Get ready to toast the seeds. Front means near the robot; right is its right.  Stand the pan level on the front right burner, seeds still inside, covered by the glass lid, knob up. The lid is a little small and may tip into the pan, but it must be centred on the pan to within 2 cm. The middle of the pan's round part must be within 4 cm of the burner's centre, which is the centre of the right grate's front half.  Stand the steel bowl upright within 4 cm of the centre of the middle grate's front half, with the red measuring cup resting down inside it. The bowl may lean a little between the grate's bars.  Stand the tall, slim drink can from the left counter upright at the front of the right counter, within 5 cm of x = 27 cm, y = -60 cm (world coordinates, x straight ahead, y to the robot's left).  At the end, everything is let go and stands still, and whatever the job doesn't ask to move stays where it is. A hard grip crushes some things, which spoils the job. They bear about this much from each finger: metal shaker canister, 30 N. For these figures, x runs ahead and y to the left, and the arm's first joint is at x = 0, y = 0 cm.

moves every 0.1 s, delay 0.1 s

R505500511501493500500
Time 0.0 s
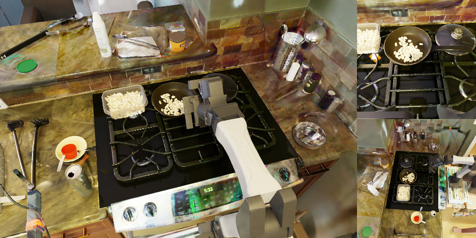C551 R518668381482570569597500525074

R510500523502487501500
R513500534503480501500
R512504541503476501500
R508509540502471501500
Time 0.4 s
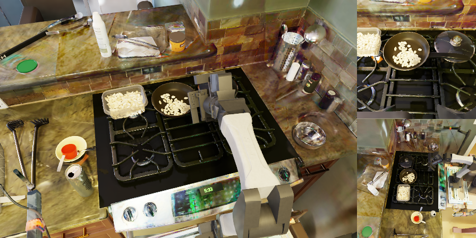C551 R523665389474567570594500535074

R506509538502469502500
R506509537503469502500
R507510535502471502500
R506515530500473502500
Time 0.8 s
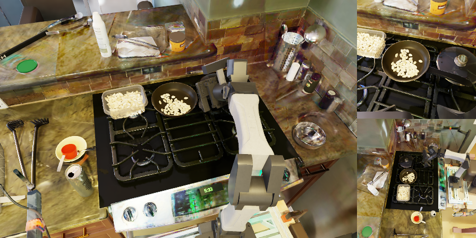C551 R528664404457562565582498557074

R507520526498475502500
R508524523496478502500
R509527522495480503500
R509530522494483503500
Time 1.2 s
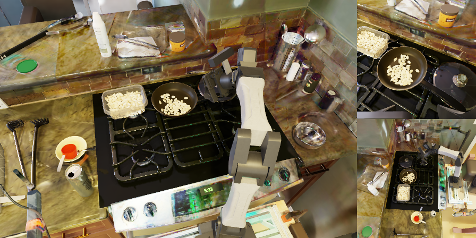C551 R532666416445560558570495572074

R510532521494486503500
R510534518493489503500
R509533514493492503500
R507531510493493503500
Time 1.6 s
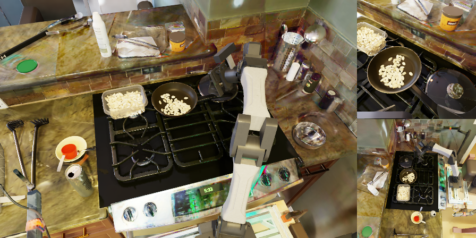C551 R536669425439559553562494578074

R504527502492495503500
R504526501492496503500
R504526500492498503500
R505527502492498503500
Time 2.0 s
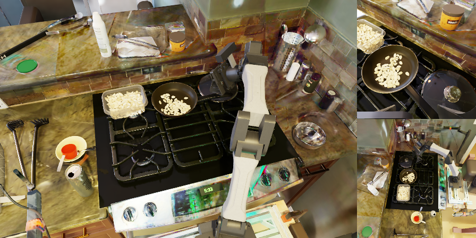C551 R537671429437559551559494580074

R505529502492499503500
R505529502492499503500
R505528501492499503500
R505527502493499503500
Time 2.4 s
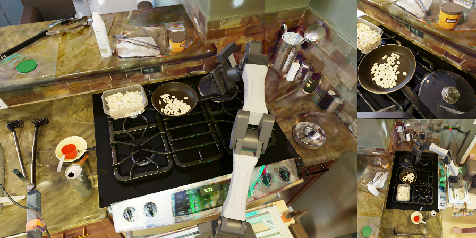C551 R538673431437559551559494580074

R505526501493499503500
R504525498492499503500
R503524497492499503500
R502523495492499503500
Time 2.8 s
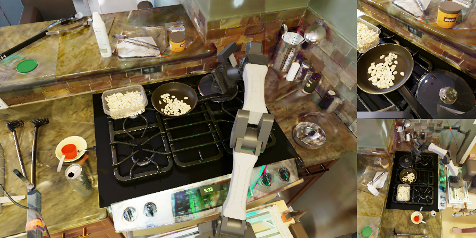C551 R539674434437559551559494580074

R502523494492499503500
R502523494492499503500
R502523494493499503500
R502521495493499502500
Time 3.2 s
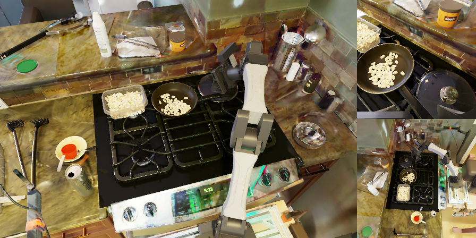C551 R540676433436559549559496581074

R501515496495500502500
R499510497497500501500
R499503498
hold
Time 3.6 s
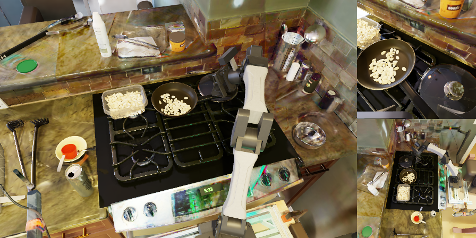C551 R540680432435560546559501581074

R499497501
R499493502
R500492502
R500493502
R500492502
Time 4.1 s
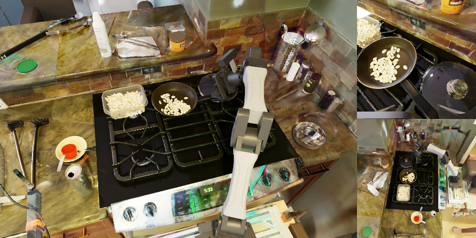C551 R540682431435561545559503581074

R500492502
R500491501
R499491501
R499492500
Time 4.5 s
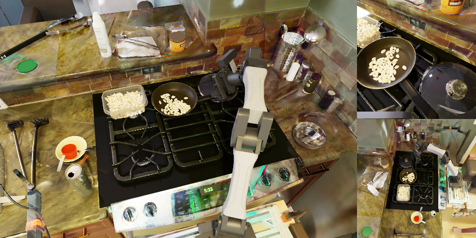C551 R540682432435561546559502581074

R499493500
R499495500
R500498500
hold
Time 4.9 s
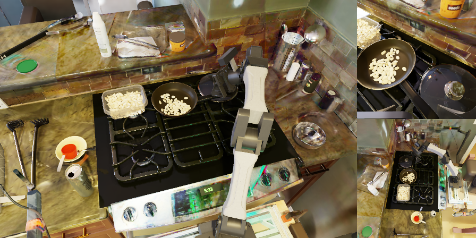C551 R540680432435560547559500581074

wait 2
R498514502498496498500
R497524503497494497500
R497529503496493497500
R495543502492494498500
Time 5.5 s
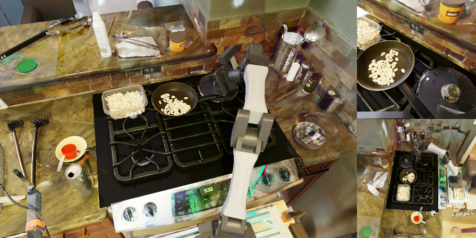C551 R541677434436559549557494582074

R492551500489495499500
R490549499490496499500
R491542499492497499500
R494537500493498499500
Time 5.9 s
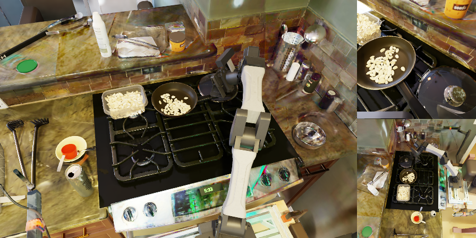C551 R539683434434561544554497584074

R496535502494498498500
R497533504495499498500
R497536505495499498500
R497538506495499498500
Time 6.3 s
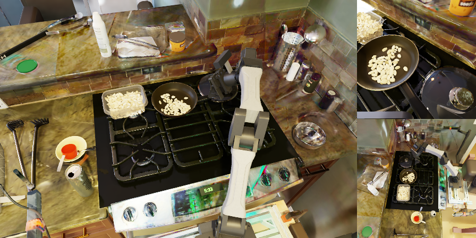C551 R537685434433561542552498585074

R498539504494500498500
R500539502494500498500
R501538501493500499500
R502533501494500498500
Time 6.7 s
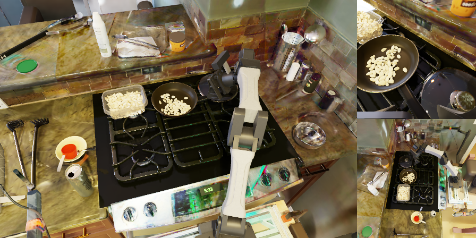C551 R536687435433561542552498586074

R502529502495500498500
R502529502495500498500
R502527502495500498500
R501521501496500498500
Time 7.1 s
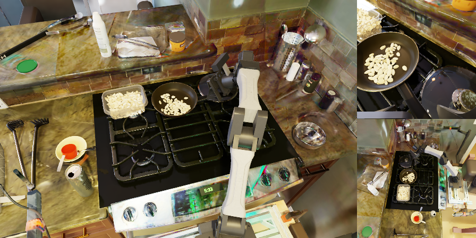C551 R536692435433563540552501585074

R500510500
hold
R500495499
R500495499
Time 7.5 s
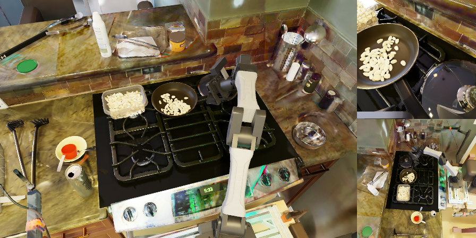C551 R536696435434565538552502586074

R500495499
R500495499
R500495499
R500495499
R500495499
R500496499
R501496499
R500496499
R500495500
R500496500
R500495500
R501495500
R500496500
R500496500
R500495493501501502500
R500495486502501502500
R498496480503502504500
R497496480505502505500
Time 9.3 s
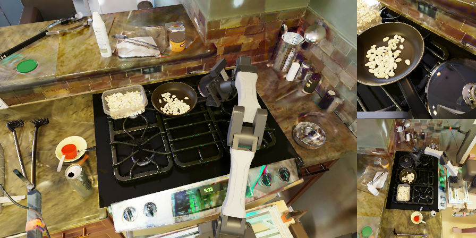C551 R535695429434565538552503586074

R496497482506502506492
R496498483507503507492
R494499483507503508490
R492498484506502508500
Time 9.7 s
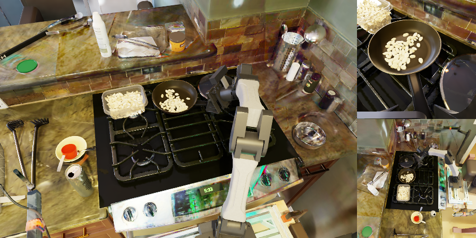C551 R533695419433562541554502584063

R493496493506502507495
R493496495505501507495
R493498496505501506489
R492499493504501506500
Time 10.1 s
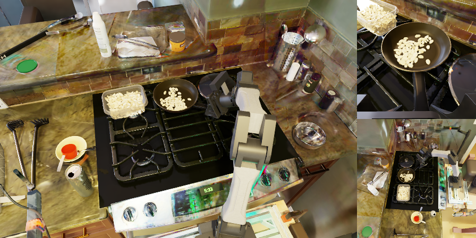C551 R532695415432558545555500583045

R492500493503501506500
R493499498502500505500
R493499499502500505493
R492500497502500505493
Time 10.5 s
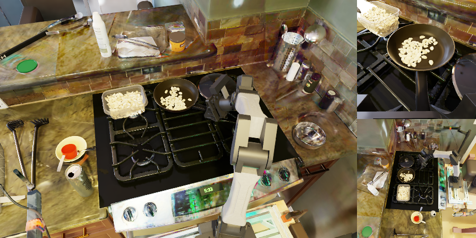C551 R531694413432556547556499583046

R491501494501500506500
R490500493501500506500
R492500496501499505500
R493500498501499505500
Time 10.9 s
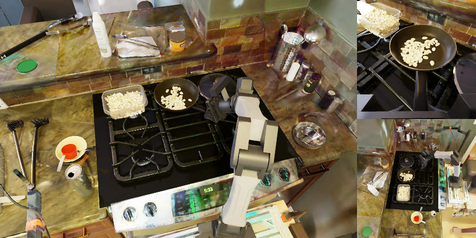C551 R530694411432555549558498582041

R494500500500499504500
R494501500500499504500
R495502500499499504500
R495502500499499504500
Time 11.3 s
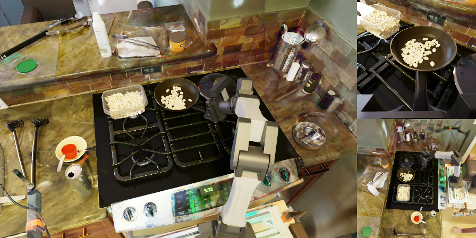C551 R530694411432554550558498581041

R495502499499499503500
R496503499499499503500
R497504499
R498504499
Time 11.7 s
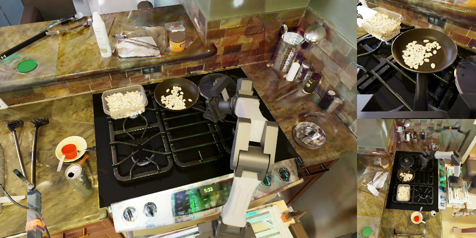C551 R529694411430552549558500582041

R499504500
R500504500
R500504500
R500504500
R500504500
R500504500
R500504500
R500504500
R500504500
R500503500
R500503500
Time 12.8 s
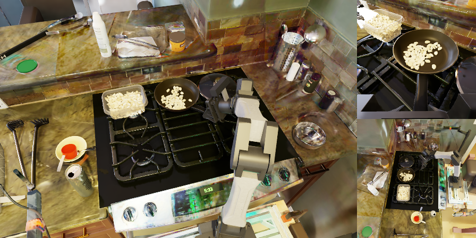C551 R529694411430551549557500582041

R500502500
hold
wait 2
R498501505501503499505
R495502509502506499505
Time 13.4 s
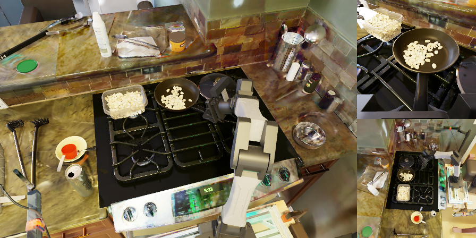C551 R528694411430552549558501582042

R490504516503509499509
R490504522504511498505
R495499521504510498500
R498499523505509497500
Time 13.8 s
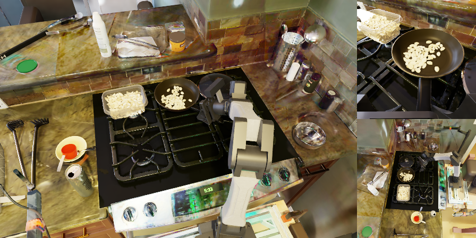C551 R522696413431550552561501579051

R500502521503508497500
R499505519502507497500
R498504516502506498500
R500500516503505498500
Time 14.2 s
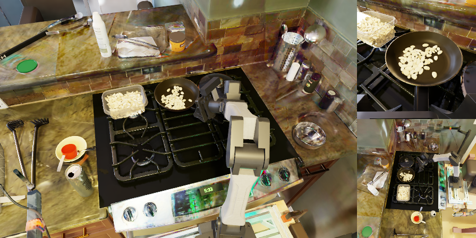C551 R520698417433550554563501577051

R501497516503505497500
R501498516503505497500
R501498516503504497500
R501495517504504497500
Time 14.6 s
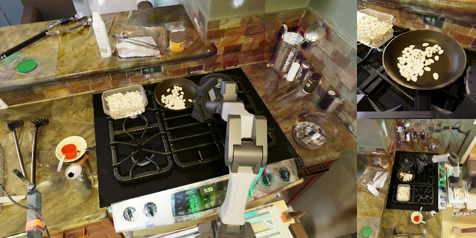C551 R518700418433551555564501577051

R503492516504504497500
R505490515504504497500
R505489514505504497500
R506490513504503497500
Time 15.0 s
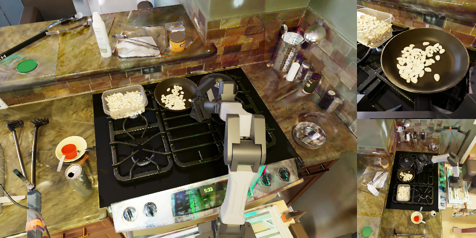C551 R517701419434551555564501576051

R506491513504503497500
R506491512504503498500
R505493509503503498500
R504496506502502499500
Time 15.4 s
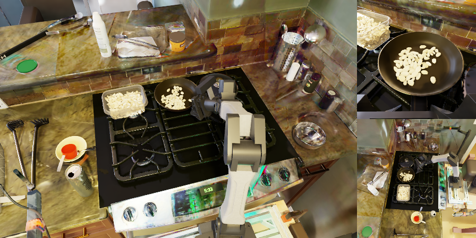C551 R518700421435551557565499576051

R503497504
R501497503
R501498501
hold
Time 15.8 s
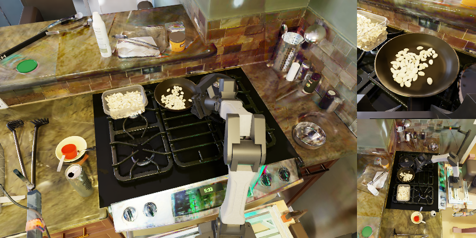C551 R518699422436550558566497575051

hold
hold
R500501499500500500460
R499501499500500500460
R499501499500500500464
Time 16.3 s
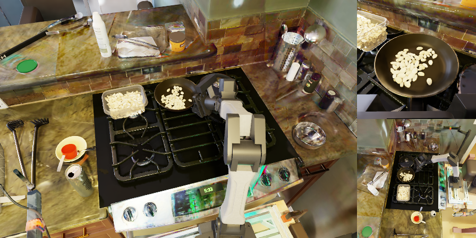C551 R518699422436550559567497575031

R500501499500500500477
R501501499500500500477
R500501499500500500477
R500486499
R499472499
R500458499
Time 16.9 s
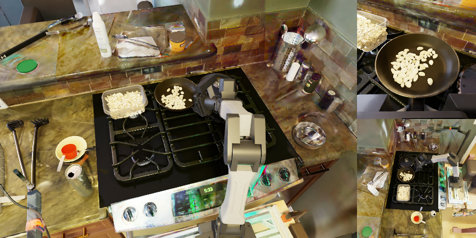C551 R518699422436550558567498575024

R500445499
R499449500
R497454501505498501490
R496458501507498501490
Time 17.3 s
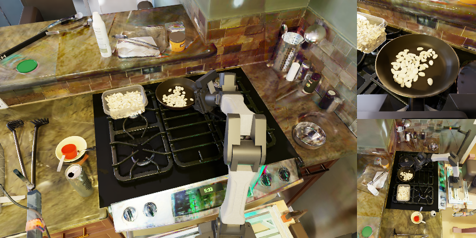C551 R519695422439556556568502573024

R496459502508498502490
R496460503509498502490
R496460503509498502490
R496461503509498502490
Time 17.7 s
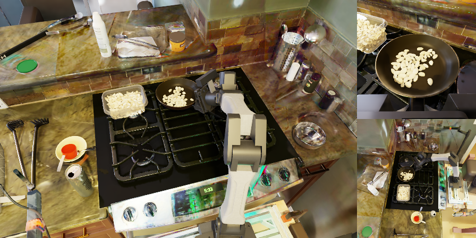C551 R519694421439557555568503573024

R497463504510498501490
R497469506510497501490
R496478507508497501490
R496488506506497501490
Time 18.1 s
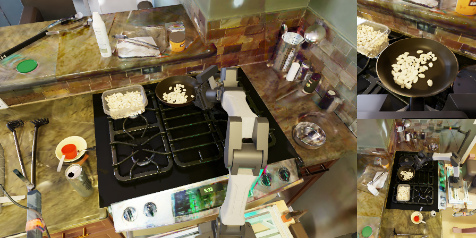C551 R519687421439554558568500573024

R496497503503498502490
R497501502502498501490
R498502502
R499502502
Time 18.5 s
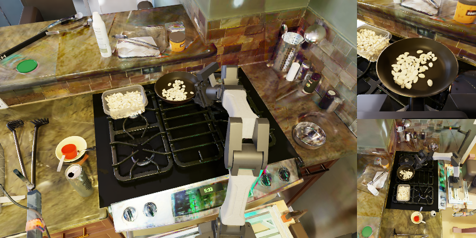C551 R519685422437552558567498574024

R499503501
R500505500
R500506499
R500507498
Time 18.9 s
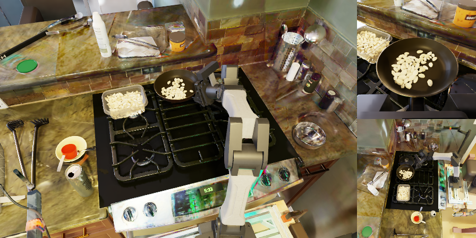C551 R519684423437550559567497574024

R500507498
R501507498
R500506498
R500504499
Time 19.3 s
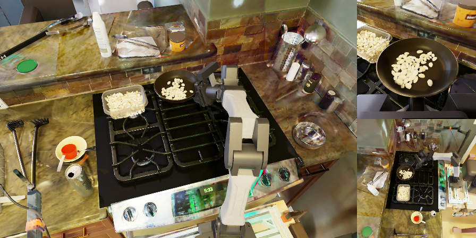C551 R519684423437550559567497574024

R500504499
R500503499
R500503499
R508501491499506501490
R516498484500512501490
R525492475500519501490
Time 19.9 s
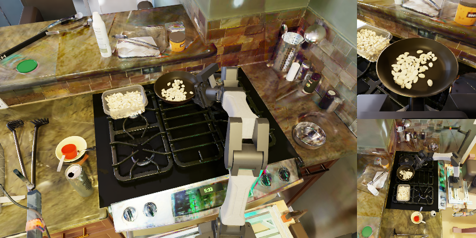C551 R518688419437551558568499574024

R533481475503524501490
R541471481507529500490
R546470485509531499490
R546475486509532499490
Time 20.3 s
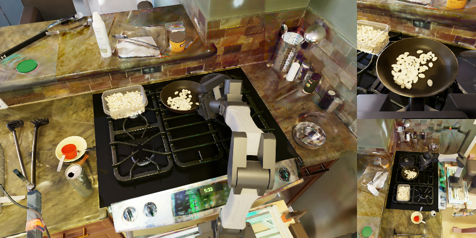C551 R525686407449552568580501559024

R545482484507532499490
R545488481505533500490
R547491480504533500490
R549491480505534500490
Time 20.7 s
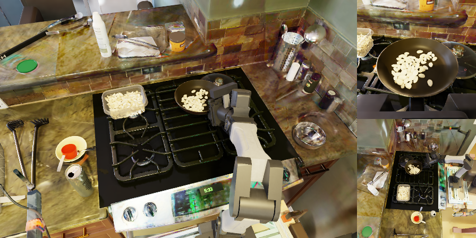C551 R533684399465551579591499541024

R550491480506534499490
R550491480507535499490
R550491480507535499490
R550493480507535499490
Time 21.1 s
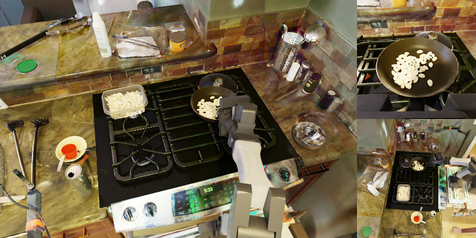C551 R543686388488550586599499514024

R551495479507535499490
R547504482507532499490
R542510486507528498490
R535508493506523498490
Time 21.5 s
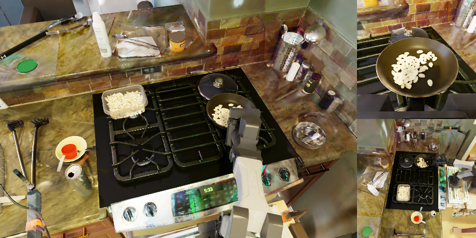C551 R551689381506549587600499494024

R528506500506518498490
R524500505508514497490
R523499508508513496490
R522502506506512497490
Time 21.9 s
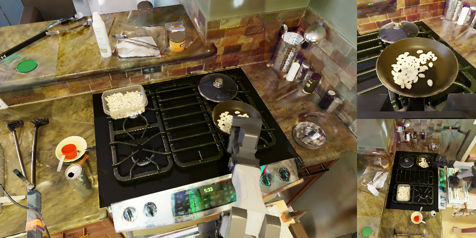C551 R554696378512549586599500486024

R522501506505512497490
R521503506504512497490
R520505505504511497490
R520506505503511498490
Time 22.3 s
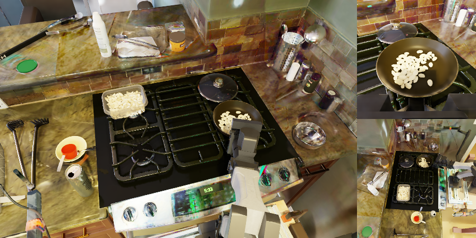C551 R554697379513546588599499485024

R519508504502511498490
R519507503501511498490
R518506501501511498490
R518505500500511499490
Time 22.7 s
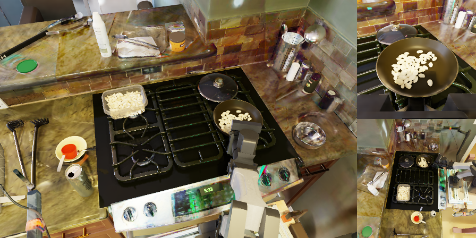C551 R555698380514544589599499485024

R518505500499511499490
R518504500499511499490
R518504500499511499490
R517504499499510499490
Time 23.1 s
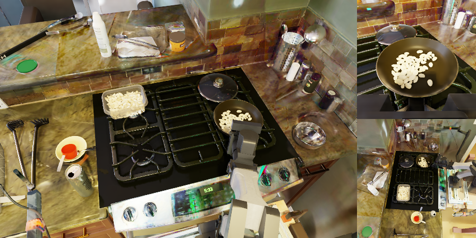C551 R555699380515544589599499484024

R515503498499509499490
R511503497499507499490
R506503498498504499490
R502502498
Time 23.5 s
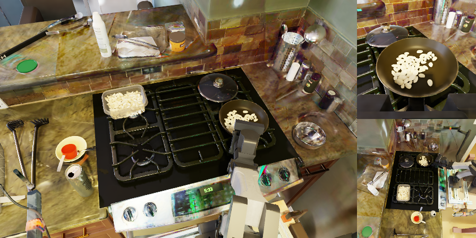C551 R559699380522543587597498476024

R500502499
R499502499
R499502499
R499502499
R499502499
R499502499
R499502499
R499502499
R499502499
R499502499
R499502499
R499502499
hold
R499502499
hold
R499502499499500500529
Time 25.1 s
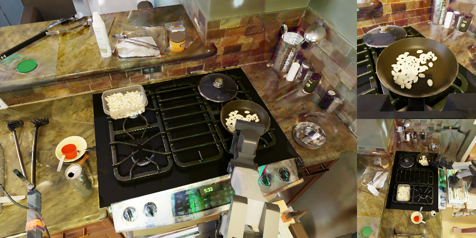C551 R559699380523543587597498475024

R499502499499500500529
R499502499499500500527
R499505498499500501506
R499508496
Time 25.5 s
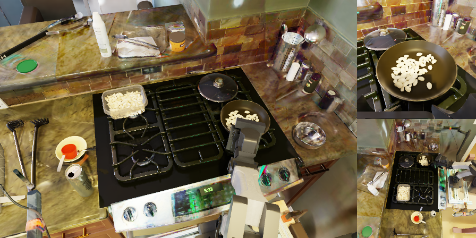C551 R560697381524542588597498475052

R499508496
R498508496
R498508496
R498496496
R498484496
R500472497497501501500
R504457501498503500500
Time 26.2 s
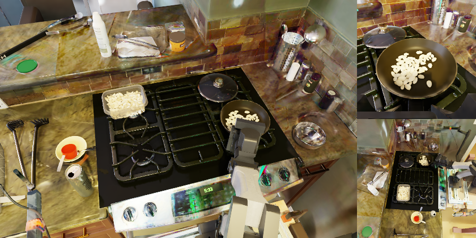C551 R560696380524545586597498475052

R514459506497509500500
R523471505493516500500
R529491503489521501500
R532505502486524502500
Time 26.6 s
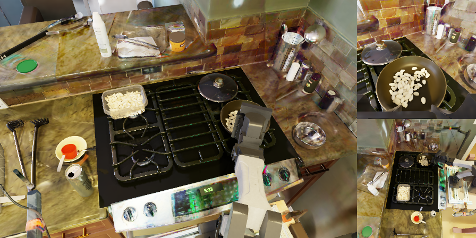C551 R565682386533543584594496465052

R534511501485526502500
R535507502487527501500
R536502503489527500500
R536499503490527500500
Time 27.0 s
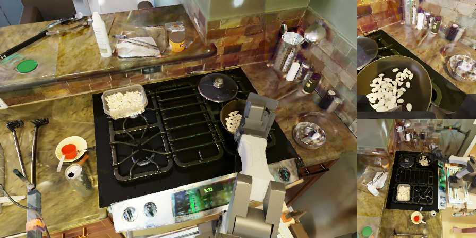C551 R574685389549553569585491448052

R535499503490527500500
R536500502489527500500
R537501500489528500500
R538502498489528499500
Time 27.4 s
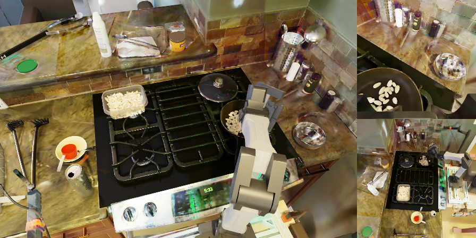C551 R585684395565558549568483429052

R538504497489527499500
R537505497489525500500
R538507497490523500500
R538507498490522500500
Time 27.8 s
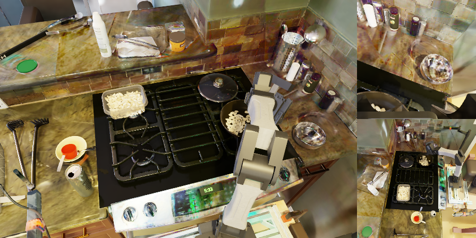C551 R595685399574560530552477418052

R537510499491519500500
R537511500491517500500
R535513499493513501500
R531512498494510501500
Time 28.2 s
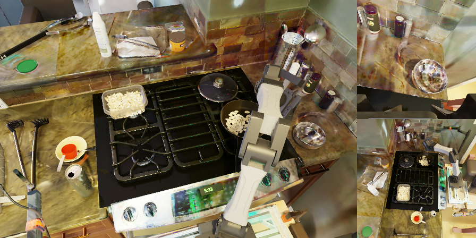C551 R609688404579561512536471411052

R525510498495507501500
R516506497496505501500
R512505499497503500500
R511506498497502500500
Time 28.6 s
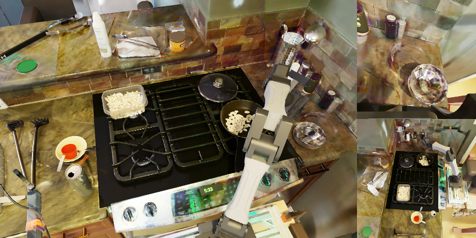C551 R615691405579561507532469410052

R513506499498502500500
R514507499498502500500
R515506500
R514504501
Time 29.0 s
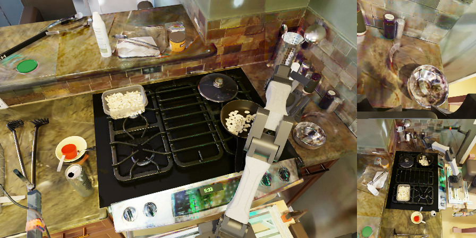C551 R617692405579561505531468410052

R513504503
R512503503
R509503503
R507502502
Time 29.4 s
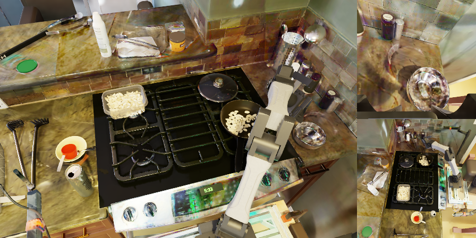C551 R620693406579561504530467410052

R506501501
R506501501
R506501501
R506501501
R504501500
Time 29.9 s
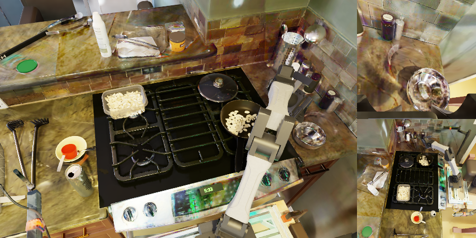C551 R620693406579561504530467410052

R502502500
hold
hold
hold
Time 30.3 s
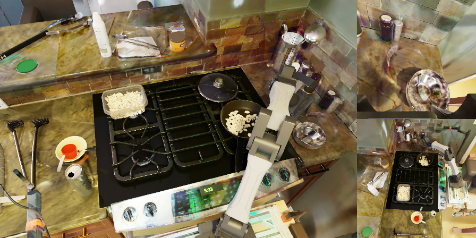C551 R622694406579561504530467410052

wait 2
R509509504
R519518509
R526527510
R526530509
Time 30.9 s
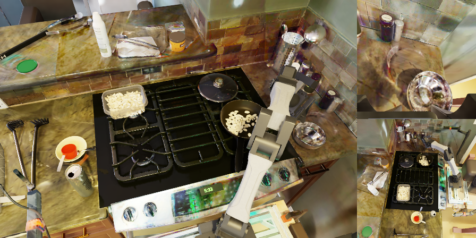C551 R624696407579561503529466411052

R520523507
R515516509
R511510511504499500500
R510508511505499499500
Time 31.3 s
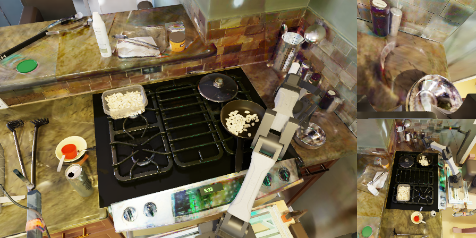C551 R631706407578562501529464411052

R510509509504499500500
R508510506503499500500
R508510504
R507509504
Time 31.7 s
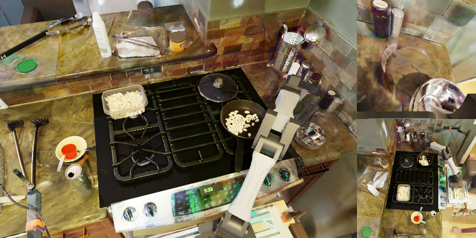C551 R633708409579562502529465411052

R506509504
R505511504
R504511503
R502510502
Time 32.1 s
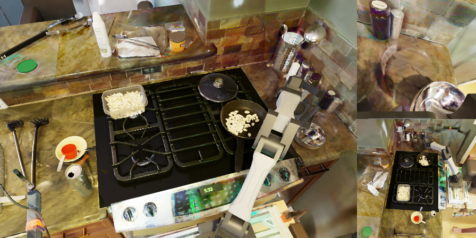C551 R635710409579561503529466410052

R501508502
R500507501
R500506501
R500506501
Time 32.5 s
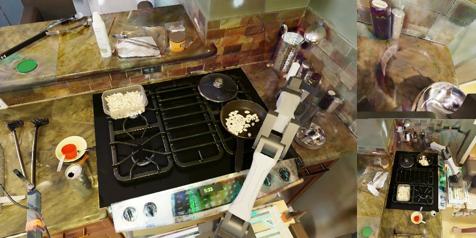C551 R635710410579561503529467410052

R500507499
R499507498
R499506497
R499503498
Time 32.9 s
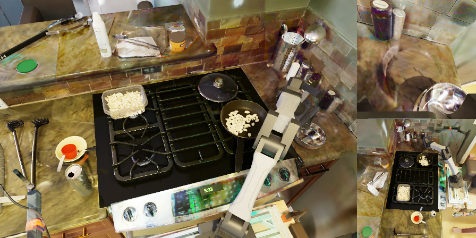C551 R635712410579562504530468410052

hold
hold
hold
R500499500500500500460
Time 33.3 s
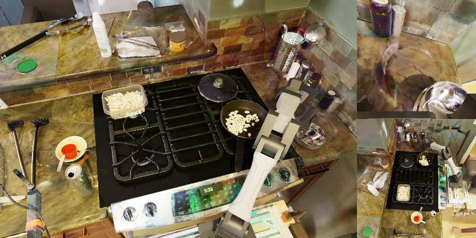C551 R635712410578562504530467410052

R500499500500500500460
R500499500500500500463
R500499500500500500484
R500499500500500500495
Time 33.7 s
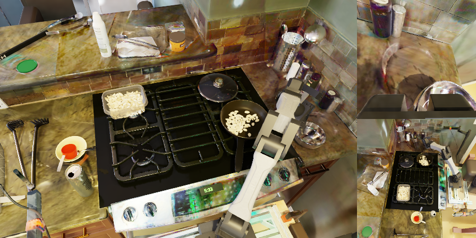C551 R635712410578562504530468410005

R500498500500500500495
R500499500500500500495
R500484500
R500470500
R500456500
R501445500
R500458498
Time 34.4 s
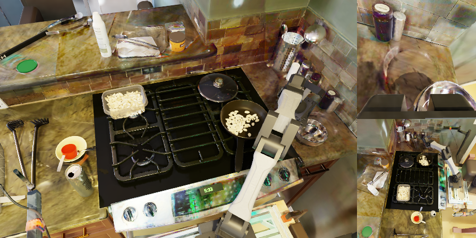C551 R636703411578562505531469410005

R498478494
R496497491495501502495
R496502491495501502495
R498499494497501501495
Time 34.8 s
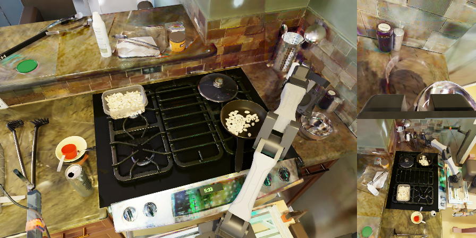C551 R635698411578562505531469410005

R499494496
R500491498
R501491500
R501492500
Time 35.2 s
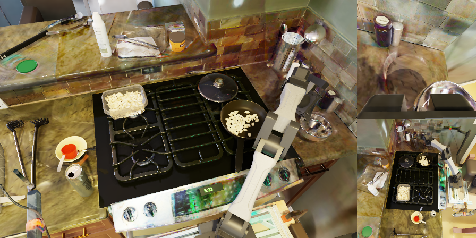C551 R635699410577563504531467411005

R501495500
R501497499
R501497499
R501497499
R501497499
R501497499
R501498499
R501498499
R501498499
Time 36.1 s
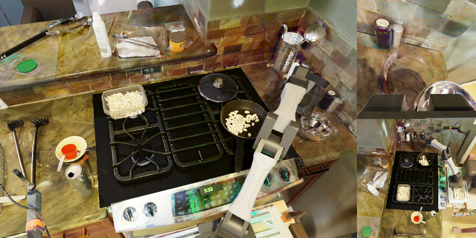C551 R635698410578563504531467411005

R500498500
hold
R495488499
R489478498
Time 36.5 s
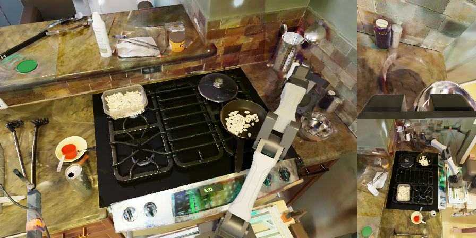C551 R635698410578562503530467411005

R483466497
R477453497
R474444497502498498495
R468443497502497498495
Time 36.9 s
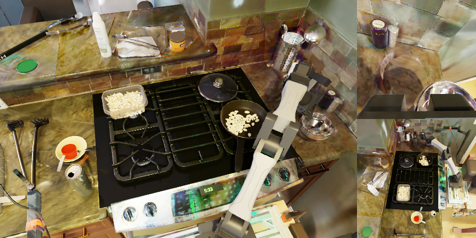C551 R633693408578563501529466410005

R461447496501494499495
R459450495502492499495
R458460492502489499495
R458471491501487499495
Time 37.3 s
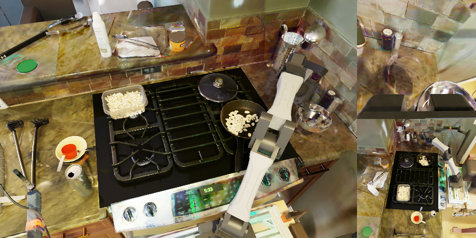C551 R622679406578562506534466412005

R459482497503484499495
R460487505505481499495
R457490508506478499495
R454489511507476499495
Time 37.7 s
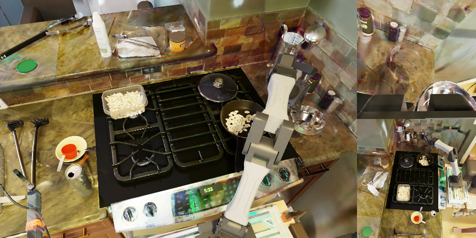C551 R610677400577563513544463418005

R452488511508474499495
R451487512508474500495
R450487511508474500495
R450489511507474500495
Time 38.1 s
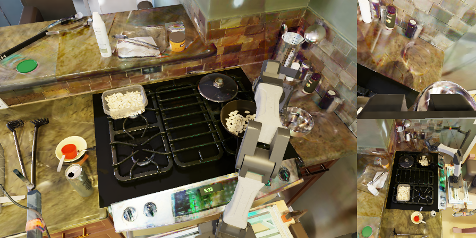C551 R597676398573562528558464427005

R449492508506473500495
R449493507506473501495
R448494506505473501495
R448493506505473501495
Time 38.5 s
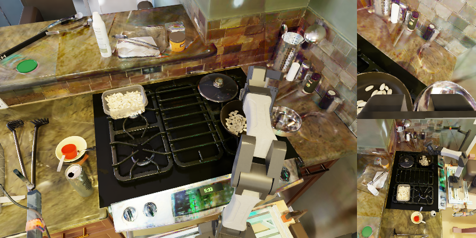C551 R582675396565561546574466442005

R447493506505473501495
R446495504505473501495
R446495503505473501495
R446496502504473500495
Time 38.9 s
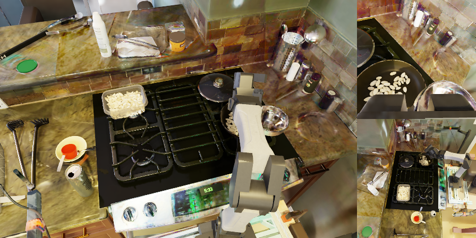C551 R567674394553560560585467458005

R446496502504473500495
R445496501504474501495
R445497500504474501495
R445497499504474501495
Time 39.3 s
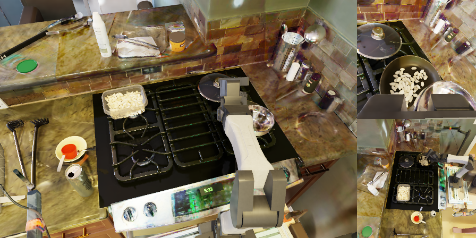C551 R555674392541559569591467475005

R445497499503474501495
R445498498503474501495
R445498498503473501495
R444499496503473501495
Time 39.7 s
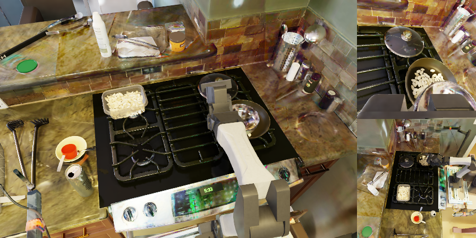C551 R540674390525558577594467494005

R444498495503473501495
R443497495503474501495
R444497495504474501495
R444497494504474501495
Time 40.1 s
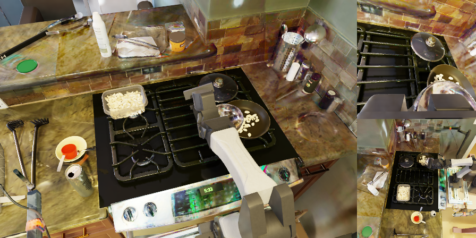C551 R526674387508558581593467515005

R445500493503474501495
R444501493503474502495
R448510494503475502495
R452519494503476502495
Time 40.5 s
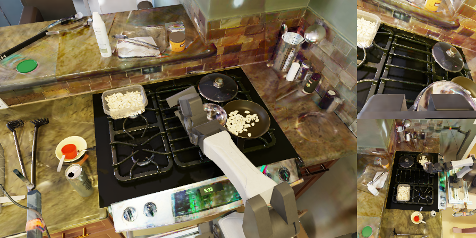C551 R512675384491557581588466533005

R465530496503481502495
R473533499503485502495
R480524502504489502495
R482518504504491503495
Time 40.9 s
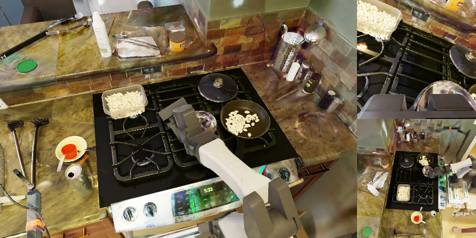C551 R506685381482559579583466544005

R482515506504492503495
R483517505503492503495
R485518503502492502495
R486516502502492502495
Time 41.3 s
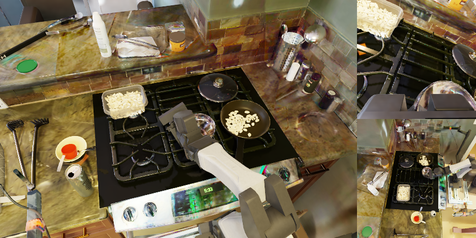C551 R506690382481557580583466544005

R487513502502493502495
R487512502502493502495
R487512502501493502495
R487513501501493501495
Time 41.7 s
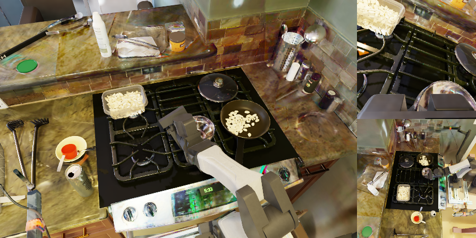C551 R505693383480556581583466544005

R487513500500493501495
R488510500500493501495
R489508500500493501495
R488506500501493501495
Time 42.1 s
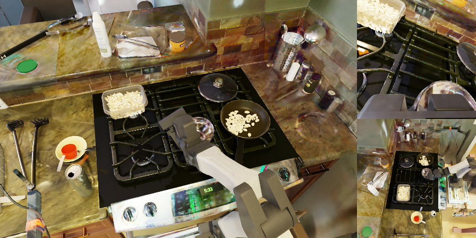C551 R505695383480556581583466544005

R488506499500493501495
R488507498500493501495
R489507499500493501495
R490506499500494501495
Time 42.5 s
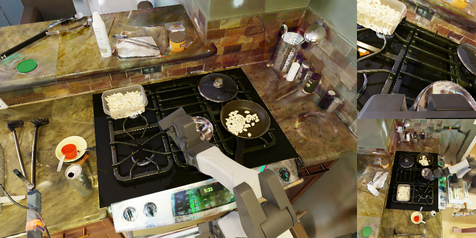C551 R504695383478555580582466546005

R493504499500496500495
R496500500
R497499500
hold
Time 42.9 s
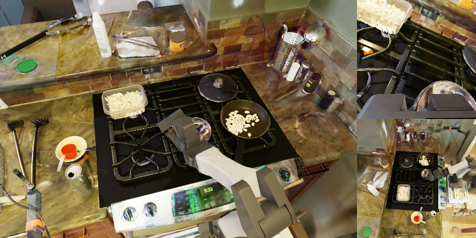C551 R503696383475555580580466549005

hold
hold
hold
hold
R501500500499501500532
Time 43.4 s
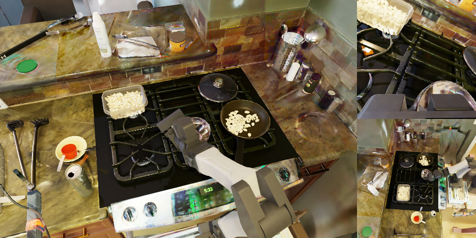C551 R502696383474555580580466549005

R501500500499501500532
R501500500499500500528
R501500500499500500506
hold
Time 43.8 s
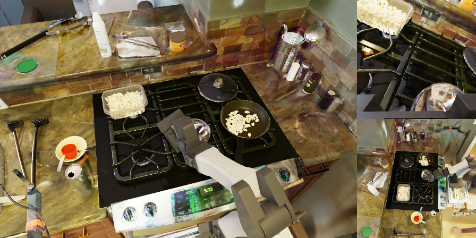C551 R502696383474555580580466549039

hold
hold
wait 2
R500487495
R500474491
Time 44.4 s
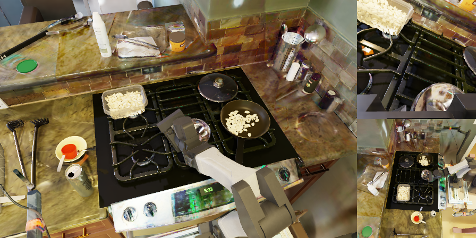C551 R502696383474555579580466550037

R498461487500499501500
R495451485502498503500
R486456479500495504505
R479468474498492505505
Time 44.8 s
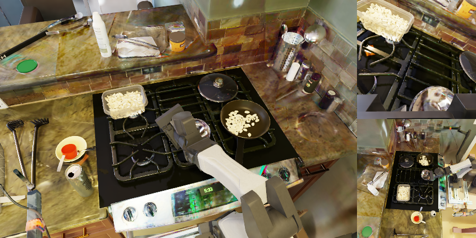C551 R501686381472554579579466551037

R473482470495490505508
R470489469494488506500
R467489470494487507507
R465485471495486509500
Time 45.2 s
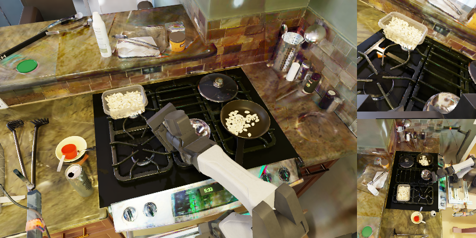C551 R492681373462555574574470561046

R463481471496486510507
R463479472496486511505
R463478472496486511508
R463479472496486510505
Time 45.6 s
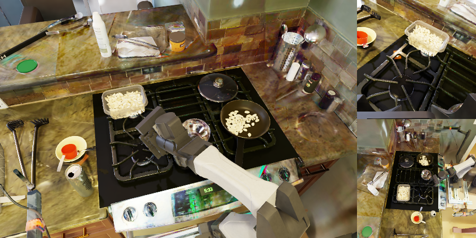C551 R480677365446555563564479574055

R463480472496486510507
R462483471496486510500
R462486472495486509507
R461487473495486509500
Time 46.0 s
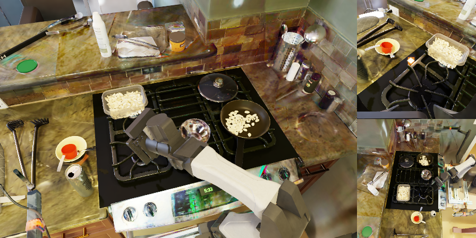C551 R470673357434552554555485582062

R460487475495487509507
R459485475496487509500
R458485476497488510505
R456485476498490510500
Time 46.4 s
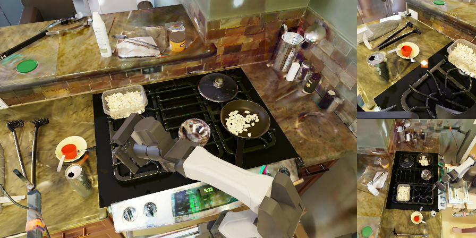C551 R459672349425552540543492590069

R457488477498492510500
R456489478499493510500
R460491481499496509500
R464491485500498508500
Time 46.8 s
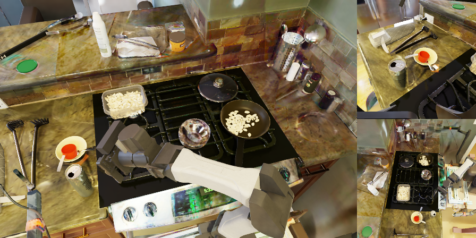C551 R446673339418550529531496595070

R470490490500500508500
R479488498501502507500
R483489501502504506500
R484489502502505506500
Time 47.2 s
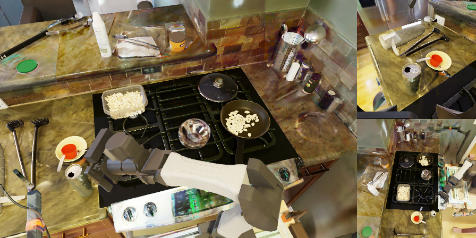C551 R440675335416549525527499596070

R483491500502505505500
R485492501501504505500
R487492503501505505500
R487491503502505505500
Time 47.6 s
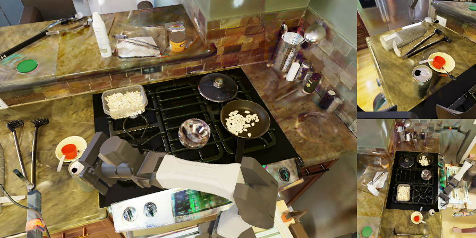C551 R437676333416549525527498596070

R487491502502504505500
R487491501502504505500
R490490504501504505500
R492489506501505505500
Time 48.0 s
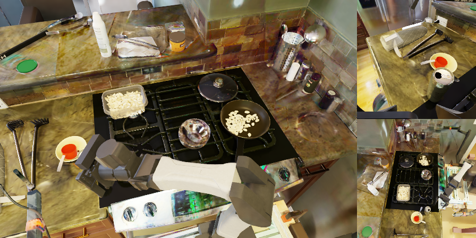C551 R435676331416548525527498596070

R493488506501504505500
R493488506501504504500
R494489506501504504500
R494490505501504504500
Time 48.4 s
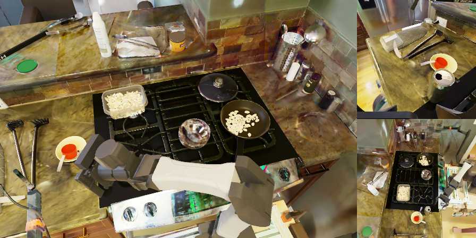C551 R434676332416547525528498596070

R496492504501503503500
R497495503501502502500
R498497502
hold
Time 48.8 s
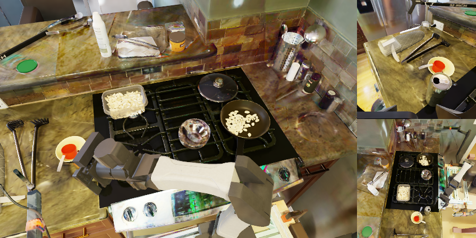C551 R433674333415545528531498595070

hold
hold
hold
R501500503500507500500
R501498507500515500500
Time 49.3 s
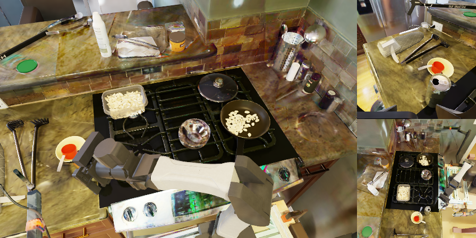C551 R433673333416544530532498595070

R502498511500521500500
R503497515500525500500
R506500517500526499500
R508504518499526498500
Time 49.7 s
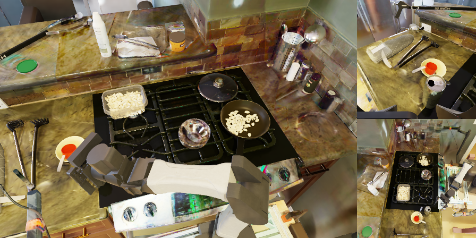C551 R430671335422542546550498587070

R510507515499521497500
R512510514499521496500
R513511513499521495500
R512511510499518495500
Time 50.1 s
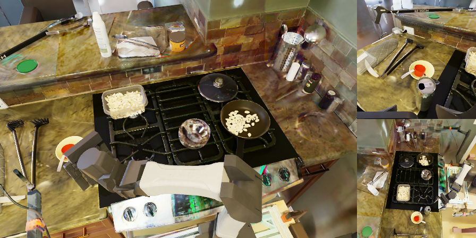C551 R430671339432541561566498575070

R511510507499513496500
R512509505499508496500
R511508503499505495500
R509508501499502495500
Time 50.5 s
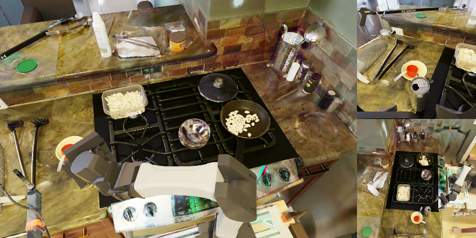C551 R431671340438541567573499568070

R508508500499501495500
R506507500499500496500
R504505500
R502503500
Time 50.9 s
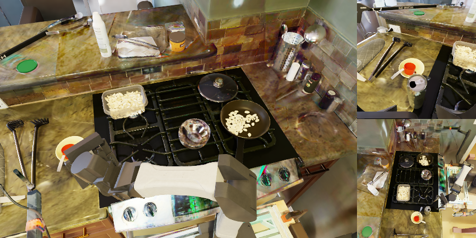C551 R433673341441543568574496567070

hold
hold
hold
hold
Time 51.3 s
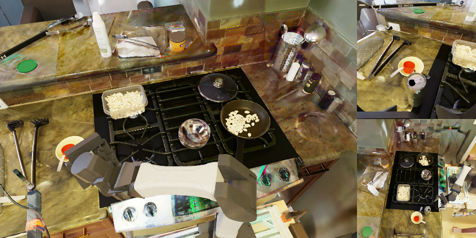C551 R433674341441544568574496567070

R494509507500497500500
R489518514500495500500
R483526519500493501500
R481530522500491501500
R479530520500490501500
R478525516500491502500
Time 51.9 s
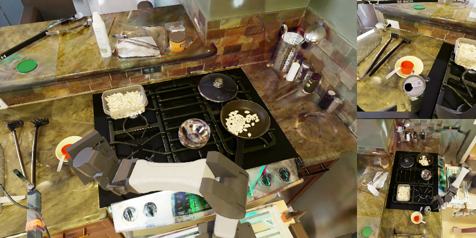C551 R430681347441546567573495568070

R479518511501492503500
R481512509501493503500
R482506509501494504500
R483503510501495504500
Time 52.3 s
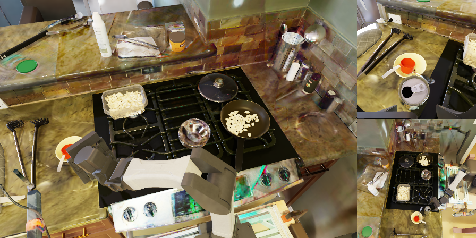C551 R426689351439547563570495571070

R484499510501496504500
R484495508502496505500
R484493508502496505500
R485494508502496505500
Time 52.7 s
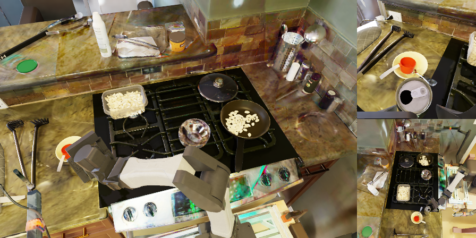C551 R424692353439548563569495572070

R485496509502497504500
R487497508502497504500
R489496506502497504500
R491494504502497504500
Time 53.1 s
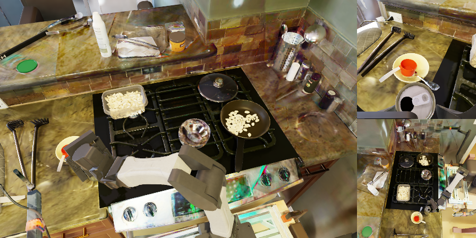C551 R421693354438547563569495572070

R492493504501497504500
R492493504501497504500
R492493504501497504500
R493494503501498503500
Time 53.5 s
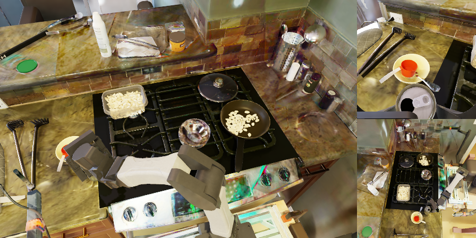C551 R421692355437547562569496572070

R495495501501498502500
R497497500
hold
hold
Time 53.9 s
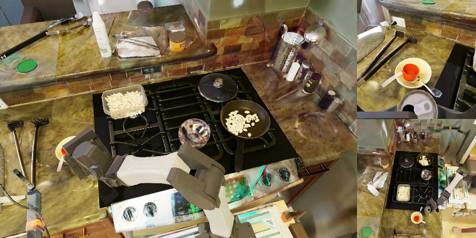C551 R419691355435544561567497574070

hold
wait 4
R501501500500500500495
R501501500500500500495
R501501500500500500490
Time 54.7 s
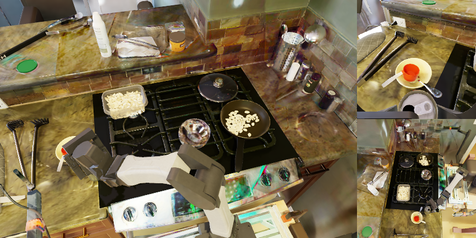C551 R419691355435544561567497574061

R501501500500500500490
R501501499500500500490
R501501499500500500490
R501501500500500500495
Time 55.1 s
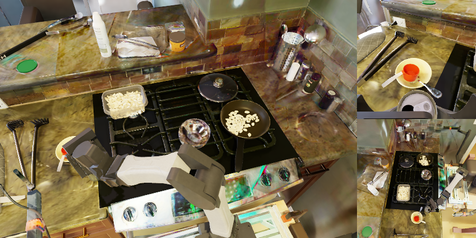C551 R419691355434544561567497574056

R501501499500500500495
R501487499500500500495
R501472500500500500505
R501458500
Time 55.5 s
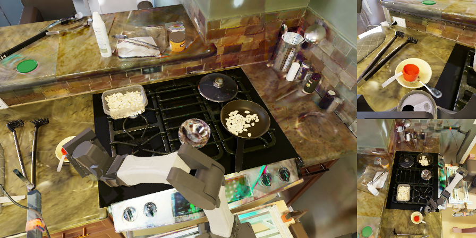C551 R419691355435545561567497574055

R500445500
R501451499
R505463498
R508476497
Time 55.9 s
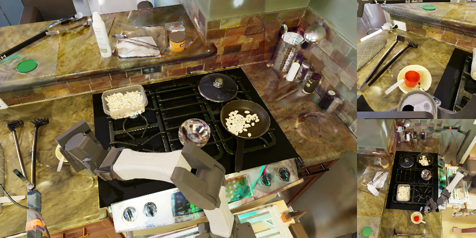C551 R417682356435545561567497574055

R508481497
R506480497
R504478498
R503477499501500503500
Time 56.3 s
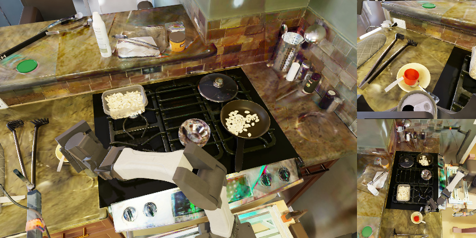C551 R419682356436547561567496574055

R501480500501500503500
R499486500
R499496500
R500504500
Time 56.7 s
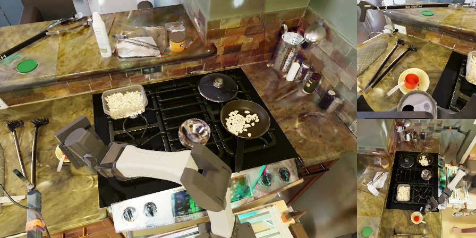C551 R419676356434544561567497574055

R500507500
R500506500
R500505500
R500505500
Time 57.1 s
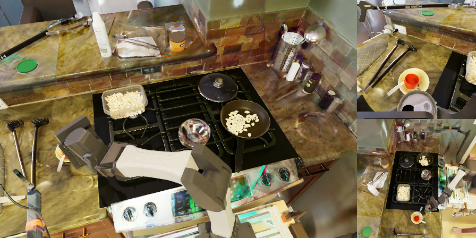C551 R419676355434544561567497574055

R500505500
R500505500
R500505500
R500505500
R500504500
R500504500
R499504500
R500504500
R500504500
R500504500
R514492502500503500500
R529480504500505500500
R546468506500507500500
R559455507500509501500
R559452507501509502500
R555459506501509502500
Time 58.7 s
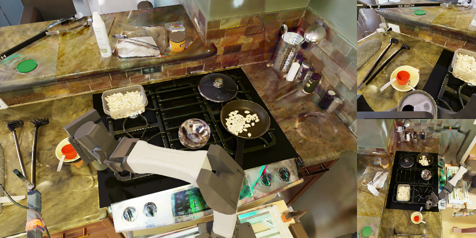C551 R432666358438544565571497570055

R551475504500509500500
R551489503499509497500
R553494504498509496500
R553491504499510497500
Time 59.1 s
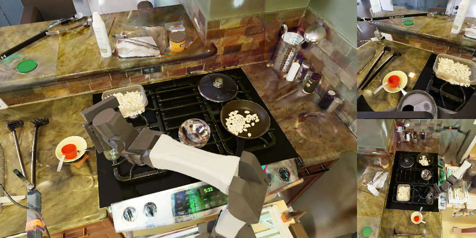C551 R444659360441543568575498566055

R554488505500510499500
R554488504500510500500
R554491504500510500500
R553494504500510499500
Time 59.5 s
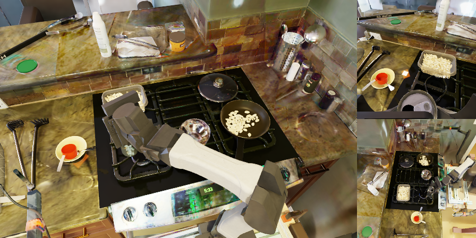C551 R460655363449544574581497558055

R552496502500509499500
R550498502499509499500
R550498501499508499500
R549498501499507499500
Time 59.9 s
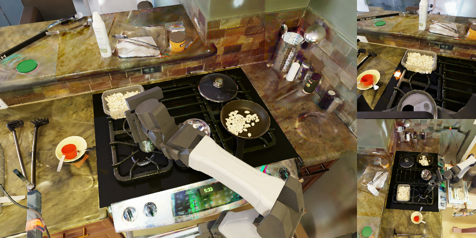C551 R474653366456543579587498549055

R547499500499506499500
R546499499499506498500
R545500499499506498500
R544501499499506498500
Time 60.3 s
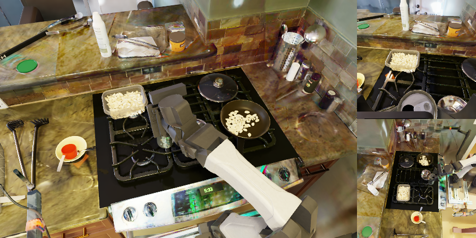C551 R491651369466543584592498539055

R545502499499506499500
R545503499499506499500
R543502499499506499500
R541502499499506499500
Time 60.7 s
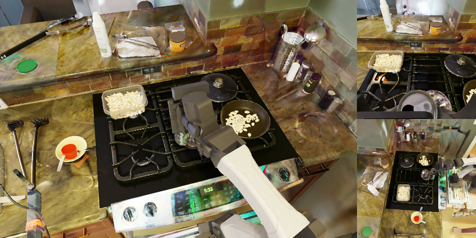C551 R505650371475543587596498529055

R540502500499506499500
R540503500499507499500
R540503500499508499500
R539503501499508499500
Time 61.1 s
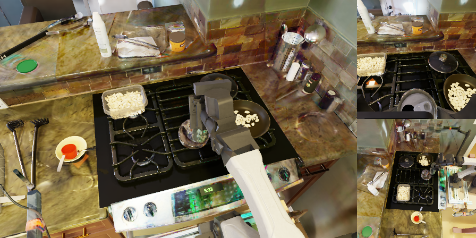C551 R520650374486543589599498517055

R538503501499508499500
R539502502499508499500
R538502503499509499500
R538502504499509500500
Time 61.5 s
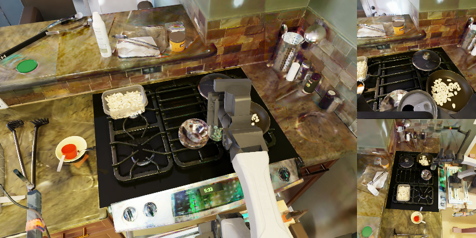C551 R536650376500544590600498501055

R537502506499510500500
R538501509500511500500
R538498510501511499500
R539494512503512499500
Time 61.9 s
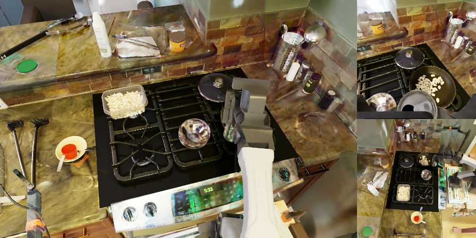C551 R550653377513548587599498486055

R541490514504513499500
R541486516506513498500
R543482517507514498500
R545480518508515497500
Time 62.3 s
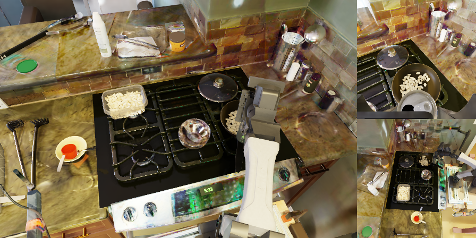C551 R561656379524551583596498474055

R546479517508516497500
R548480517508517496500
R550481516507519497500
R551481515507520496500
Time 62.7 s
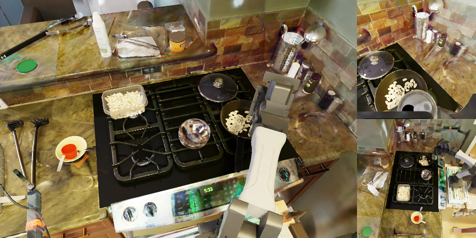C551 R574656384535550579592498461055

R552482514507520496500
R552484513507520496500
R552485513507519496500
R552487513507518496500
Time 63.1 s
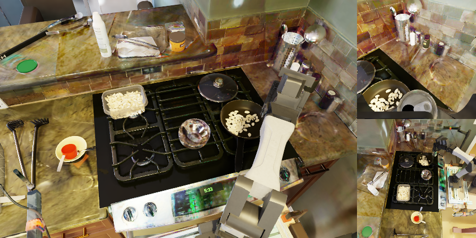C551 R588657387548550572584497446055

R552489513507518496500
R551489513506517496500
R551490513506516496500
R551492513507516495500
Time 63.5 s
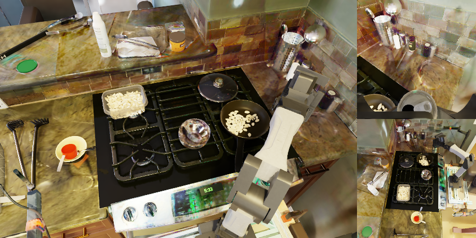C551 R604660391559551563575496434055

R550493512507515495500
R549496512506514495500
R550497513506514495500
R549497513506513495500
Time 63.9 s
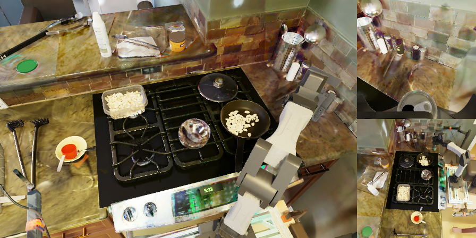C551 R618665394566550556567496426055

R549498513506512495500
R549500512506512495500
R548500512506511495500
R548501511506511495500
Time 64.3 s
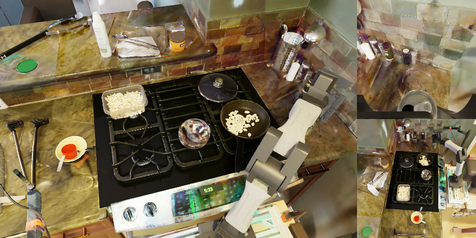C551 R629670397570550551561496421055

R548502512505511495500
R548501512505511495500
R548502512505511495500
R548503511505512495500
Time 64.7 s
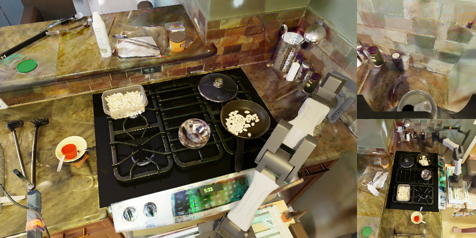C551 R644677401574550545554496416055

R547505509505512495500
R545508508504511495500
R539510506504510496500
R534509506504509496500
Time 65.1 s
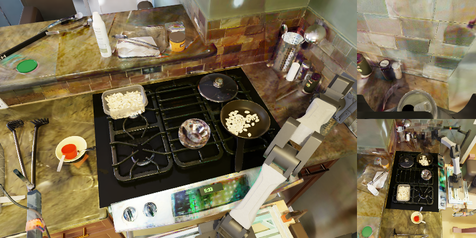C551 R656683404578549540548496412055

R529506505504508496500
R523499504504507496500
R518498504504506495500
R515497502504505495500
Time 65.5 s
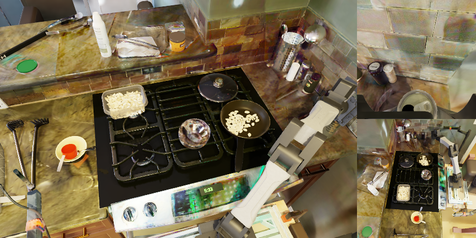C551 R661688405579549537545496411055

R514499502503505496500
R514502502503505496500
R514504501503505496500
R513503501503504496500
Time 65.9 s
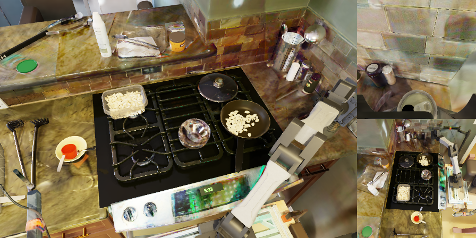C551 R662690406579548537545496411055

R513502501503504496500
R512501500503504496500
R510501500502504497500
R509501500502504497500
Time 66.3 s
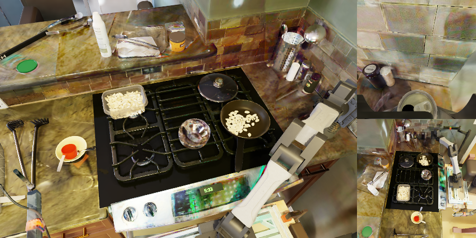C551 R664691406580547537544496410055

R508500500502504497500
R508501500502504497500
R508501500502504498500
R506501500501503498500
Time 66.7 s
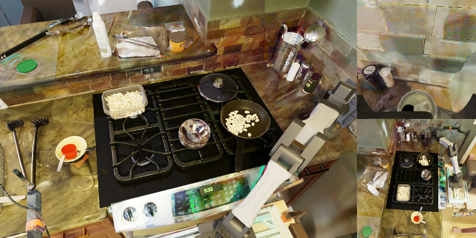C551 R665691406581546537543496410055

R504500499
R502500499
hold
hold
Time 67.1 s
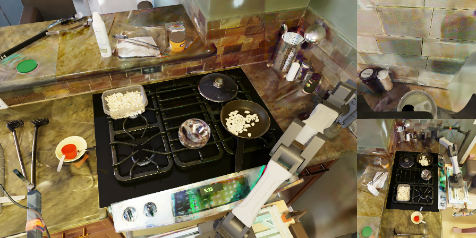C551 R666691406582544536541497409055

hold
hold
hold
R499501500500500501520
R499501500500500501520
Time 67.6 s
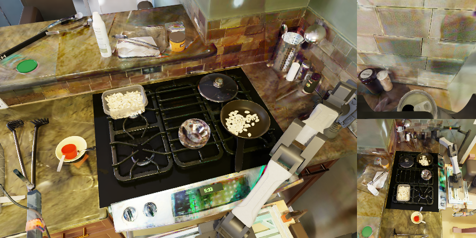C551 R666691406583544535541497409060

R499501500500500501514
R499503499
R499504499
R498504499
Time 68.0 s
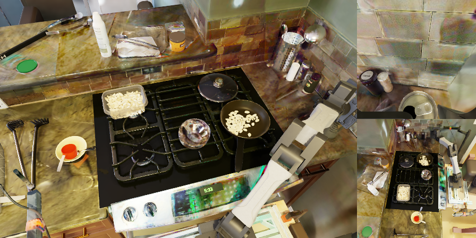C551 R666690407583543536541497409075

R498504499
R491492496
R484480493
R477468490
R471455487
R468440487
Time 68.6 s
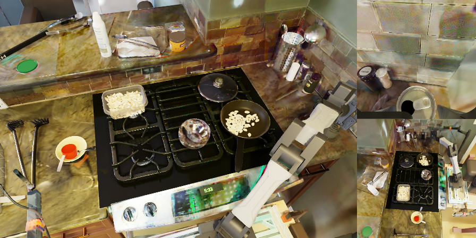C551 R664691404581548534540496409075

R468431488503500497500
R461436495503497496500
R454449499501494498500
R448468506500489499500
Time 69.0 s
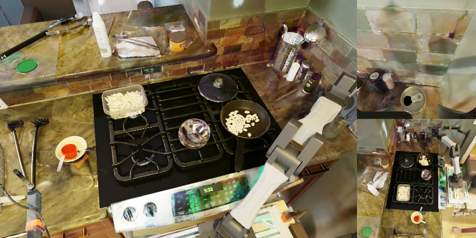C551 R658675402583544535540497408075

R446481512499486500500
R446489515499484500500
R447487520500481499500
R447482523502480498500
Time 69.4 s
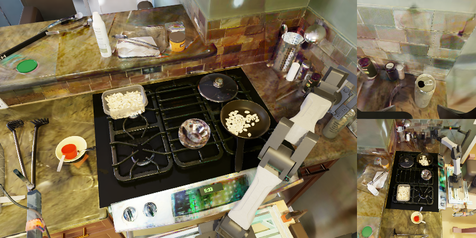C551 R643674404577548541549495413075

R448476525505479497500
R448471526506478496500
R448470526507478495500
R447471526507478495495
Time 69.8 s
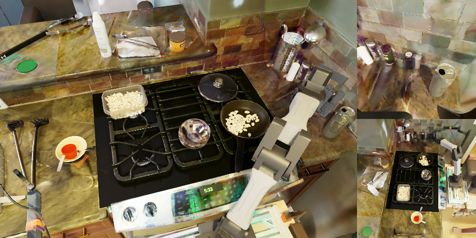C551 R630675410569550553563496422075

R447474525506478495495
R447475525506478496500
R447476525506478496500
R447476524506478496500
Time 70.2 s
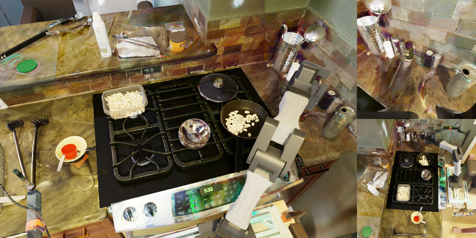C551 R617674417559549564575497434069

R446475523506478496500
R445475522507478496500
R445475521507478497500
R445475520507478497500
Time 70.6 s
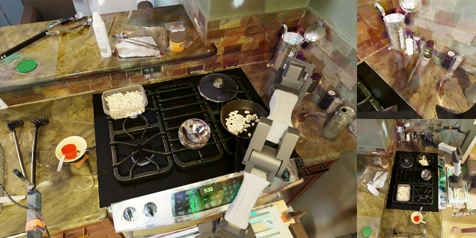C551 R605674423549549572584498445069

R445475520507478497500
R445476520507478497500
R444476520506478497500
R445478519506478497496
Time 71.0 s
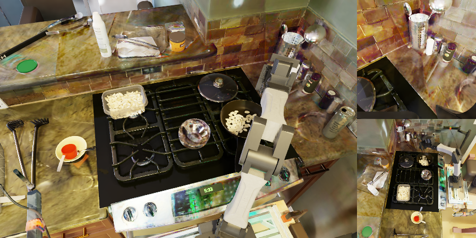C551 R590674430534548581592499462069

R445478519506478497500
R446481520507479497500
R447483521507481497500
R448487523507482497500
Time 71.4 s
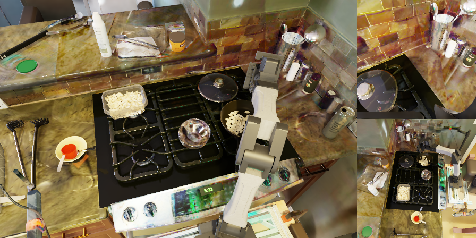C551 R576673435521548585597499477064

R448492523506484498500
R450499524506486498500
R452505524505488498500
R465501518505490498500
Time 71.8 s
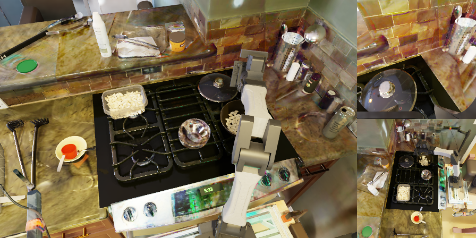C551 R563675440511546588599499488064

R470502516505493498500
R474500515505494498500
R474502516505495498500
R479501512505496499500
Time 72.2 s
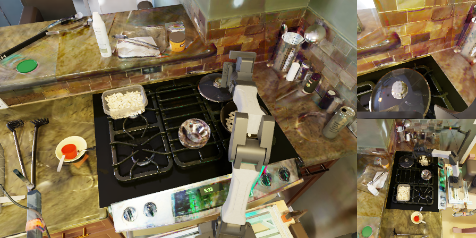C551 R556679443507546588600499493064

R480500511505497499500
R483497510505498499500
R485499509505499499500
R485502508504499499500
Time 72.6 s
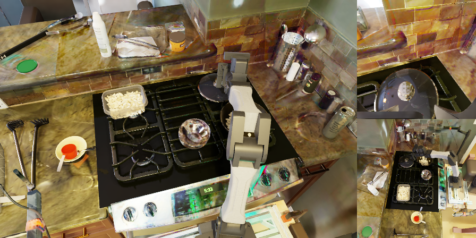C551 R552681446505545589600499495064

R485502507503499499500
R486502506503499499500
R486502506503499499500
R486502506503499499500
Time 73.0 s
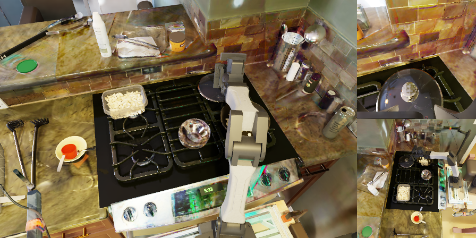C551 R549682447505545589600498495064

R488501505503499499500
R490499504
R492498503503499500500
R493497503503500500500
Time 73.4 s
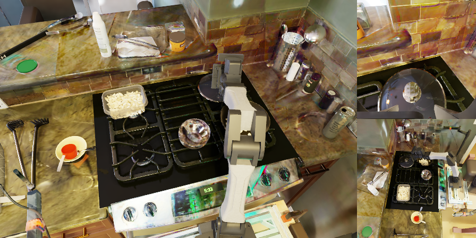C551 R548683447505545589600498495064

R493497503
R493497502
R493498502
R495500500
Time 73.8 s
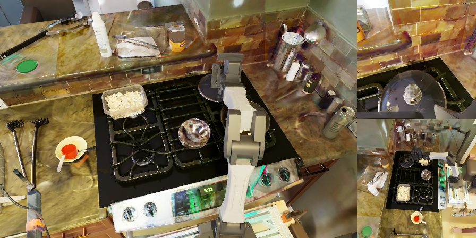C551 R547682448505543590600498495064

R498502499
R501504498
R501503498
R501501498
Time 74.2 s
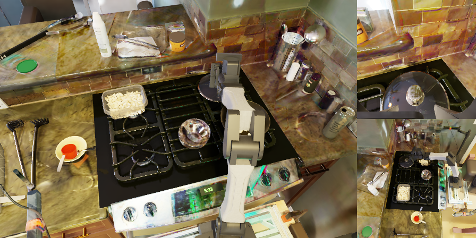C551 R546682448505542591600498496064

hold
hold
hold
R501498500
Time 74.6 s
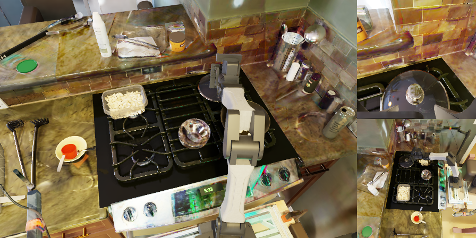C551 R546683448505543590600498496064

hold
R500505509
R499513519
R500518527
R500519530501499500500
R499511525
R499501522503499500500
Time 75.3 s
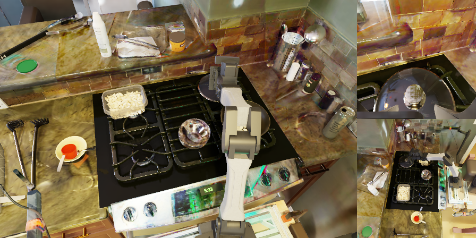C551 R546693454505546588600498496064

R499494521505499500500
R498493520505499500500
R498496517504499500500
R498499515503499500500
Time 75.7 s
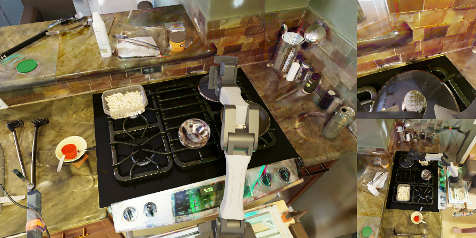C551 R547694458505544589600498495064

R498500514
R498499515
R498498515503499500500
R498497514503499500500
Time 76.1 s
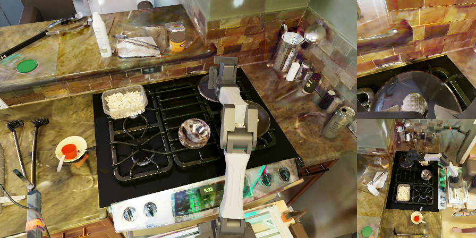C551 R547696460505545589600498495064

R498496511
R498495509
R498495508
R498496507
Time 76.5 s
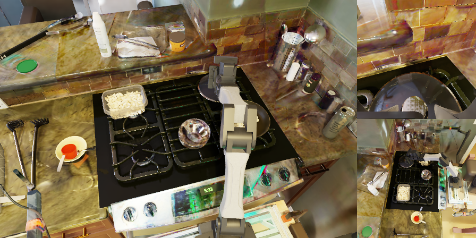C551 R547696461505544590600498495064

R498496506
R498497503
R498498502
R498499501
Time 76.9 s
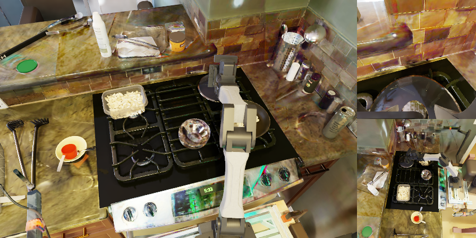C551 R547695463505543590600498495064

R498499501
R498499501
R498500500
hold
hold
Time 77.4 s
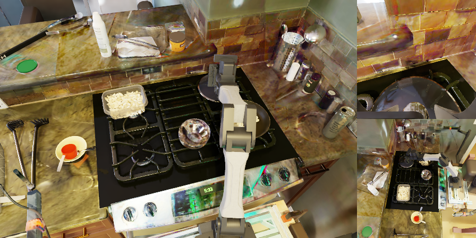C551 R547695463505542590600498496064

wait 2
R500501499500500500460
R500501499500500500460
R500501499499500500460
R501501499499500500466
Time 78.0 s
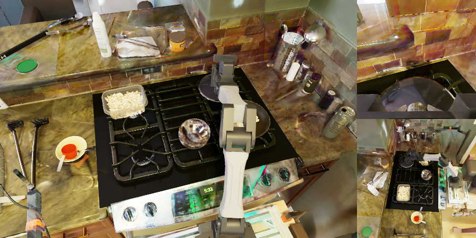C551 R546695463504542591600498496035

R501502499499500500466
R501501499499500500466
R501487499
R501472499
R501458499
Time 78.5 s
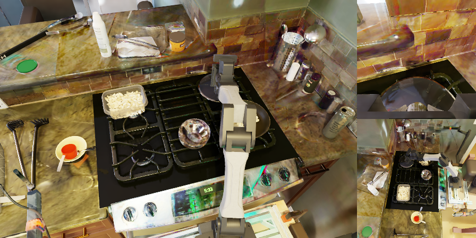C551 R546695463504543590600498496035

R501445500
R501434503504500499490
R501430503505500499490
R501445502505500499490
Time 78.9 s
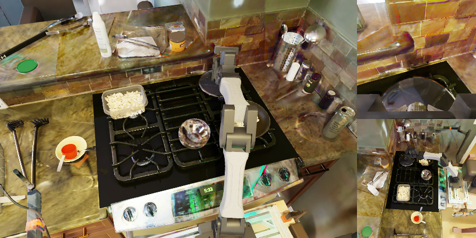C551 R546685463504546588600498496035

R501465500504500500490
R501484498
R501491497
R501487500
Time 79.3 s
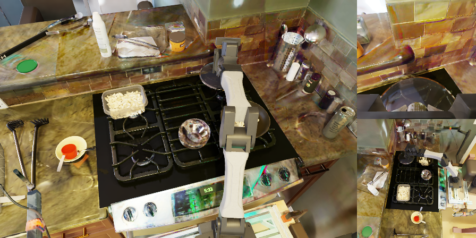C551 R546677463504545589600498496035

R501484502504500499490
R501483502504500499490
R501483502504500499490
R501483502504500499490
R501484502504500500490
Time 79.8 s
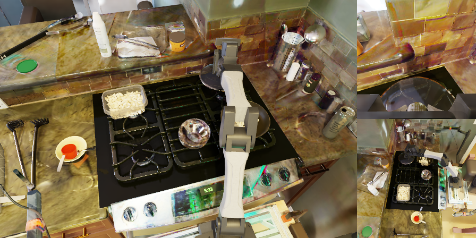C551 R546677463504546589600498496035

R501486502504500500490
R500489501503500500490
R500490501
R500491501
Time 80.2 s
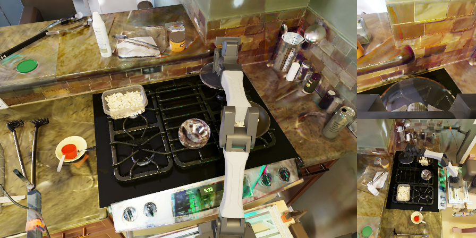C551 R546676463504545589600498496035

R500491501
R500492501
R500492501
R500492501
R500492501
R500492500
R500493500
R500494500
R500495499
R500495499
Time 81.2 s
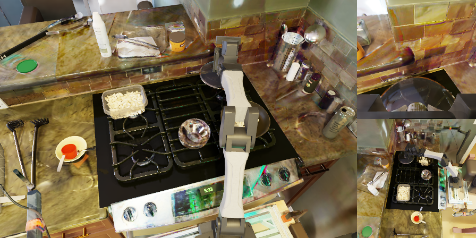C551 R546675464504544590600498496035

R500496499
R504493489
R508491479
R512491467
R516494462500500500490
R521501461499501500490
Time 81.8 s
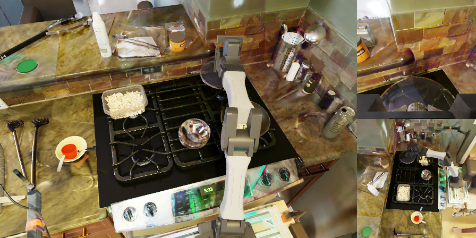C551 R547670457504542591600498496035

R522509461498502500490
R521516461497503500490
R518520461496503500490
R516521461496503500490
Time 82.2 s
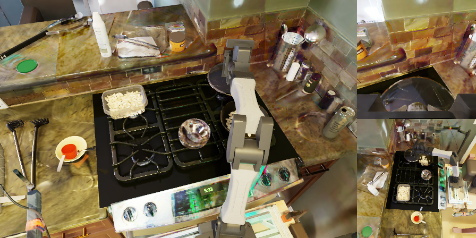C551 R554665444508540591600498492035

R517520461497504500490
R518520461497505500490
R520520460497506500490
R521521460497507500490
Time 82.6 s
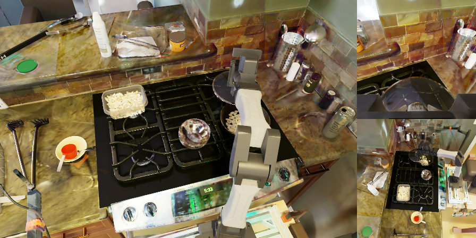C551 R558665431512540591599498488035

R521523460496507501490
R521527460496507501490
R521530461495508501490
R518540466495507501490
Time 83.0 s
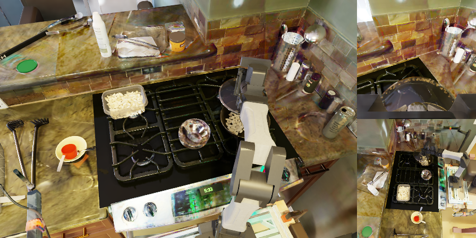C551 R564665417518538591598498481035

R514547473495506502490
R511546482494505502490
R508547489494504502490
R506542494495503501490
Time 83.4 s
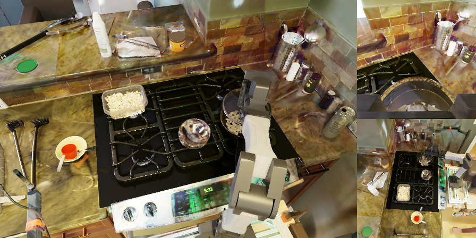C551 R566671411521539590598498478035

R506539496496503501490
R506539496496503501490
R506538496495503501490
R506539496494503502490
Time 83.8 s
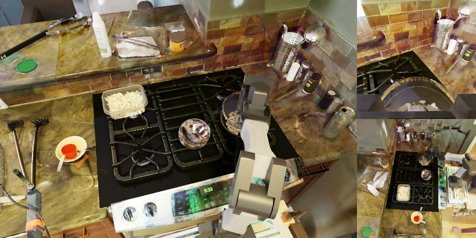C551 R566675410521537590597498478035

R506540496493503502490
R506543496493503502490
R506546495492503502490
R506547494491503502490
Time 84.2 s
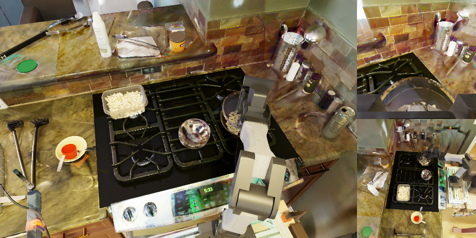C551 R567675411522535591597498478035

R506545494491503503490
R506543495491503503490
R506542495491503503490
R505543495490503503490
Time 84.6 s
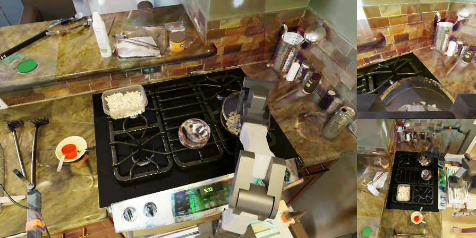C551 R567676411522534592597498478035

R505544494490503503490
R504541494490502503490
R503531495492502502490
R502513497496501501490
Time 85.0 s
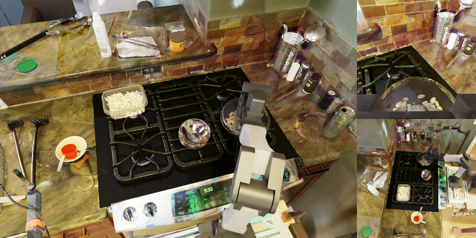C551 R568685410522540589597498477035

R501502499
hold
hold
R500501499499501500529
R500501499499501500529
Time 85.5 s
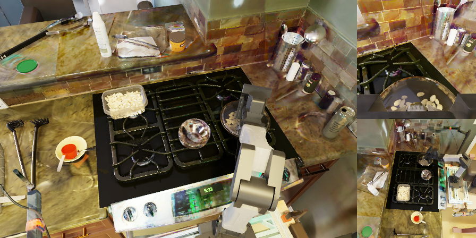C551 R568686409523541588597498476035

R500501499499500500528
R499502499499500501508
R498502499
R498502499
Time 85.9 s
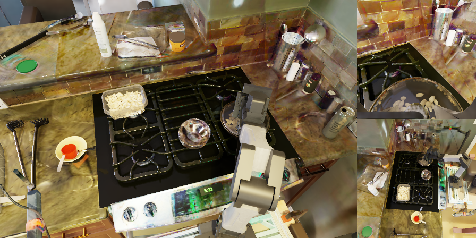C551 R568686410524541588597498475063

R498502499
R499502498
R498488495
R496474492
R489463488500497498500
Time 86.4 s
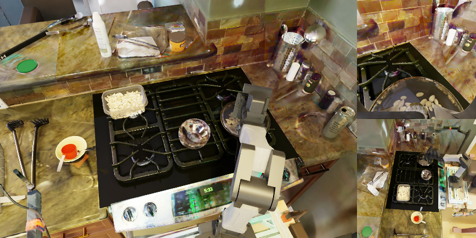C551 R568686409523542588597498475063

R481454485503495496500
R469464482503491494500
R460480482502488492500
R454494482501486490500
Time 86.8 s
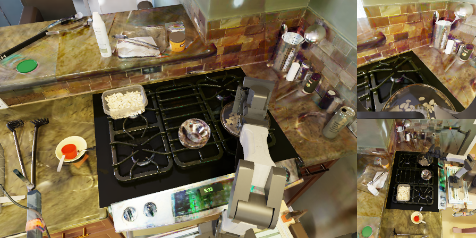C551 R564671406521535591598497478063

R454506479500487489500
R457509479500487488500
R459503481503488488500
R460495483505488487496
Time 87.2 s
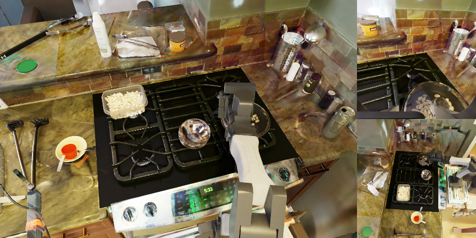C551 R547671399509533594599488495063

R460492484507488487500
R460493485507488487500
R461496484507488487500
R462499484507488487500
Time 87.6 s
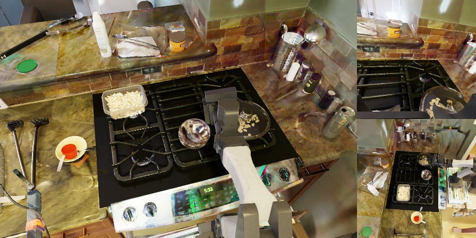C551 R532668395498526597597478508058

R462500484507488487500
R462499484508488487500
R461499484508488487500
R462499484508488486500
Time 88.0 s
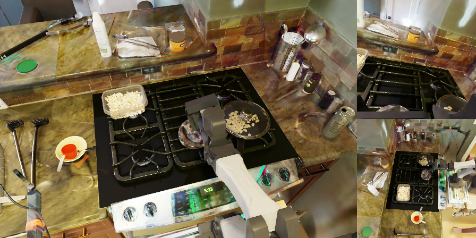C551 R518668389485521597592467521058

R462500484508489486500
R463501484509489487500
R463502484509489487500
R464503484509489487500
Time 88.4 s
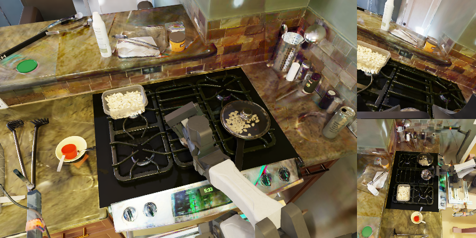C551 R506668385474517595585457531058

R463503485509488487500
R462505486509488487500
R461509486508488486500
R461513486507488485500
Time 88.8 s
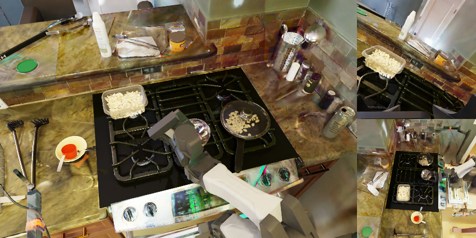C551 R493666380462512592575446538058

R461513485507488485500
R461512485508488486500
R460511485508487486500
R460510485509487487500
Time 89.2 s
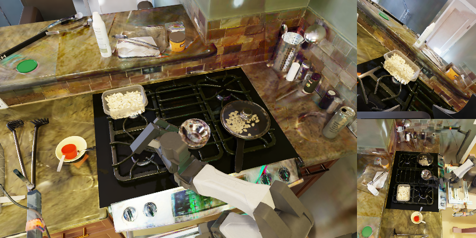C551 R479669375450512586562436545058

R459508485509487487500
R457505485509486488500
R456501485510486488500
R454496486511486490500
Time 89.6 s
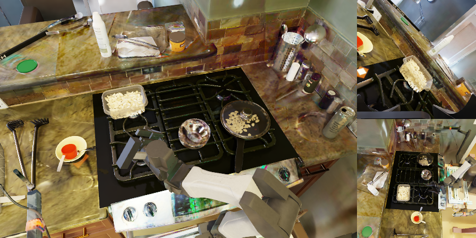C551 R468674370440515578546426549058

R452494485511485491500
R451495484510484491500
R451497483510483490500
R450498482510482489500
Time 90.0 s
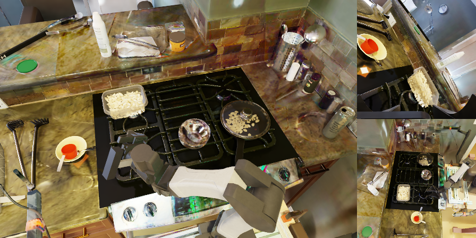C551 R455674366432516572532419549058

R448500480509481489500
R448502479509481489500
R448505478509481488500
R449509477508480487500
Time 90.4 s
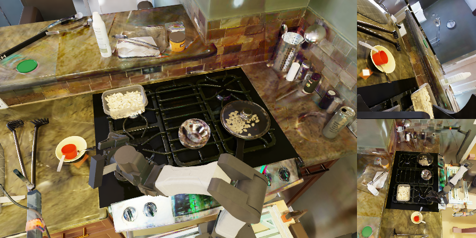C551 R440673362423517562517412545058

R449512476508480485500
R451518476507481485500
R452523475507481485500
R455532475506483485500
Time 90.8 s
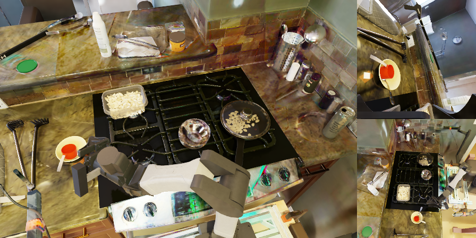C551 R427673358417519553505409540058

R458538476505484486500
R463543478504486488500
R466545479503488490500
R472543482503490493500
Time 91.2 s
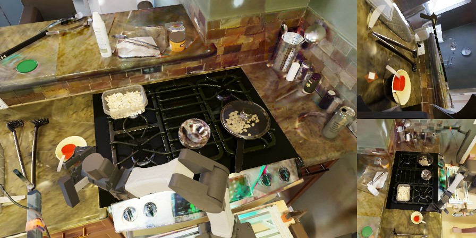C551 R416685353415528544488408537058

R475536484503492497500
R479526486503493500500
R483512489503494502500
R484507490503494503500
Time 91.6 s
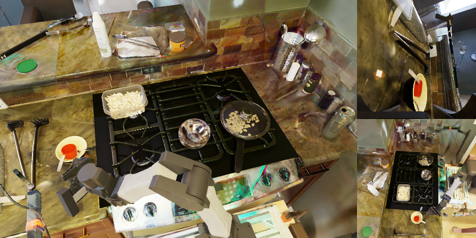C551 R412696351415533542482409536058

R485506490502495503500
R485510490502495502500
R486513489502495501500
R487514489502495500500
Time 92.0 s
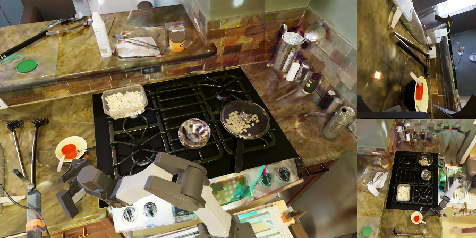C551 R410699351414531541484408535058

R488512490501495501500
R488510490502495501500
R488510491502496501500
R489508491502496501500
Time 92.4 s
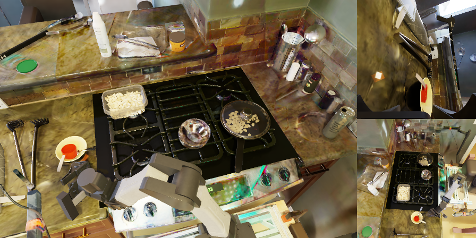C551 R409701351414531541484408535058

R490506491501496501500
R491504491501495500500
R492503491501496500500
R492504491501496500500
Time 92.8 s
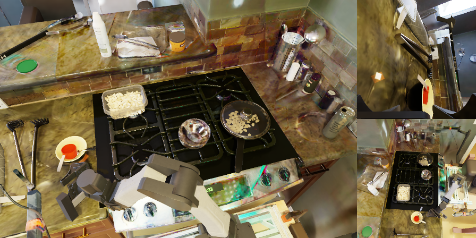C551 R409702350414531541484408535058

R492504491501496500500
R493504492501496500500
R496504494501497500500
R498502497
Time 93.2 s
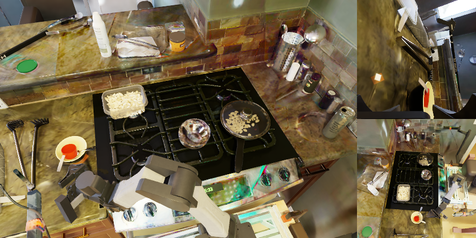C551 R407703349413530539483408534058

hold
hold
hold
R501502500
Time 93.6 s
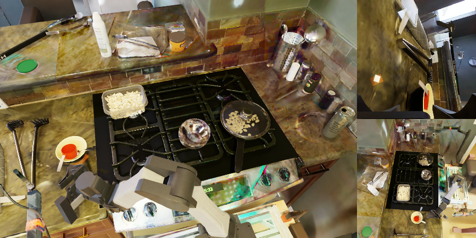C551 R406702348412529538484407533058

R501502500
R501502500
R501502500
R501502500
R501502500
R501502500
R501502500
R501502500
R501502500
R501502500
R501502500
R501502500
R501502500
R494502503507499499500
R487502506515497500500
R479500510522496500500
R472493512526495502500
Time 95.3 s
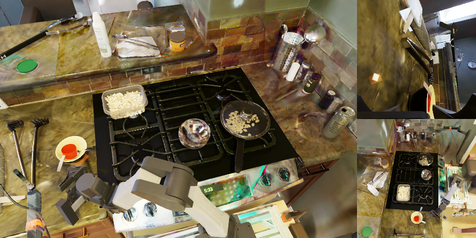C551 R405708349413530538479406525058

R477481511520497505500
R477473511515498507500
R479472511510499507500
R478475511507499506500
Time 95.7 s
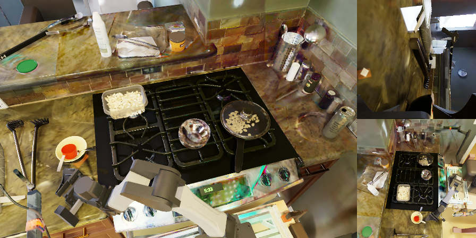C551 R399709351411525538478403511058

R482483509505499504500
R486490507504499503500
R488495507503500501500
R489496508
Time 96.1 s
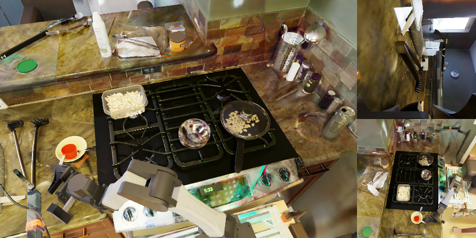C551 R393705352410519538482402506058

R490495508
R490494509
R492496508
R496500507
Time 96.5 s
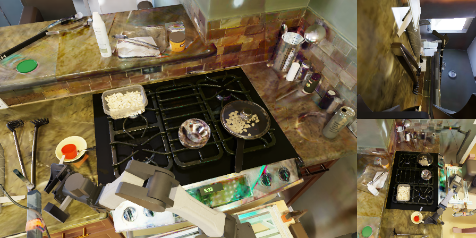C551 R390704353409517539484401505058

R499502506
R499502506
R499502506
R499502506
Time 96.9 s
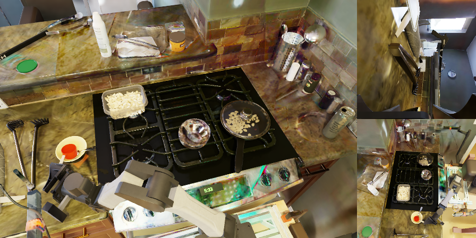C551 R389704353409517539483402505058

R500501506
R500500505
R500500503
hold
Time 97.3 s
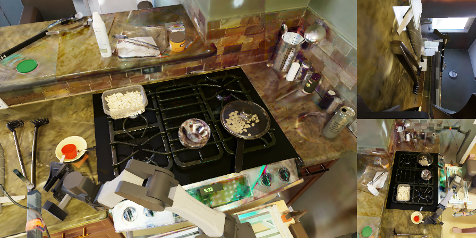C551 R389704355410519539482402505058

hold
hold
hold
R500500499500500501460
R500499499500500501460
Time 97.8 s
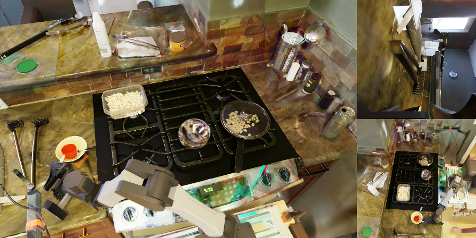C551 R389704355410519539482402505052

R500499499500500501460
R500498499500500501477
hold
hold
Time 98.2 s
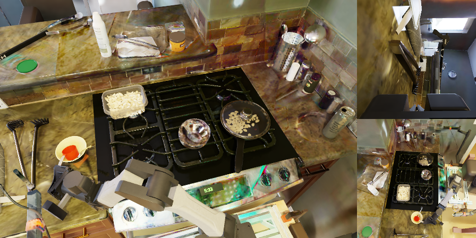C551 R389704355410518539482402504002

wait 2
R501487500
R501473500
R501459500
R501446500
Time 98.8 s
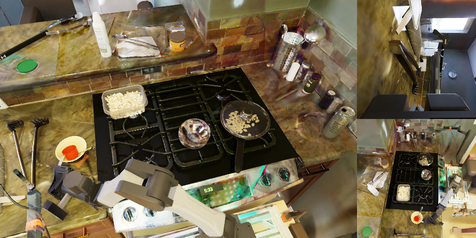C551 R389703355410520539480402504002

R500433500
R499423500501500504499
R499431500501500505499
R500446500501500505499
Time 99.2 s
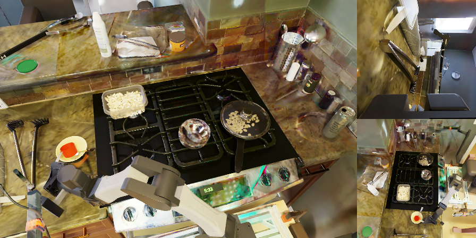C551 R389695355411523539478403505002

R501462500501500504499
R502473500
R502474499
R501471500501500504499
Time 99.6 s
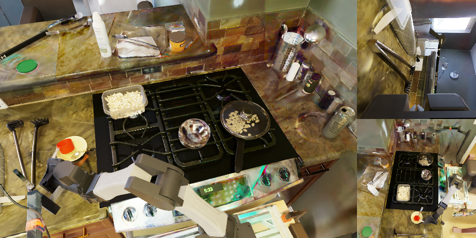C551 R389690355410522539478403506002

R501470500501500505499
R500471500501500505499
R500478500501500504499
R499490500
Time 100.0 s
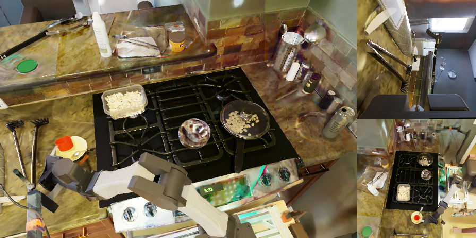C551 R389682355410519539482402505002

R500503500
R500509500
R500509500
R500509500
R500509500
R500509500
R500508500
R500508500
R500508500
R500508500
R500507500
R500507500
R500507500
R500507500
R500507500
R504496501
R507485502
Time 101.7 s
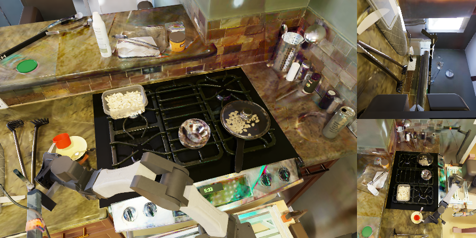C551 R389681355410518539483402505002

R515472505500502500499
R523458507501503501499
R534448511501507503499
R542441514502511505499
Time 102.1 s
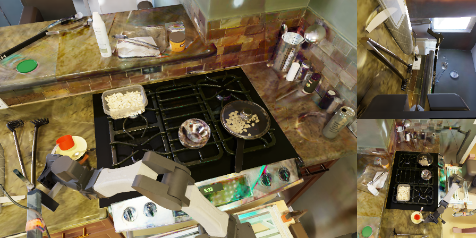C551 R393681355411524539477403506002

R547448516502515506499
R551462519502519505499
R554477521501521503499
R556483523501522502499
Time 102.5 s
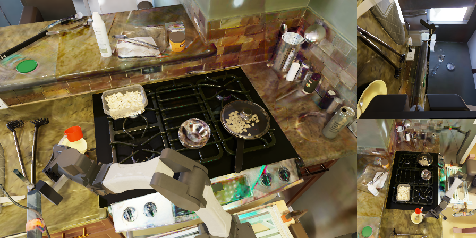C551 R404672358416521549480402508002

R558481524502523503499
R559475523503524505499
R559471522503524506499
R559469521503524507499
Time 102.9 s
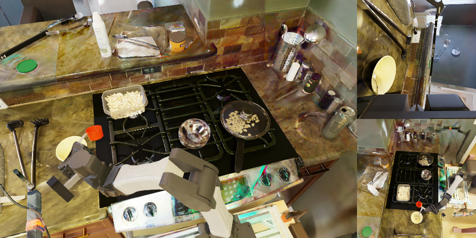C551 R418675363427525563477403511002

R559470521504524507499
R560473521504524507499
R560475520503524506499
R559476519503524506499
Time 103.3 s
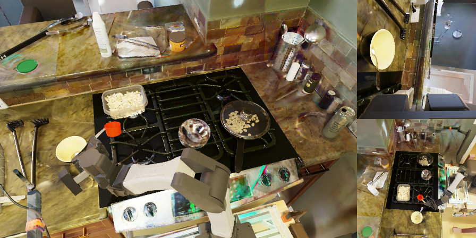C551 R430673367438523575479403513002

R559475518504524507499
R561477517504524506499
R562481517503524505499
R561481516503524505499
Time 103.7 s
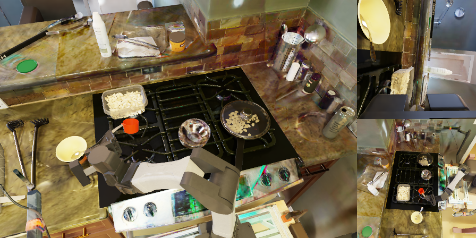C551 R444671372453521586483403515002

R561481515503523504499
R561482513503523504499
R561484512503523503499
R561485512502523503499
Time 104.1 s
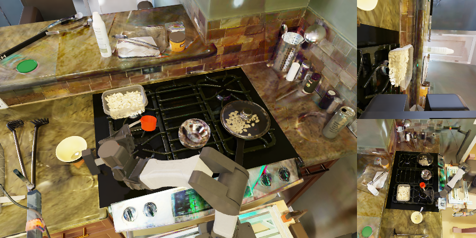C551 R458670378470519593488402516002

R561486511502523502499
R561487510502523502499
R561487509503522502499
R560489508503522502499
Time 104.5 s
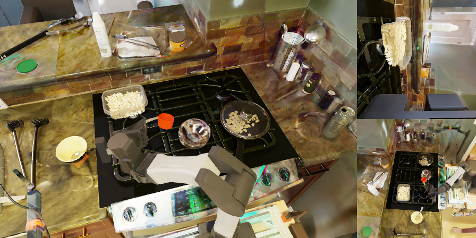C551 R472669383489519598491402518002

R559492507503522502499
R557495507503522502499
R551506504503519502499
R545515502503517502499
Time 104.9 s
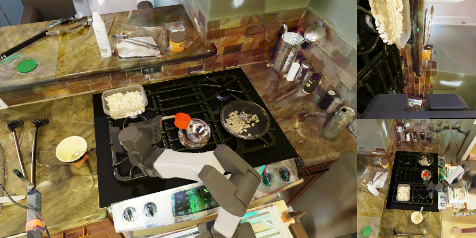C551 R487670387507519598494402519002

R532524499503512502499
R520526499504509504499
R511521499505506504499
R508517499505505505499
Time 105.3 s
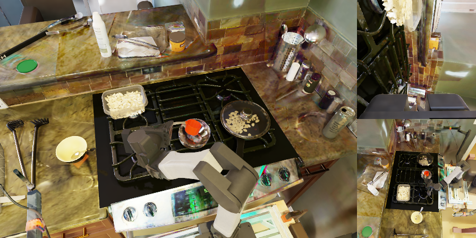C551 R495680387516520597493403521002

R508510499506505505499
R508507499506505506499
R508507499505505505499
R508505499505505504499
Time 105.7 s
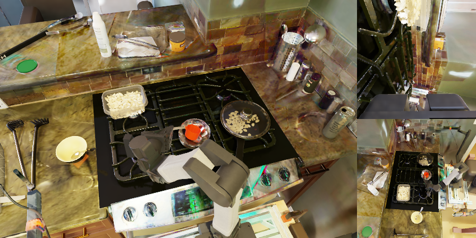C551 R495687387516520597494402521002

R508503499505505504499
R509502499504505503499
R509502498504504503499
R509503498504504503499
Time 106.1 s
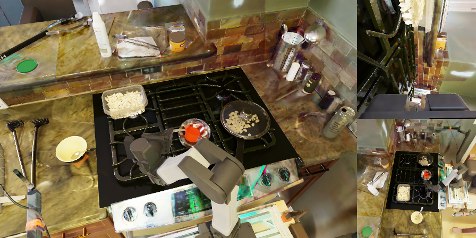C551 R495690388516519597495402520002

R509503498504505502499
R508500499504505502499
R508497499504504503499
R508495499503504502499
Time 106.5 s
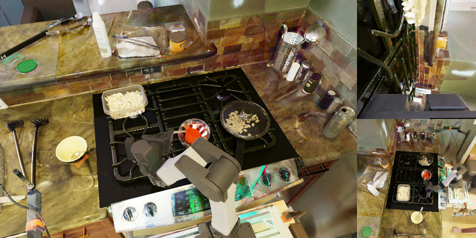C551 R495692387517518597496402519002

R508496499503504502499
R508496499503504502499
R508496499503504502499
R507497499502503501499
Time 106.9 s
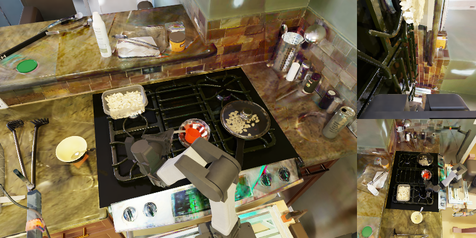C551 R496691388518517597498402518002

R505497498
R503498499
R501497499
R500497500
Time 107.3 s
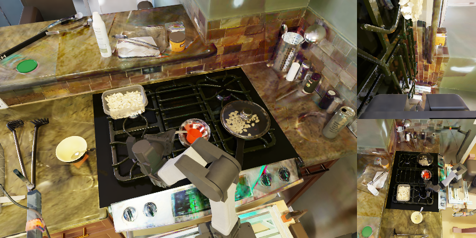C551 R497691387519517597498402517002

R500498500
R499498500
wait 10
R500499500500500500540
R500499500500500500540
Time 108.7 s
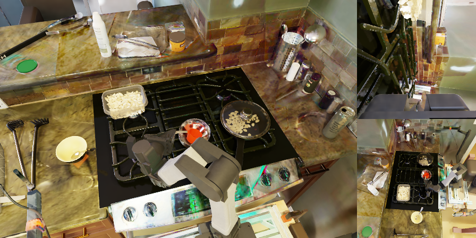C551 R497691387520517597498402517009

R500499500500500500539
R500499500500500500518
hold
hold
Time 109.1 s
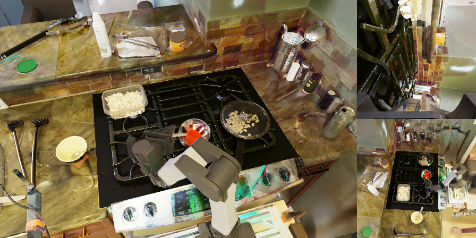C551 R497691387520516597498401517048

hold
R495498489
R490496478
R489493471
R487493467
R494489474
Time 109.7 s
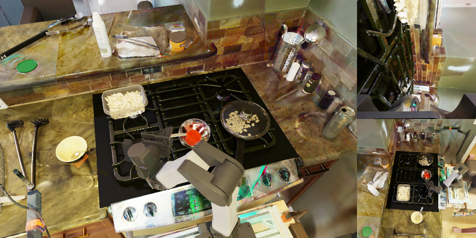C551 R493687381518515597499401516048

R498485481499503499500
R500476490499503499500
R499468495
R498464497
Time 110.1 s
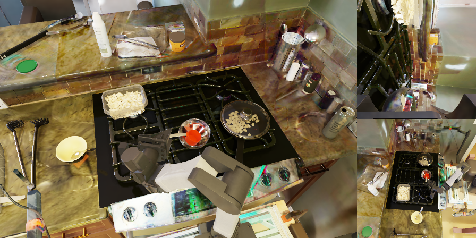C551 R493682377520515597498401516048

R498464497
R497478497
R497491498498500497500
R497501498498499497500
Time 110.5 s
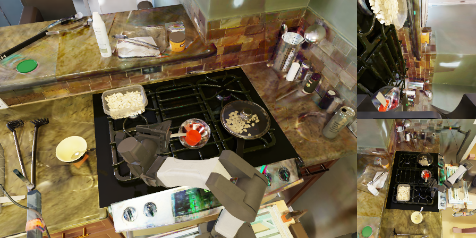C551 R493670376521515597500401515048

R496504498498499497500
R496503499
R496503499
R496502499
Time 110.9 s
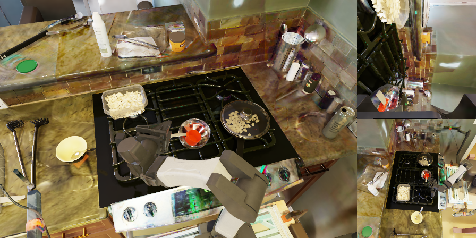C551 R493671376521515597498401516048

R496502500
R497501500
R498500501
R498501501
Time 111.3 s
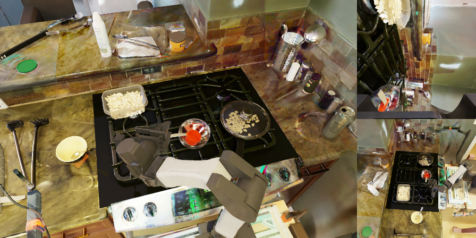C551 R493670376520516597498401516048

R499502501
R499502501
R499502500
R499502500
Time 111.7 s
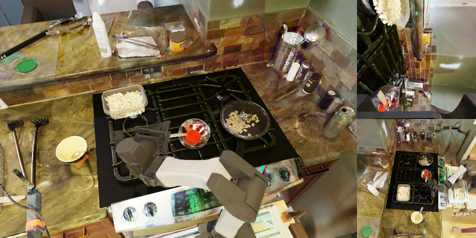C551 R493671376520516597498401516048

hold
hold
hold
hold
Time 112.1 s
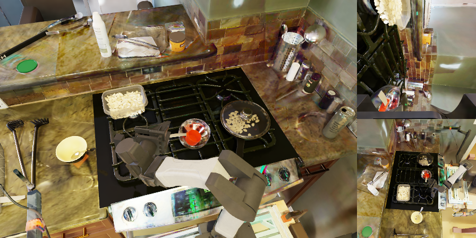C551 R492671376520516597498401517048

hold
hold
hold
hold
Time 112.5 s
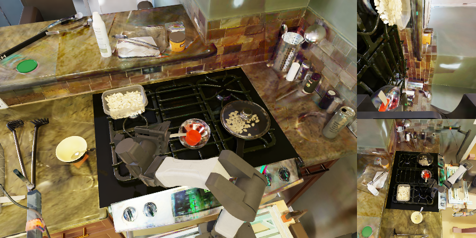C551 R492671376520516597498401517048

hold
hold
hold
hold
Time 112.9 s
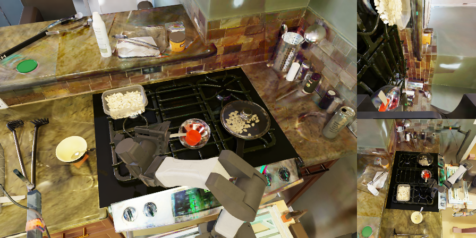C551 R492671376520516597498401517048

hold
hold
hold
hold
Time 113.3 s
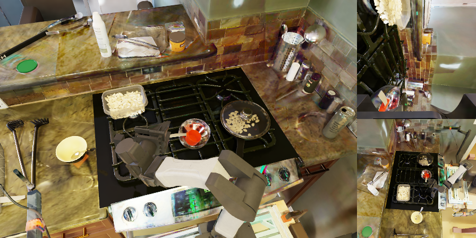C551 R492671376520516597498401517048

done
